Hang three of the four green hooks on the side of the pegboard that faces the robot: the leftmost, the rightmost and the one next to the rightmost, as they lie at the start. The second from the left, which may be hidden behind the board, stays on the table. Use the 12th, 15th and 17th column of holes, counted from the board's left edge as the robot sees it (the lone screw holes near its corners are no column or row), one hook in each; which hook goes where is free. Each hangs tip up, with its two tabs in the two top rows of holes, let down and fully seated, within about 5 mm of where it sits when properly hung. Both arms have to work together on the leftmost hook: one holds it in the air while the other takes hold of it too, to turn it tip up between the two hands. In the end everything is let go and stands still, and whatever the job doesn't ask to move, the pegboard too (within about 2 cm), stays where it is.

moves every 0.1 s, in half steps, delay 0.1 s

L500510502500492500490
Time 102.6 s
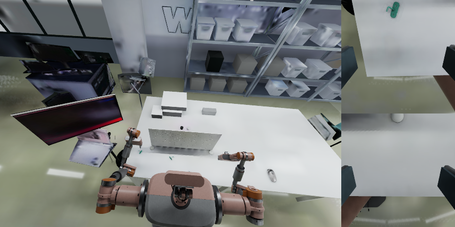C550 R629789359502596529600501491078e638788299 L428801393501600500600499490078e414780333

R500498504 L502516506500484500490
R500498504 L501534512500466500500
L501550516500450500500
L503560518498446500500
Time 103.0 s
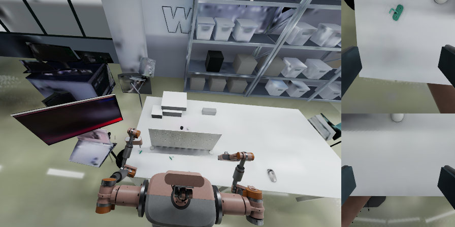C550 R629789359502596529600501491078e638788299 L427804395501600500600499504070e416781332

L503562520498444500500
L503564520500442500500
L503562518500444500500e517508487
L505562518498444500500e511506491
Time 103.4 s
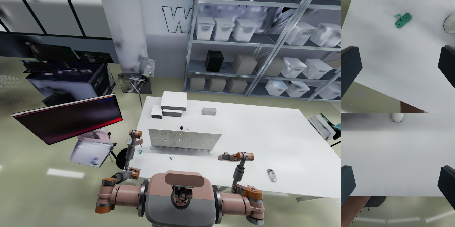C550 R629789359502596529600501491078e638788299 L426819400501600501586499551070e423784327

L503562520498446500500
L501564520500448500500
L503566518500450500500
L505562512498464500500e496504494
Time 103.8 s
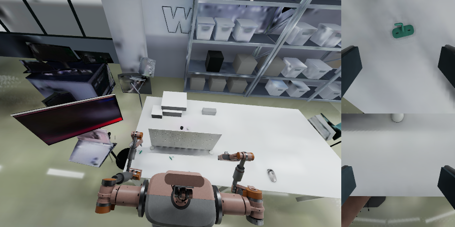C550 R629789359502596529600501491078e638788299 L426833404500600501559499581070e426786326

L506558506498480500500e479504493
L502550502500492502500
L504540500
L504526500
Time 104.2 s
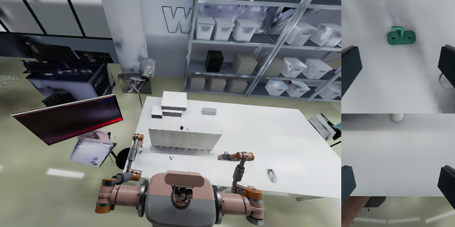C550 R629789359502596529600501491078e638788299 L427845405501600501546499589070e425786324

L504516500e476500500
L504506502e476498502
hold
L504496502
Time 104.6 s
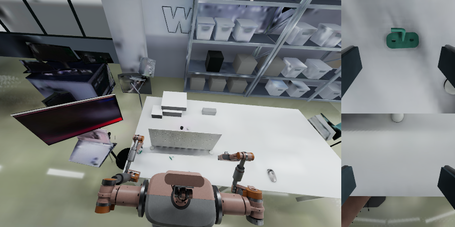C550 R629789359502596529600501491078e638788299 L426848405500600501546499589070e423787323

L504496502
L506496502
L504498502
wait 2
L500506500
L500512502
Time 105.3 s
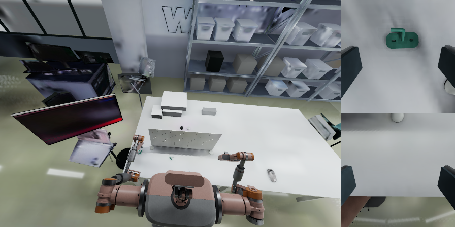C550 R629789359502596529600501491078e638788299 L426849405500600501546499589070e422787323

L500528504498498500500
L500542504
L502544504498496498500e482498503
L502542504e478496506
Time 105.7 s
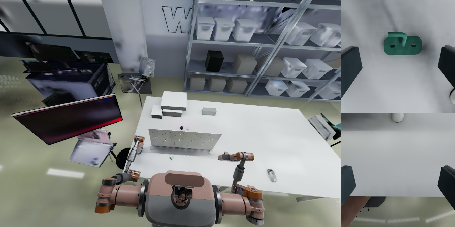C550 R629789359502596529600501491078e638788299 L427855405501600499545500589070e422787324

L496534502
L498528500
L500520500
L500514500
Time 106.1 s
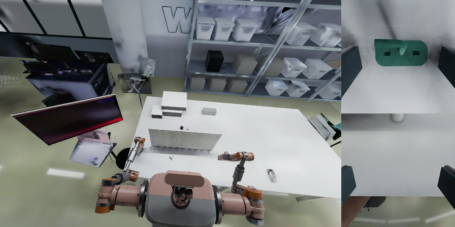C550 R629789359502596529600501491078e638788299 L427862405501600499544500590070e420786324

L500508500
L500506500
Le486498501
Le486498501
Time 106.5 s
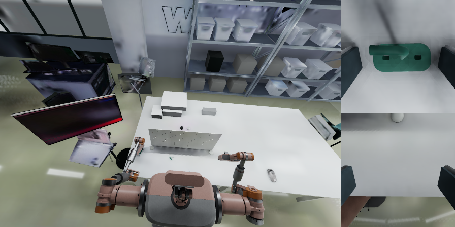C550 R629789359502596529600501491078e638788299 L427863405501600499544501590070e420786324

hold
hold
hold
L500500500500500500460
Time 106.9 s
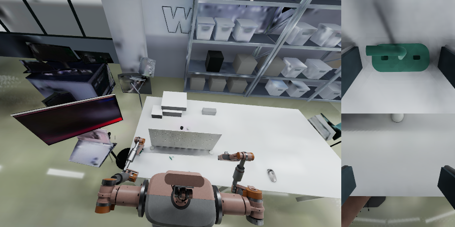C550 R629789359502596529600501491078e638788299 L427863406501600499544500590069e418786325

L500500500500498500460
L500500500500498500460
L500500500500500500460
L500500500500500500460
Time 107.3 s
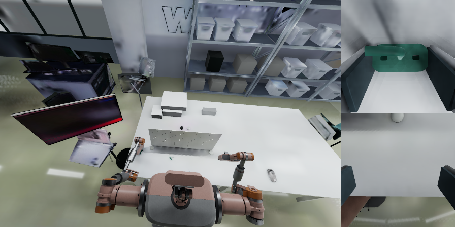C550 R629789359502596529600501491078e638788299 L427863406501600499544500590044e418786325

L500500500500500500460
hold
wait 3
R500500500500500500460 L500490500
R500500500500500500460 L500480500
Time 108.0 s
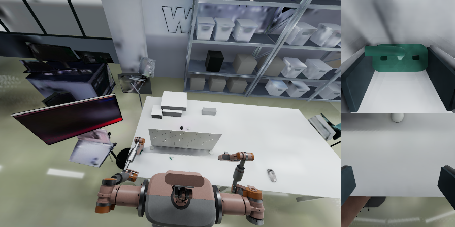C550 R629789359502596529600501491068e638788299 L427863406501600499544500590044e418786325

R500500500500500500474 L502458500
R500500500500500500490 L506440498
L535452489503496488490
L563474479504494478490
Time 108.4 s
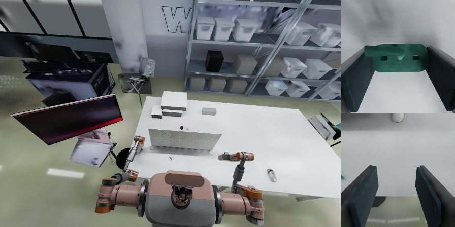C550 R629789359502596529600501491035e638788299 L428856405501600498544501590044e418786325

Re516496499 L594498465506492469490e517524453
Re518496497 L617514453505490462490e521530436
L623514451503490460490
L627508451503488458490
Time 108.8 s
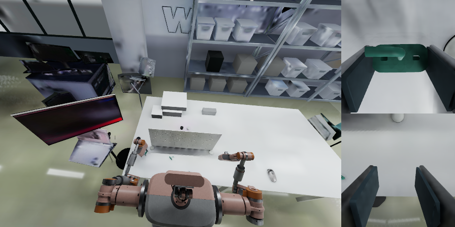C550 R629789359502596529600501491034e640788299 L448854398525597504536487592040e423791314

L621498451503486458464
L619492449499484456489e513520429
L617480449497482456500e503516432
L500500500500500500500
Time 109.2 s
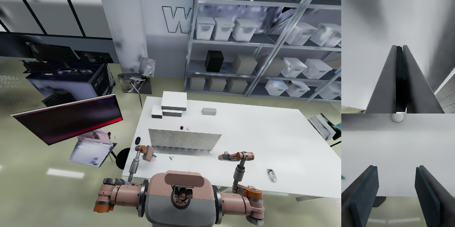C550 R629789359502596529600501491034e640788299 L474853388553584509519477595000e430795301

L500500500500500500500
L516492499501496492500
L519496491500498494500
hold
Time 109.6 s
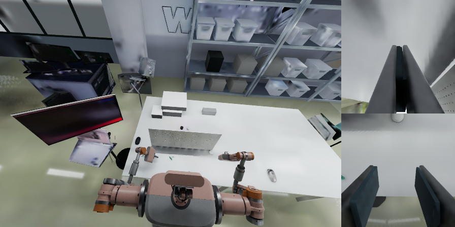C550 R629789359502596529600501491034e640788299 L477852387557582510517477596000e429796298

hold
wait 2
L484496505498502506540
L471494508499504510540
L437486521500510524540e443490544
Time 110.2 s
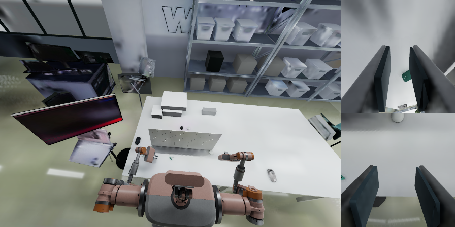C550 R629789359502596529600501491034e640788299 L475852387555583509518478596028e427795300

L410478531499514534529e426482564
L391472538499518542516
L385472539499516544500
L389472538499516542500
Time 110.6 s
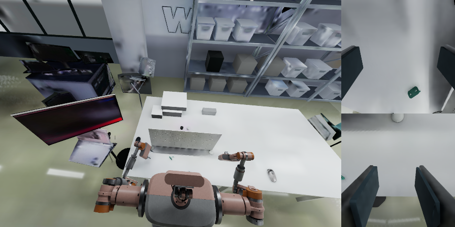C550 R629789359502596529600501491034e640788299 L457847393533594503532485594068e417792311

L395472538499516540500
L412476533499512534500
L428480525500510526500
L455488515499508516500
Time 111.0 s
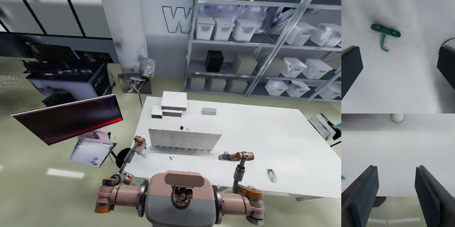C550 R629789359502596529600501491034e640788299 L437842400508600500544496590068e409786322

L471494510499504512500
L486496505500502506500
L496498500
hold
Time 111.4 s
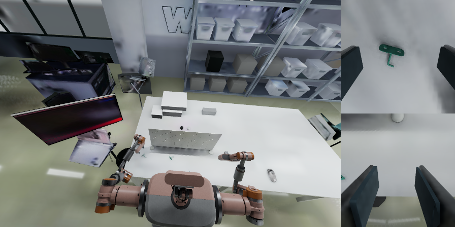C550 R629789359502596529600501491034e640788299 L432841402501600500546500589068e407784325

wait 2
L504504496502504506500
L505510492507508510500
L513520483513516519500
L518528477520524529500
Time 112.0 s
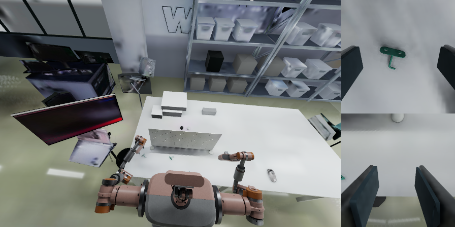C550 R629789359502596529600501491034e640788299 L432842401495600504550499586068e407785323

L524534472525528534500
L524538470525530536500
L518542477518524527500
L509544487513516519500
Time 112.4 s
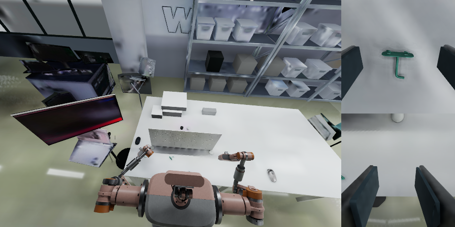C550 R629789359502596529600501491034e640788299 L436849396474594524566499575068e406790314

L496542498507508510500
L490540507
L489534509
L488528507
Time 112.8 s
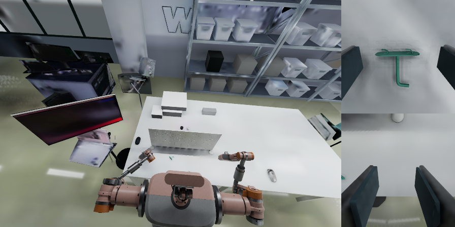C550 R629789359502596529600501491034e640788299 L436856396471591530570500571068e406791311

L494518504
L496514502
L498508502
L498506502
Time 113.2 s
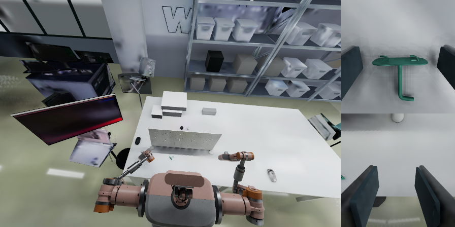C550 R629789359502596529600501491034e640788299 L435861397470591529570500571068e405791311

hold
hold
hold
hold
L502500500500500500460
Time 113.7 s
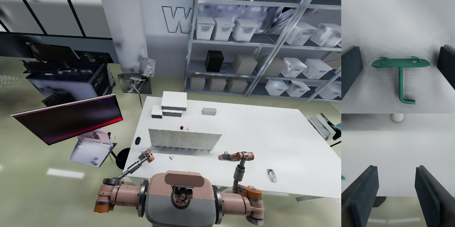C550 R629789359502596529600501491034e640788299 L434862397470591529570500571068e405791311

L500500500500500500460
L500500500500500500460
L500500500500500500460
L500500500500500500460
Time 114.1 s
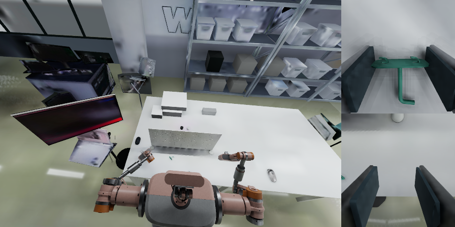C550 R629789359502596529600501491034e640788299 L434862397470591529570500571044e405791311

L500500500500500500460
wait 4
L500490500
L500480498
R497504510504494496500 L502458500
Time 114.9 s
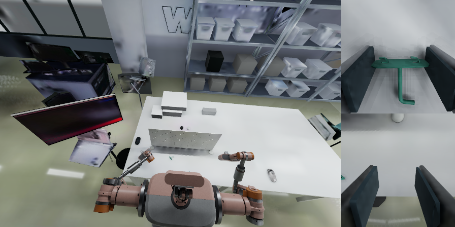C550 R629789359502596529600501491034e640788298 L434861397470591529570500571044e405791311

R493508521510490493500 L504442500
R483516541519480487500 L522442500503508488490
R476524558526470478500 L538446501504514476490
R466526561530466474500e528512440 L558452500507520463490
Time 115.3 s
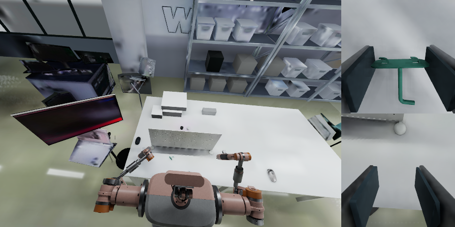C550 R627790364504593537600496499034e641789295 L437851397474592531572497570044e404790312

R462528559532464474500e531508436 L572462497509526455490
R456528555530462472500 L576466492509528453490
R450526552530464472500 L576466494509526453490
R439524547530462472500 L576464494509526453490e467498464
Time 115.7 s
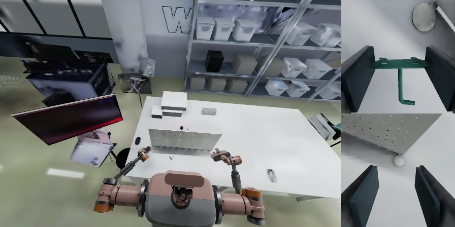C550 R618795379508578562593471524034e646791282 L453842397513592538578467553044e394790305

R435524543528462472500 L576464494509526453490e470496470
R427522540530462472500 L576464494508526451490
R420522534530462470500 L576466492506526451490
R414522528528460472500 L574466493507526453490
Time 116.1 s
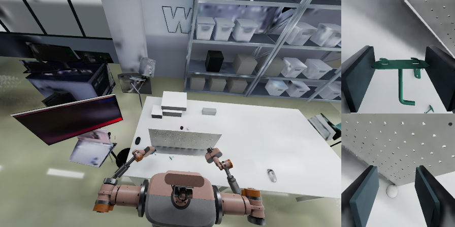C550 R604799389503560580575446538034e650791274 L471834395552577537570437533044e388788300

R409522523528460474500 L572466495507526453490
R403522517530460474500 L574466493504524452490
R399522512530460474500 L574464497504524452490e512498527
R394524502530460476500 L576464498506526451490e540510529
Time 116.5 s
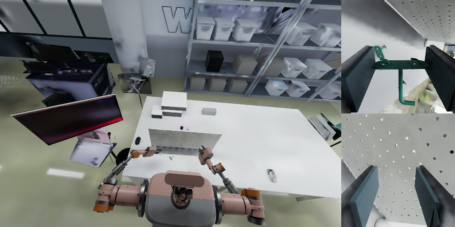C550 R585802394487542590550424542034e653791272 L487827393581552526550415516044e384785303

R393524494530460478500 L574466499504524452490
R388526482530458478500 L576462498502524452490
R388526476531458480500 L574462499503524454490
R389526464533458482500 L562468499501520462490
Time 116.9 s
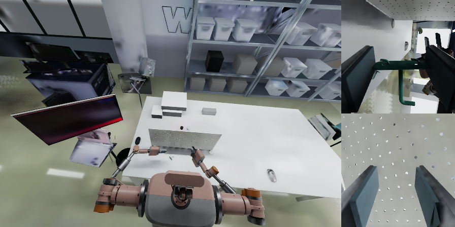C550 R562807392465524591525409533034e652791272 L502820392597520510520402503044e396788310

R392526454533458484500 L550474500502516470490
R393528440531458486500 L532482502503510480490
R397528431531460488500 L520488503499506488490
R407524441525464492500 L510494501500502494490
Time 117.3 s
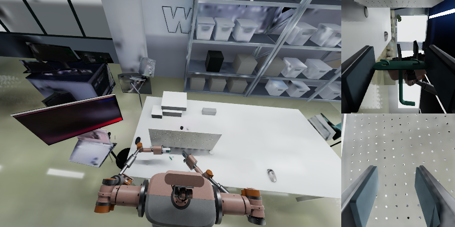C550 R539811382440508580506401514034e645794268 L511815392600501500501400500044e409788318

R421520456520472495500
R433512493514484497500
R443506520506492500500
R456500529e469504542
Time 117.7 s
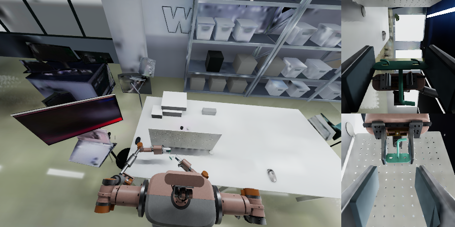C550 R523815376427501568500400501034e632797264 L512815392600500500500400500044e411788319

R466498529
R477498520
R485498513
R494500504
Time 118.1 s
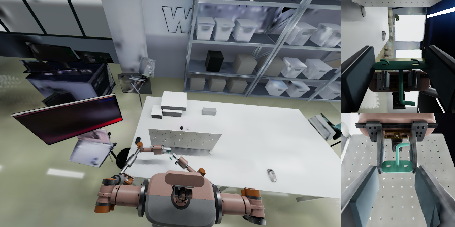C550 R518815380426500567500400500034e627798270 L512815392600499500499400500044e411788319

hold
hold
hold
R496500504500500500483
R492500507498500498483
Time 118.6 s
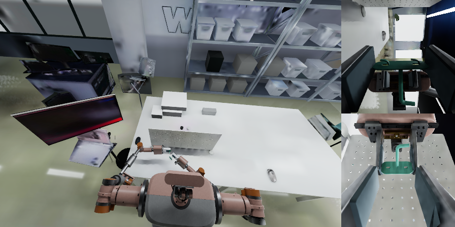C550 R517814381426500567500400500034e627798271 L512815392600499500499400500044e411788319

R487500511498502498493
R481498513
R479498518500500498500
R479498518e494498533
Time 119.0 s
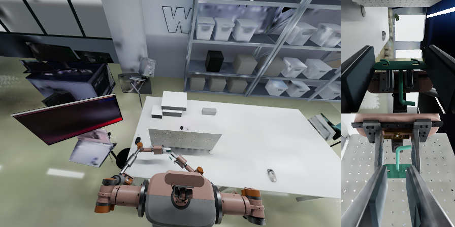C550 R514815383427502568499400502017e626797274 L512815392600499500499400500044e411788319

R481500515
R485500515
R489500511
R491498509
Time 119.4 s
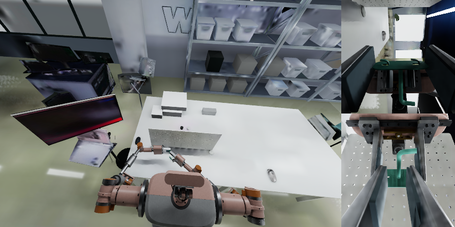C550 R511815387427502568498400501017e624797279 L512815392600499500499400500044e411788319

R492498507
R494500504
hold
hold
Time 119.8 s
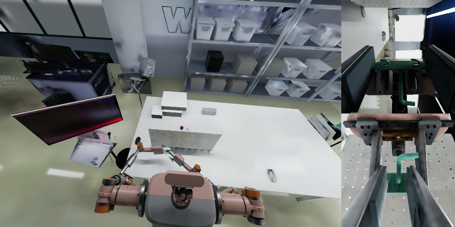C550 R509815387427502568498400502017e622797280 L512815392600499500499400500044e411788319

hold
hold
R500498500500500500483
R500500500498500500483
hold
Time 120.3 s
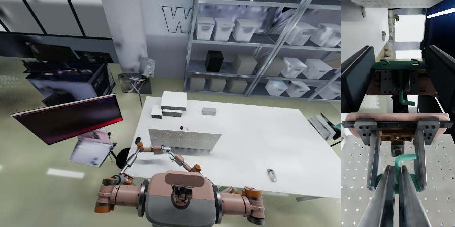C550 R509815388427502568498400502003e622797280 L511815392600499500499400500044e411788319

hold
hold
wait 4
L500500500500500500527
L500500500500500500527
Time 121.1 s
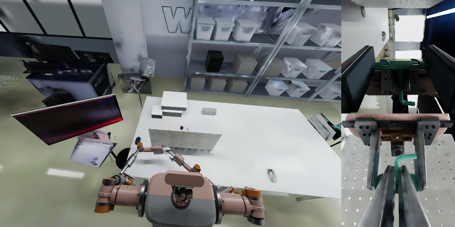C550 R509815388427503568498400502002e623797281 L511815392600499500499400500047e411788319

L500500500498500500520
hold
hold
hold
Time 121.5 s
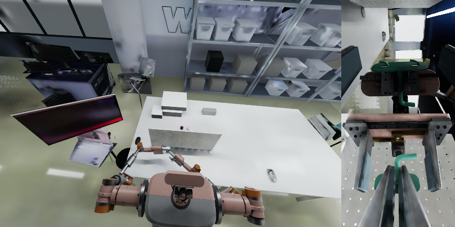C550 R509815387426503568499400502002e623797281 L511815392600499500499400500070e411788319

L488500499
L476500500
L450500502
L424502502
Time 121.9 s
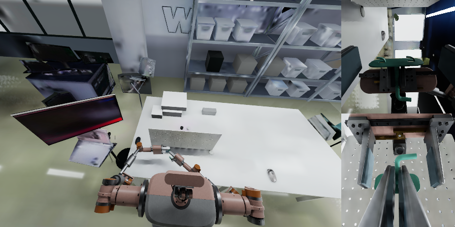C550 R509815387426503568499400502003e623797281 L509814392600499500499400500070e409788319

L406502497
L397502494
L387502488
L382502483
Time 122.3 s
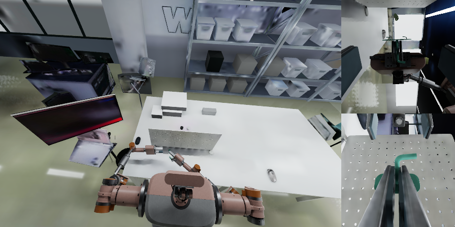C550 R509815387426503568499400502003e623797281 L490814391600499500499400500070e399787316

L396502482e460494475
L415502484e472496480
L441502490
L464502495
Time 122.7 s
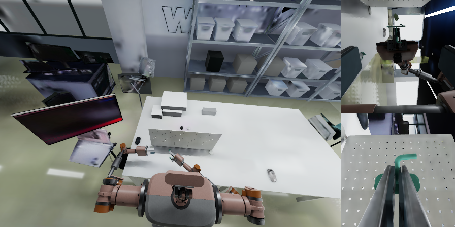C550 R509815387426503568499400502003e623797281 L470814388600499500499400500070e391785312

L484500499
L494500498
hold
hold
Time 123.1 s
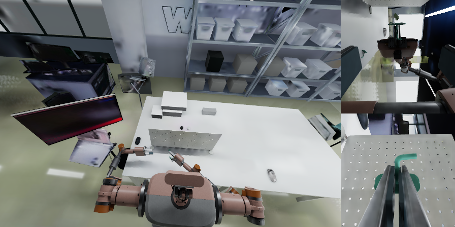C550 R509815387426503568499400502003e623797281 L467814387600499500499400500070e389785311

R502496502e500500498
R506486504502498502498e502500498
R511470507506498504498e508500501
R517458509505496508498e512498503
R521448510505494508498e516498503
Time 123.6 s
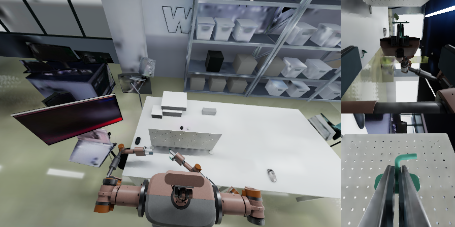C550 R510811388426500567501400501003e624797281 L467814387600499500499400500070e389785311

R525442512508492505498e518498505
R529442510508492503498e520496505
R533442510504492504498e522496504
R535444511504490500498e522496504
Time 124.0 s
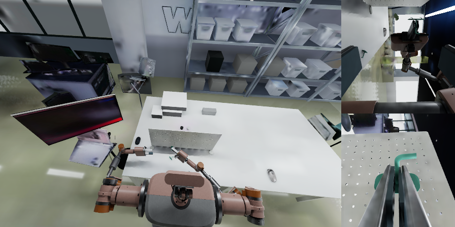C550 R516800390422494562506400499003e627796281 L467814387600499500499400500070e389785311

R539448511504492498498e522496504
R541454511504494496498e524496504
R541460511502494494498e522494504
R543466513499496492498e520494505
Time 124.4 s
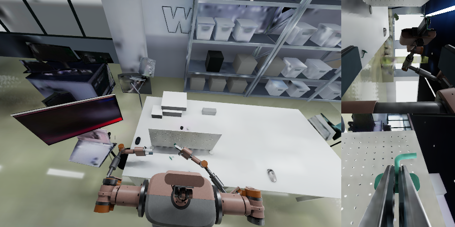C550 R523790392418494557506400498003e632795282 L467814387600499500499400500070e389785311

R543472513499500492498e520496503
R539478513499502492498e518496503
R533482512497502492498e514496503
R525486510498502494498e510498503
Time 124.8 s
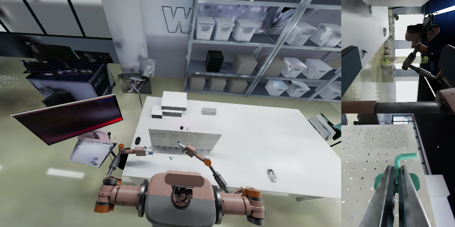C550 R530785394418499557501400500002e636795283 L467814387600499500499400500070e389785311

R515492507e506498502
R506496502e502500500
hold
hold
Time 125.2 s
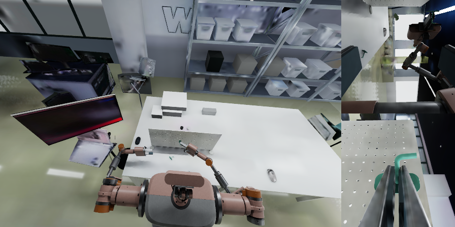C550 R534783396418502558499400501002e637794283 L467814387600499500499400500070e389785311

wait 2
R501500508
R501500516
R502500532
R503500542
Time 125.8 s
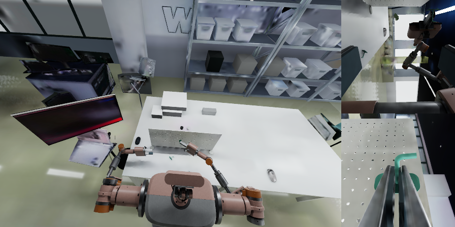C550 R535783398418502558498400501003e637794285 L467814387600499500499400500070e389785311

R503498536
R502500524
R501500510
hold
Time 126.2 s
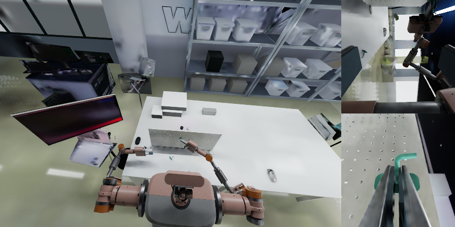C550 R535783404418502558498400501003e637793290 L467814387600499500499400500070e389785311

hold
hold
R498500506
R499500512
R502498522504500502498
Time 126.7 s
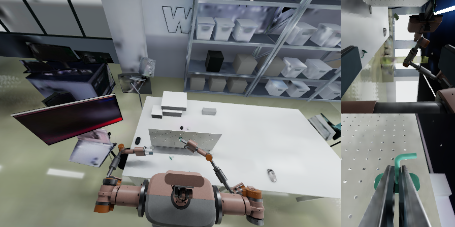C550 R535783405418502558498400501003e636792291 L467814387600499500499400500070e389785311

R502496530
R502496530
R502498528
R502498522
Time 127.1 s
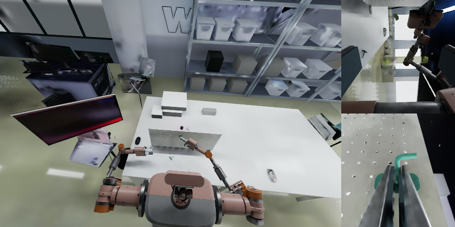C550 R535783410418500558499400499003e635791295 L467814387600499500499400500070e389785311

R501498518
R501500510
R502500506
hold
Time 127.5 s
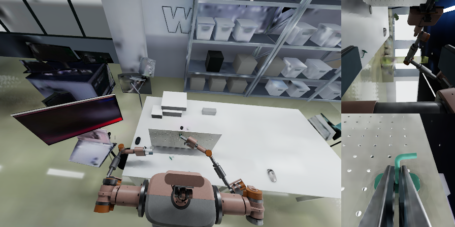C550 R536783413418500558499400499003e635791298 L467814387600499500499400500070e389785311

hold
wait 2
R500500504502500502498
R500498506
R502500504
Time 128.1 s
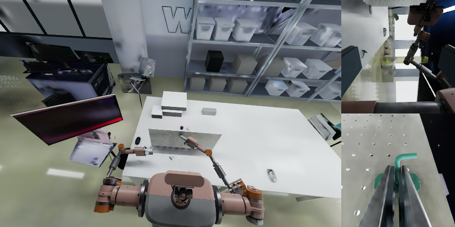C550 R536782414418500558499400498003e634790298 L467814387600499500499400500070e389785311

R502498504
R502498506
R500498504502500502498
R500500504
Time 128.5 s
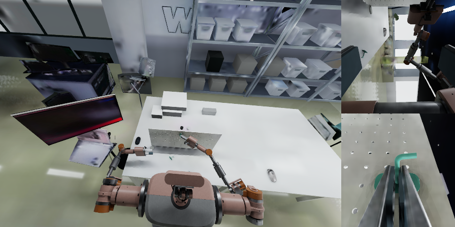C550 R536782415418499558500400498003e634790298 L467814387600499500499400500070e389785311

R500500504
R500500504
R500500504
R500500506
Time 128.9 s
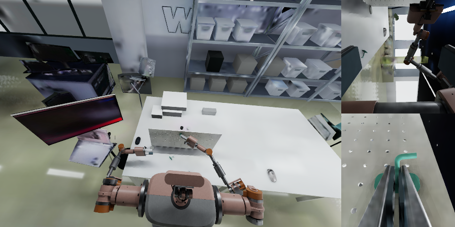C550 R536782416418498558501400497003e633790299 L467814387600499500499400500070e389785311

R500500504
hold
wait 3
R500502500
R502504500
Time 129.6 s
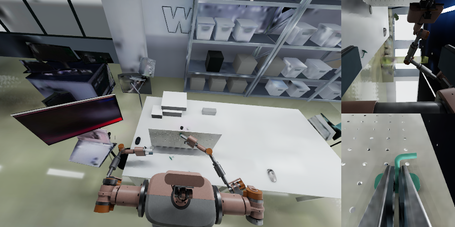C550 R536782416418498558501400497003e633790299 L467814387600499500499400500070e389785311

R502504502
R502504502
R502504500
R500504500
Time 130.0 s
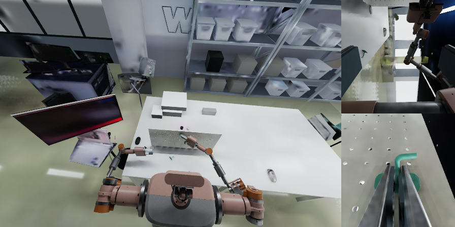C550 R536783416418498557500400497003e633790299 L467814387600499500499400500070e389785311

R500506500
R500506500
R500506500
R500506500
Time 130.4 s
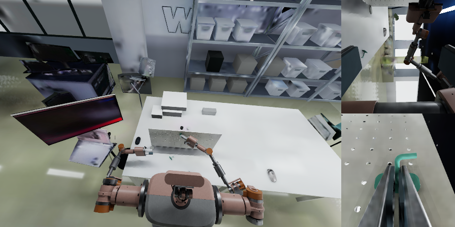C550 R536783416418498557501400497003e633790299 L467814387600499500499400500070e389785311

R500506500
R500506500
R500504500
hold
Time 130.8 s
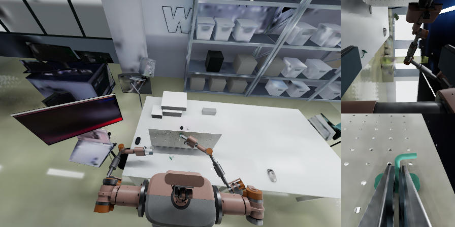C550 R536783416418497557501400497003e633790299 L467814387600499500499400500070e389785311

R502504500
R502504500
hold
R500502500500500500531 L502502500502502502500
R500502500500500500531 L506502500504502504500
R506502496500500500515 L512508499511500509500
R513500491 L518512499515502513500
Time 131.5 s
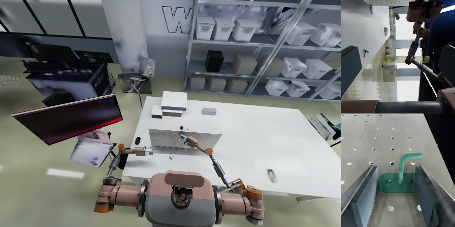C550 R537784416418498557501400498033e633791298 L467815387600501500501400498070e389785311

R526500474 L524514496519504519500
R535500459 L530518494524502522500
R532502442500502500500 L532518494526502522500
R525502428502506502500 L532520494526504524500
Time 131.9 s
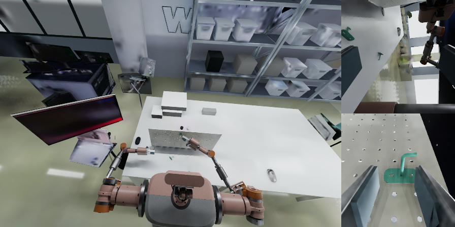C550 R542785410418498558501400498033e636792292 L472818387599515500515403483070e388785309

R518500447512520503500 L532518494526504524500
R516500473520534505500 L532518494526504524500
R513506489520544503500 L532520494526504524500
R516512497516550503500 L534518494526504524500
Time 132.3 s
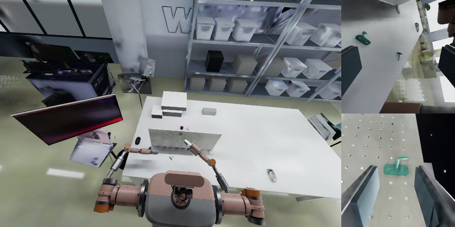C550 R546785402430490571499401485033e633796274 L479822386595532502531412464070e387786306

R520524495508552497500 L534518494526504524500e511510487
R526536494500554496500 L534518494528506524500e513510487
R527548484493554486500 L534518496528504522500
R530560478483552487500 L534518494526504522500
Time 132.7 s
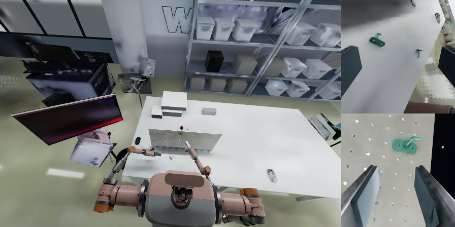C550 R551790401461488591484403480033e606796255 L485826385587548507545427448070e388787304

R528568468476546480500e366450428 L534518494526504524500
R525572464470542480500e396448444 L534518494528504524500
R519574453466534472500 L534518496528504524500
R516574447464530469500 L534518494526504522500
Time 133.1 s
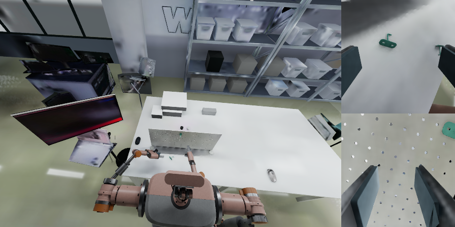C550 R557805394492509599464407506033e581787241 L491831384578561516555447435070e391789301

R508574439460522473500 L534518496526504522500
R507570435458518469500e509502489 L536518493526504524500
R503568430456514471500e512506495 L536518493528504524500
R501566426454508469500 L538518493528504524500
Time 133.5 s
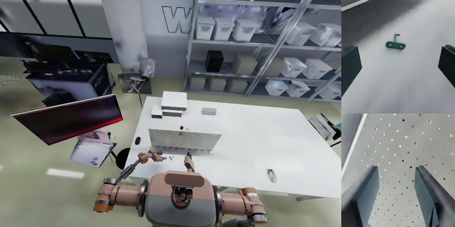C550 R560820381514538592447425539033e579785236 L497835384567570527560471426070e398793298

R498560422454504471500 L536522495524504522500
R498554422454502473500e509510515 L532522498522504520500
R496550418452496473500e514514521 L528526498517504515500
R494546416450492474500 L524528496513502511500
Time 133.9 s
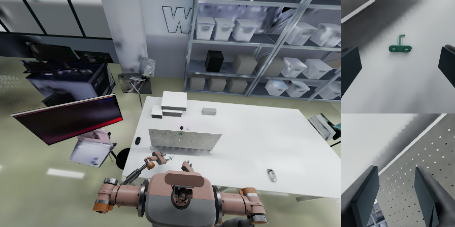C550 R561833364528562573434457562033e579786237 L504839383556574538561494421070e408796293

R494544414450492478500 L514528499507500508500
R492540416450490478500e509514535 L512526501
R496544440465492483500e519520539 L508526503
R495548464479494490500 L506524504
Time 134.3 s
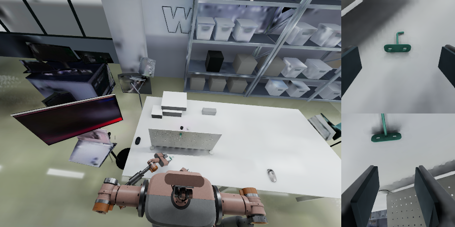C550 R560842347536579550425492566033e580788242 L507845383553574540561499421070e412797291

R499546482490498495500 L502520504
R498542494e534520532 L502516504
R498530500e543524539 L502510504
R502518504 L502506502
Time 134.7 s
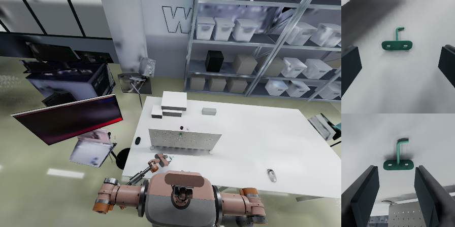C550 R560851343538581545425499566033e584791247 L507849383553575540561499421070e413797291

R500508502
Re511506509
Re511504509
hold
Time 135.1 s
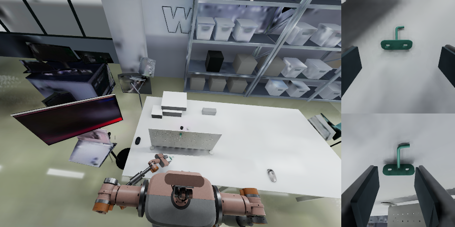C550 R560853343539581545424500565033e588793250 L508849383553575540561499421070e413797291

hold
hold
R502504504 L504504504
R504508506 L506510506
R507516510500498500500e532514530 L513522513502500500500
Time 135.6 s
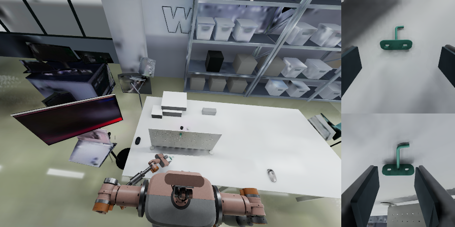C550 R560853343539581545424500565033e589793251 L508850383553575540561499421070e414797291

R511522513e541516537 L521532518
R513524517502496498500 L523534518502498500500
R511524515 L521532518
R509520509 L517528515
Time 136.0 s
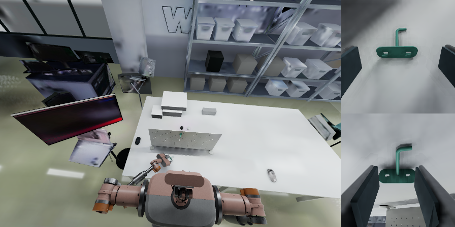C550 R562858346538580546423500564033e594795256 L512856387553574541561500421070e418797293

R507514510e526508530 L513522513
R506512506e529508534 L511516509e498496522
R507508508 L508512505e493496521
R502504504 L504506504
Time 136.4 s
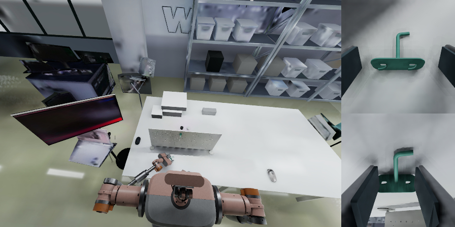C550 R563861348538580546423499564033e598796260 L516860389553574542562500421070e421797296

R502504502 L500504502
Re513504515
Re513504515
hold
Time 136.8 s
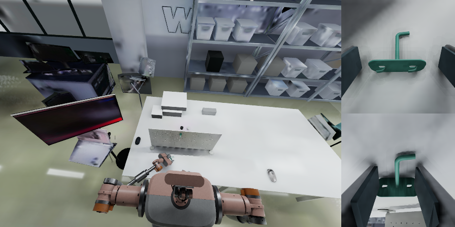C550 R563862348538580546423499564033e599797262 L516861389553574542561500421070e421797297

hold
hold
hold
R500500500500500500467 L500500500500500500460
R500500500500500500467 L500502500500500500460
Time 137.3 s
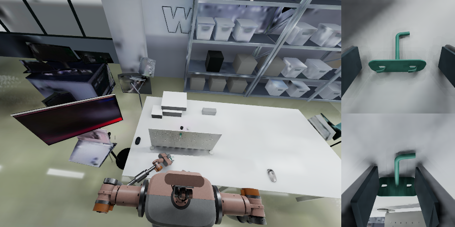C550 R564862348538580546423499564023e600797263 L516861390553574542562500421061e421797297

R500500500500500500487 L500500500500500500460
L500500500500500500460
L500500500500500500460
L500500500500500500460
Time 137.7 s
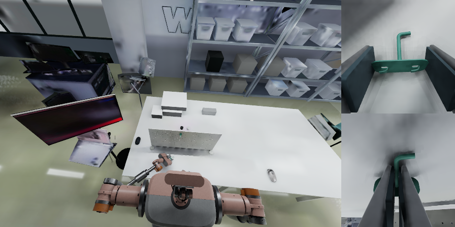C550 R564862348538580546423500564003e600797263 L516861390553573542562500421044e421797297

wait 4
R500492500
R498482500 L500496500
R498464502 L500490500
R500452502e513502515 L500488500
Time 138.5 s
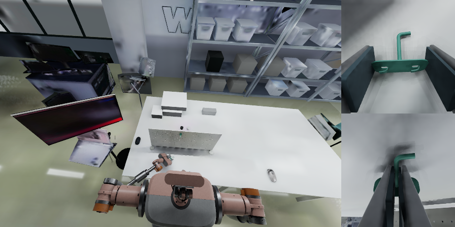C550 R564859348538580546423500564003e600797263 L516861390553574542562500421044e421797297

R499446508508500505498e527504512 L500482500
R497442514517498509498 L500478500
R496444522529498514498 L502478498500504502490e480494524
R496448528540498519498 L502480494498508504490e474492534
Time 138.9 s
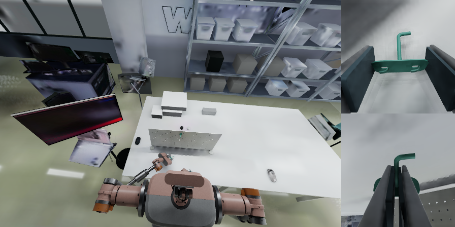C550 R563848350534578553423490564003e605798263 L516857390553574542561500421044e420796298

R496450532544494523498 L501488492498518506490
R494452533542492525498 L505494488496522506490
R496452532540490525498 L503498488496526506490
R496452532538488525498 L503500488496528506490
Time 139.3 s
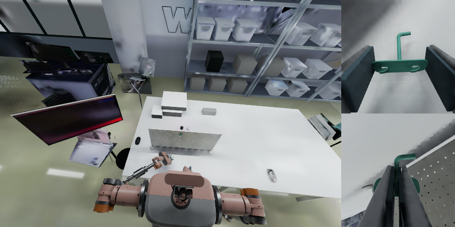C550 R562837357519562576427458553003e617798258 L517854387555577533551501414044e414794307

R495452534536486527498 L503500488496526506490
R495450536536484529498 L503500486496526504490e491484537
R497448536534480530498e571486481 L503498486498528502490e494486533
R497448536530476530498e567484483 L505498486496528500490
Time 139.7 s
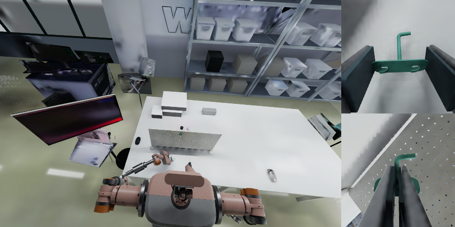C550 R560827365498541591436430531003e632797256 L518854384558579520531501405044e411790317

R497446536524474532498 L503500486496528498490
R497444538524472532498 L503500488498526496490e502488524
R497442542520470531498 L503500488498526496490e507494514
R497442542516466529498 L503500486498526494490
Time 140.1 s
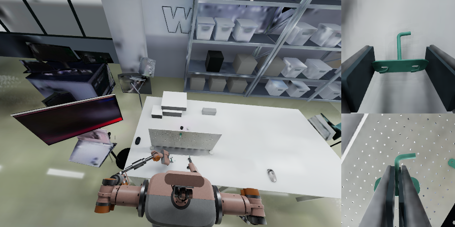C550 R558817371476523594451413508003e645793256 L518855381561579508513500401044e409786323

R499440544510464529498 L505498486499526492490
R497440544508462525498 L503500488499524492490
R497438546504460524498 L503502490500520494490e513498507
R499438546500458522498 L504504494500514494490e516502501
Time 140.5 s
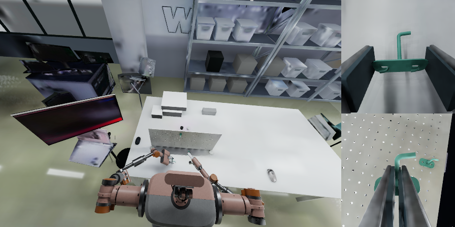C550 R555803380444505583476403490002e660787267 L520854378566575494491500400044e410784328

R500436548493458521498 L504508496498508494490
R497436546489458517498 L502512496498506498490
R498438548487458511498e553430620 L500514498
R498442548485460509498 L502514500
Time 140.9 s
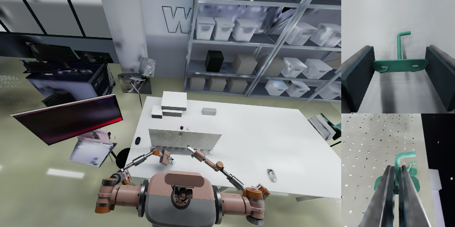C550 R554790389421500561494400493002e670778285 L519857376567574489484499401044e412784328

R502458552490474505498 L502512500
R502476550496486502498 L500510500
R503490542498494500498 L500508500
R503496534 L500506500
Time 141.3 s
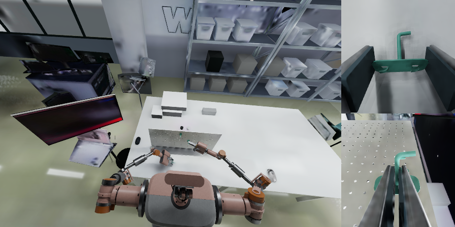C550 R554783399412501547499400499002e673770301 L520859376566574488484499401044e413784328

R502498522e480514503
R501500514e480518497 L500502500
R498498506
Le503506492
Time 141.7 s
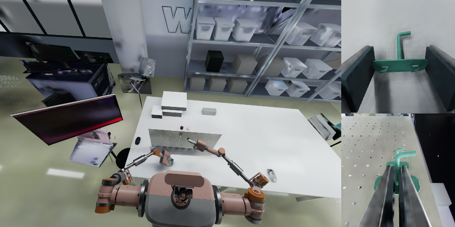C550 R554783403412501547499400500003e670772303 L519860376566574488484499401044e414784328

Le503506492
hold
hold
hold
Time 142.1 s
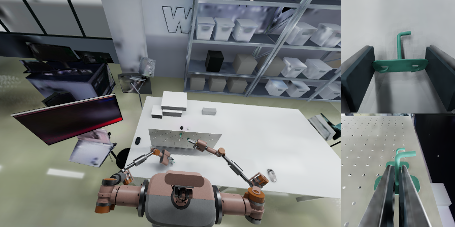C550 R554783403412501547499400500003e670772303 L520859378567574489484499401044e414784328

L500504500
L500504500
L500504498
L500506500
L500506500
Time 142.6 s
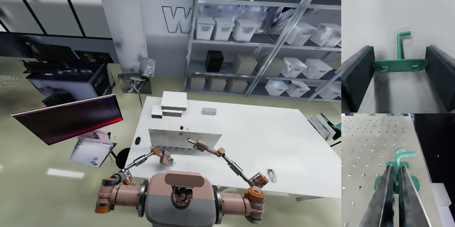C550 R554783403412501547499400499003e670772303 L520860377567574489484499401044e414785328

L500504500
L500502500
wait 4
R503498508
R503498516500502502498
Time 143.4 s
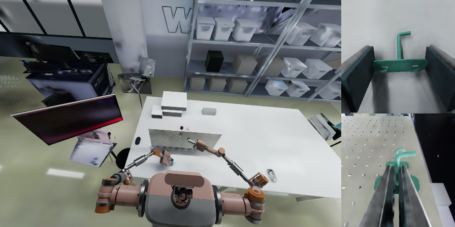C550 R554783403412501547499400499003e670772303 L520861377567574489484499401044e415785328

R504498528502502504498e478514504
R505494536502502504498
R504496532
R502498524
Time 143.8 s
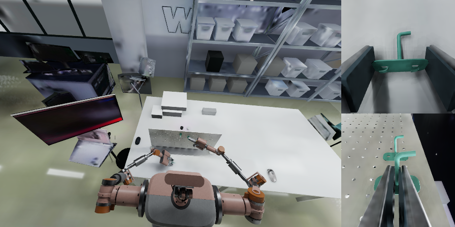C550 R555783408412499548500400499003e667773304 L520861377567574489484499401044e415785328

R501498516
R501500510
R500500504
hold
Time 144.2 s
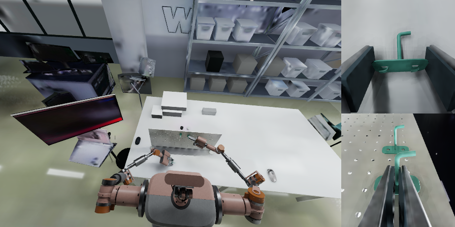C550 R555783412412499548500400499003e665773307 L520861377567574489484499401044e415785328

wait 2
R500500502
R500498504
R500498506
R500500506
R500498504
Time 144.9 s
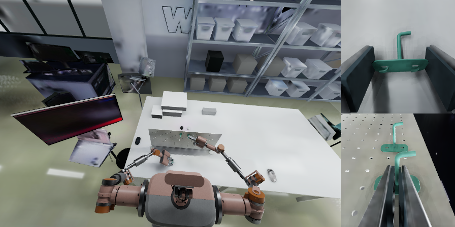C550 R556782413412499548500400498003e665773307 L520861377567574489484499401044e415785328

R500498504
R500500504
R500500506
R500500504
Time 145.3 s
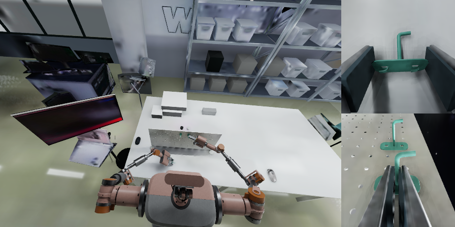C550 R556782414412499548500400498003e665773308 L520861377567574489484499401044e415785328

R500500504
hold
hold
hold
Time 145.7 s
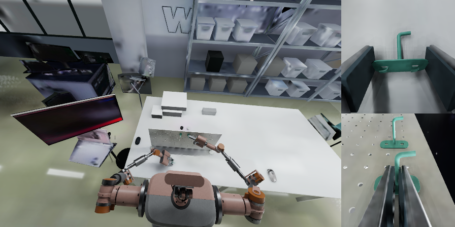C550 R556782414412499548500400499003e664773308 L520861377567574489484499401044e415785328

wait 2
R500502502
R500502504
hold
R500502502
R502504500
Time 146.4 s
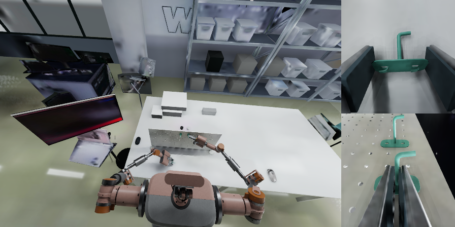C550 R556782415412499548500400499003e664773309 L520861377567574489484499401044e415785328

R500506500
R500506500
R500506500
R500506500
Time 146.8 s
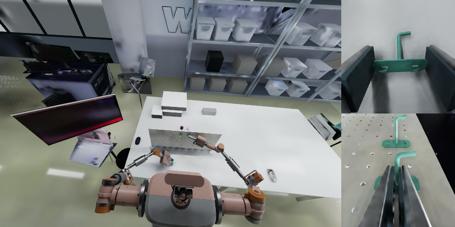C550 R556783415412499548500400498003e663773309 L520861377567574489484499401044e415785328

R500506500
R500506500
hold
hold
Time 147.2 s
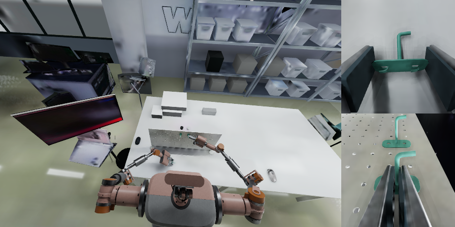C550 R556783415412498548501400498003e663774308 L520861377567574489484499401044e415785328

hold
hold
R502502500500502500531 L500502500500500500525
R502502500500502500531 L500500500500500500525
R500500500500500500515 L500500500500500500518
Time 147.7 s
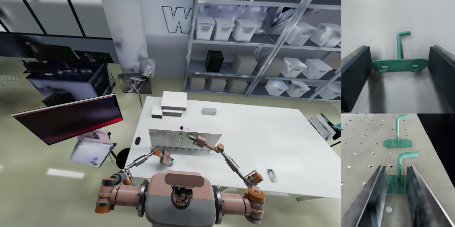C550 R556784415412498548501400499025e663774308 L520861377567574489484499401059e415785327

hold
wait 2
R508500495 L498494500
R515500491 L494488502
R528502472 L484472503
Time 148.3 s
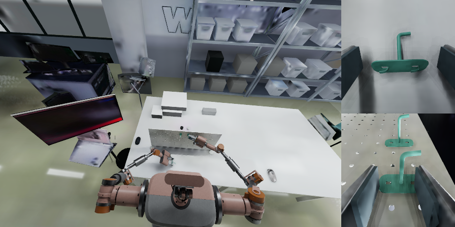C550 R557784415413499548501400499033e664774307 L520860377567573489484500401068e414785327

R539500457 L476458502
R534502445 L452452502
R525502436 L430450499
R514502449 L402446497
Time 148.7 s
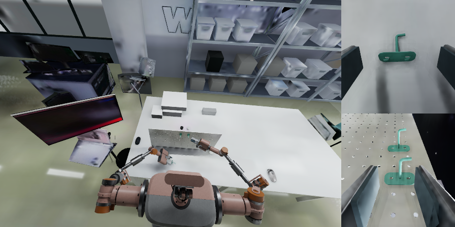C550 R563784405412499548501400498033e670774299 L513852377567573489484500401068e406783327

R510502469 L387440494
R505502488 L381440495e403478467
R502500496 L383440495e409474465
L401450495
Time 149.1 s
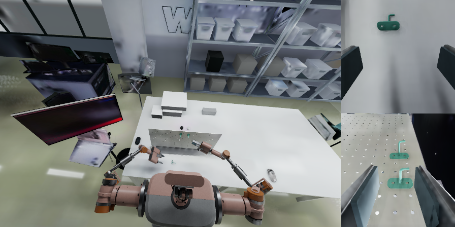C550 R565785400412499548501400499033e673774294 L491839376567573488484499401068e387779323

L417460496
L446474498
L464484499
L484492499
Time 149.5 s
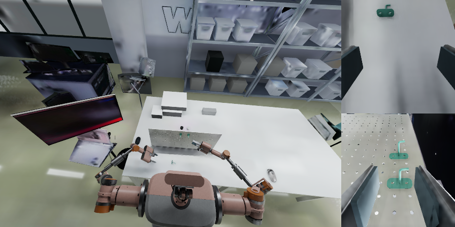C550 R565785399412499548501400498033e673774294 L476832375567574489484499401068e376774319

L496498500
hold
hold
R496504498502498498500e498502500
R487512493508496493500e492504503
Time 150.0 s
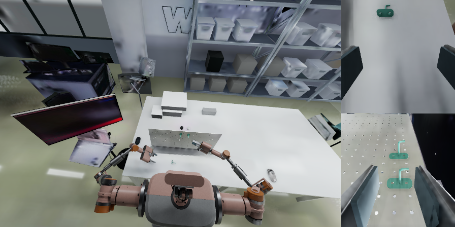C550 R565785399412499548501400498033e673774294 L475831375567573489484499401068e374774318

R473522486513492487500e486508507
R460534479519488481500e481512509
R450546472524484474500e475514512
R441556464528480470500e469518514
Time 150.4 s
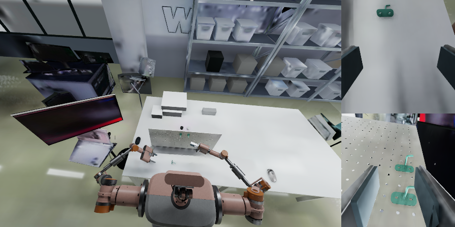C550 R559790396409504542490402486033e670775295 L475831375567573489484499401068e374774318

R435564461534478465500e463520515
R435570459537474463500e459520515
R437576457539472461500e455520517
R441582456539470461500e451522516
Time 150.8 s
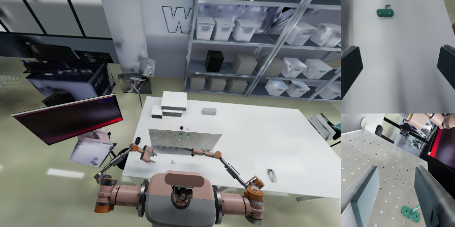C550 R546803388406519529470415458033e662779298 L475831375567573489484499401068e374774318

R445586456541468459500e449520516
R449584462541468459500e447520516
R455582467541468459500e447518514
R464578471539466461500e447516514
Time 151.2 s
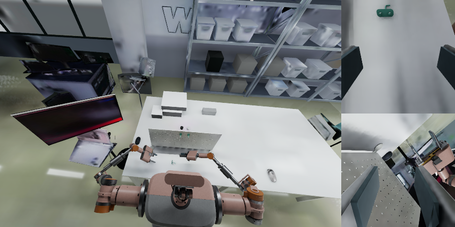C550 R536821380410540517461444427033e652783302 L475831375567573489484499401068e374774318

R470572474537468461500e449514512
R479564484535470463500e451512510
R483556485532470468500e453512510
R487546493528476472500e460508507
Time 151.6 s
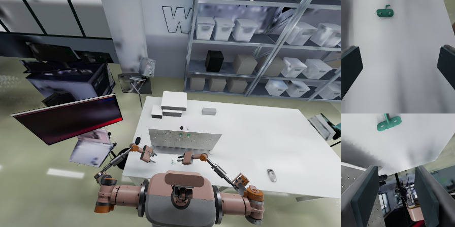C550 R531835375421560511470477407033e642786304 L475831375567573489484499401068e374774318

R490538495524480474500e464508505
R496528498518484479500e470506504
R496520498513486485500e478504504
R498512500507492491500e486502503
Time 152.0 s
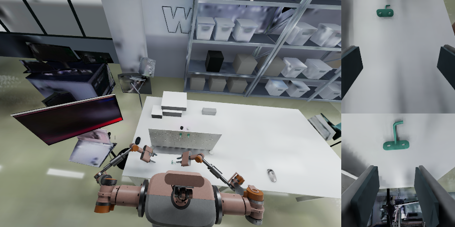C550 R529843375431571511481497402033e636787305 L475831375567573489484499401068e374774318

R498504500e496500500
hold
hold
hold
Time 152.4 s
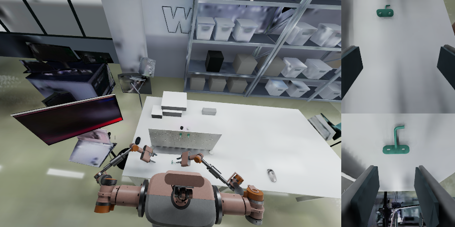C550 R529844375432573511484500401033e634788305 L475831375567573489484499401068e374774318

hold
R498510500
R496518500
R492536501
R488550501
R490542499e469512486
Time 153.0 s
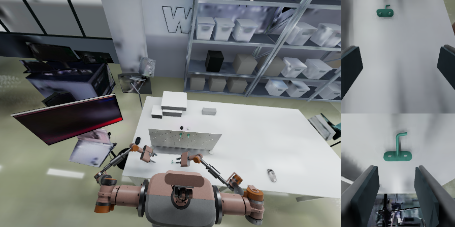C550 R528849375433573511484500401033e632788305 L475831375567573489484499401068e374774318

R492528499e471512486
R494512500
R498504500
hold
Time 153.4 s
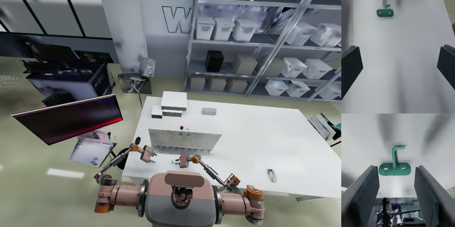C550 R527854375433573511484500401033e628790303 L475831375567573489484499401068e374774318

hold
R494504502
R490510503500498500500
R484516505500496500500
R479522508500496502500
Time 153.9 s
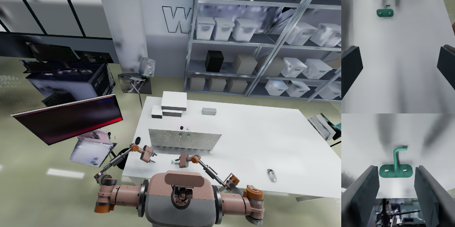C550 R526855375433573511484500401033e627790304 L475831375567573489484499401068e374774318

R479522508
R482520503
R486516501e472502498
R490512501e476504496
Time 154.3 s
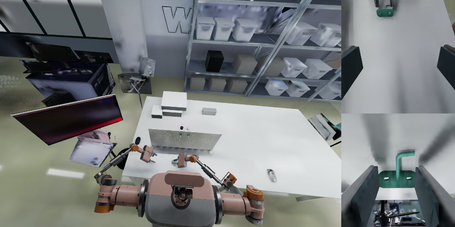C550 R522860377432573510486500401033e622789306 L475831375567573489484499401068e374774318

R492506501
R496504500
hold
hold
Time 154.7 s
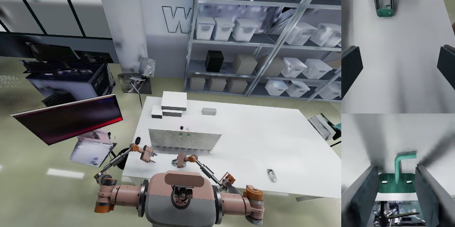C550 R520861377432573509486500401033e619790305 L475831375567573489484499401068e374774318

hold
hold
R500500500500498500467
R500500500500498500467
R500500500500500500487
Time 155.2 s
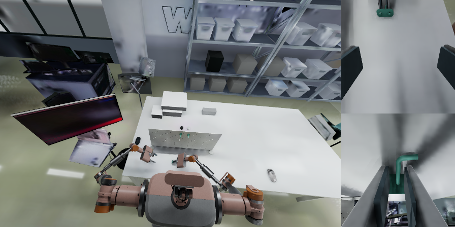C550 R520861377432573509487500401008e619789305 L475831375567573489484499401068e374774318

hold
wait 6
R500490500
R500482500
R500462500
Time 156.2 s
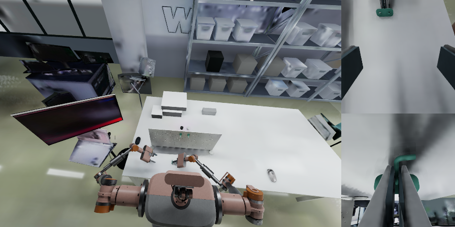C550 R520861377432573509487500401003e619789305 L475831375567573489484499401068e374774318

R502446502
R510434505492506507498
R519432509487512513498
R531432514480518522498
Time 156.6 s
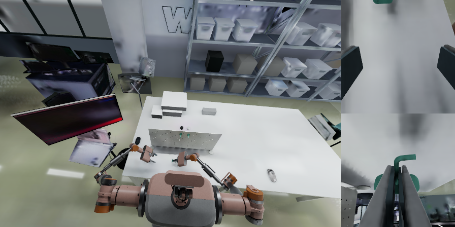C550 R521849377430571508484495401003e623789305 L475831375567573489484499401068e374774318

R541432517472524530498
R547434519468528532498
R549434518468528532498
R549436518468528532498
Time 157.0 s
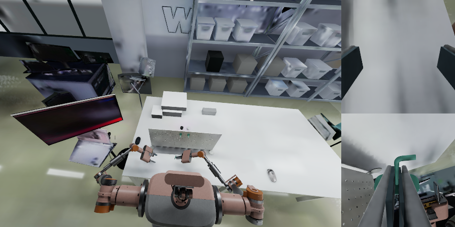C550 R529835380418557508470470409003e630790302 L475831375567573489484499401068e374774318

R547436519468528532498
R547436519468526532498
R549434518468528532498
R549434518468528532498
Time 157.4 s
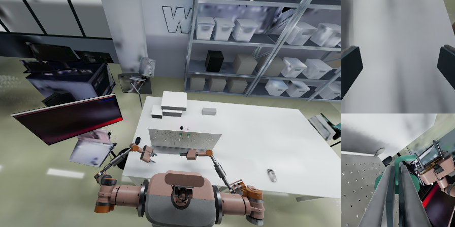C550 R538822384409538514464442427003e635791296 L475831375567573489484499401068e374774318

R549436516470528532498
R549436518468528532498
R549436516468528532498
R547436517470526530498
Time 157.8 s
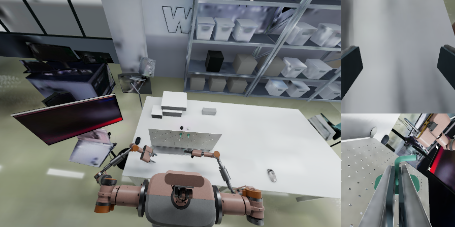C550 R548808387406521526468418452003e639792288 L475831375567573489484499401068e374774318

R549436516470528530498
R549436516470528530498
R547436517470526532498
R547438519470526532498
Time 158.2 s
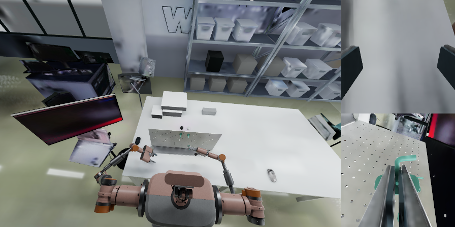C550 R558794391410508542482404479003e640794279 L475831375567573489484499401068e374774318

R546440521472526530498
R534456528481520519498
R523472534489512511498
R513486535494504504498
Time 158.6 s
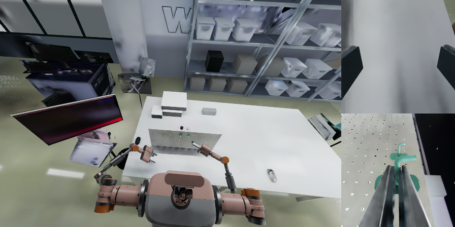C550 R566784396417500555499400498003e640794274 L475831375567573489484499401068e374774318

R506494534
R502498526
R501498516
R500500506
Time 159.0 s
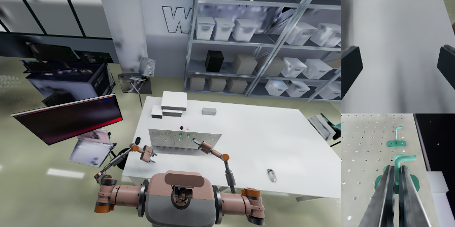C550 R568782402418500557500400500003e640794279 L475831375567573489484499401068e374774318

hold
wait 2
R501500508502502502498
R501498514
R500498524502500502498
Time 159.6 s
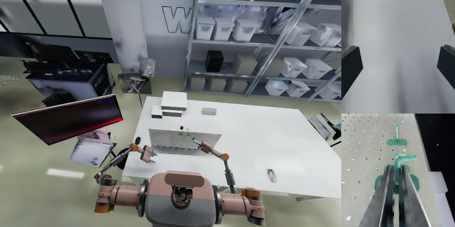C550 R567783403418500557500400499003e639794280 L475831375567573489484499401068e374774318

R503496534502500502498
R502496530
R502498524
R501500516
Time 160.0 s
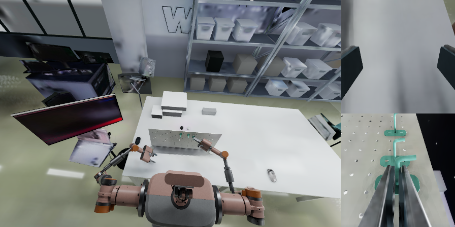C550 R568782409418498557501400498003e638793285 L475831375567573489484499401068e374774318

R501498510
R500498504
hold
hold
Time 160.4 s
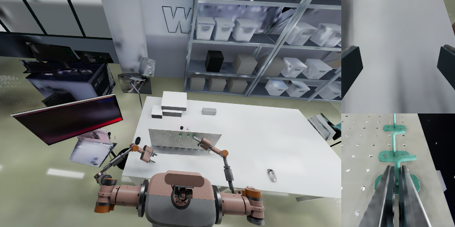C550 R568782411418498557501400498003e638793287 L475831375567573489484499401068e374774318

hold
R500500502
R500500504
R502500504
R502500504
R500498504
R500498504
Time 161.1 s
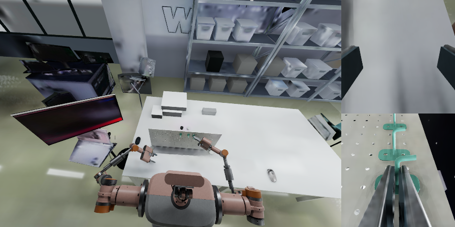C550 R568782412418498557501400498003e638793287 L475831375567573489484499401068e374774318

R500500506
R500500506
R500500504
R500500504
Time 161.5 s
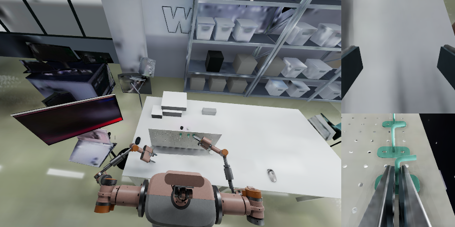C550 R569782413418498557501400498003e638792288 L475831375567573489484499401068e374774318

hold
hold
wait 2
R500502500
R500504500
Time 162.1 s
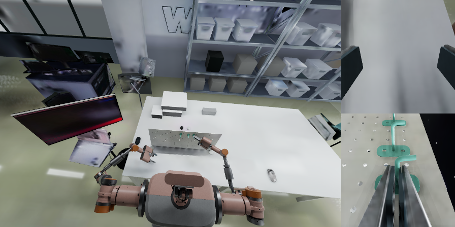C550 R569782413418498557501400498003e638792289 L475831375567573489484499401068e374774318

R500506500
R500506502
R500504502
R500504500
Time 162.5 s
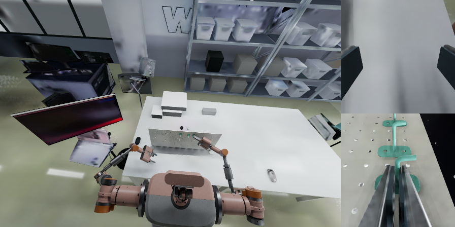C550 R568782413418498557501400497003e637792289 L475831375567573489484499401068e374774318

R500506500
R500508500
R502508500
R502508500
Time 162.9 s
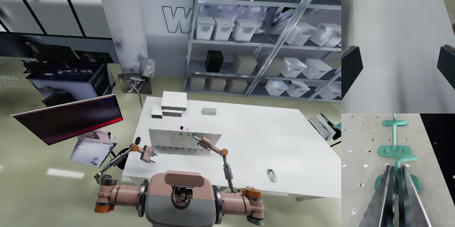C550 R568783414418497557501400497003e637792289 L475831375567573489484499401068e374774318

R500510500
R500506500
R500504498
R502504500
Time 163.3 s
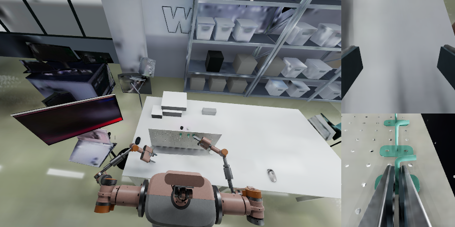C550 R568783414418497557502400497003e637792289 L475831375567573489484499401068e374774318

R502504500
hold
R500502500500500498537
R500502500500500498537
R500500500500500500520
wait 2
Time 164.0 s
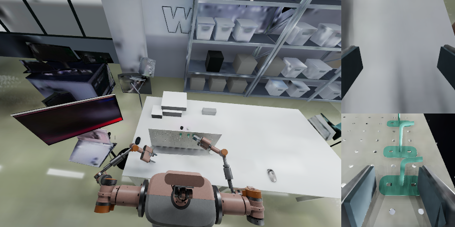C550 R568784413418498557500400498039e637792289 L475831375567573489484499401068e374774318

hold
R506498496
R511500491
R522502478
R534500467
R532502445
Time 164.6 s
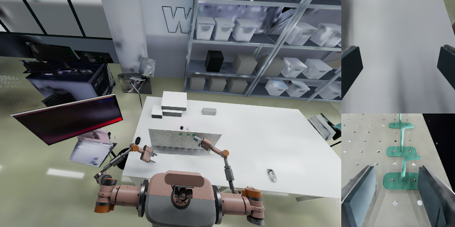C550 R571785410418499557500400498039e639793285 L475831375567573489484499401068e374774318

R527504426
R524504422
R526504424
R524502438
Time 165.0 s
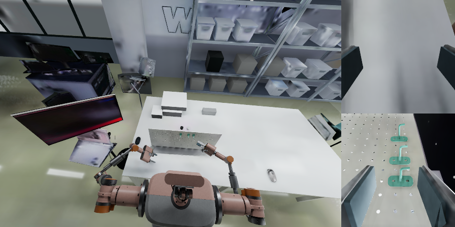C550 R577785396418498557500400498039e644793272 L475831375567573489484499401068e374774318

R520502450
R514502469
R509502481
R503500492
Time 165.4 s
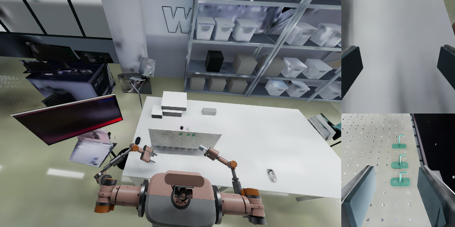C550 R580785388418499557500400498039e647792263 L475831375567573489484499401068e374774318

hold
hold
hold
hold
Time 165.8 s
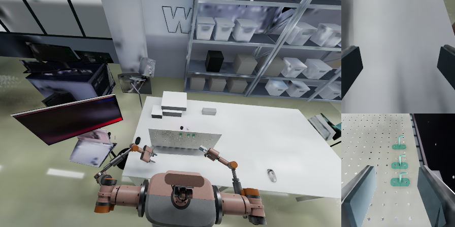C550 R581785387418499557500400498039e647792262 L475831375567573489484499401068e374774318

hold
hold
hold
hold
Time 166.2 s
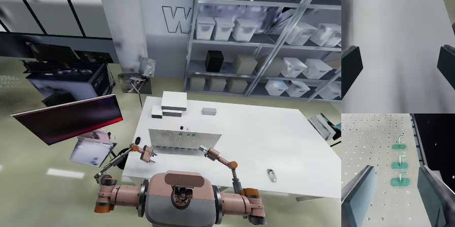C550 R581785387418499557500400498039e647792262 L475831375567573489484499401068e374774318

hold
hold
hold
hold
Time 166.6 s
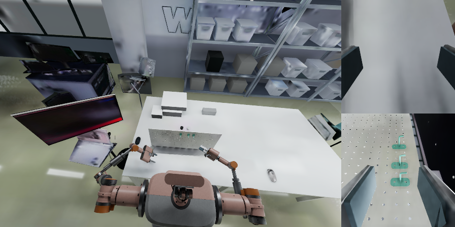C550 R581785387418499557500400498039e647792262 L475831375567573489484499401068e374774318

hold
hold
hold
hold
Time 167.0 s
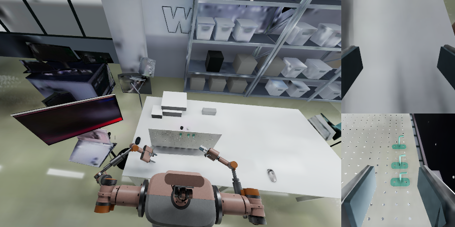C550 R581785387418499557500400498039e647792262 L475831375567573489484499401068e374774318

done
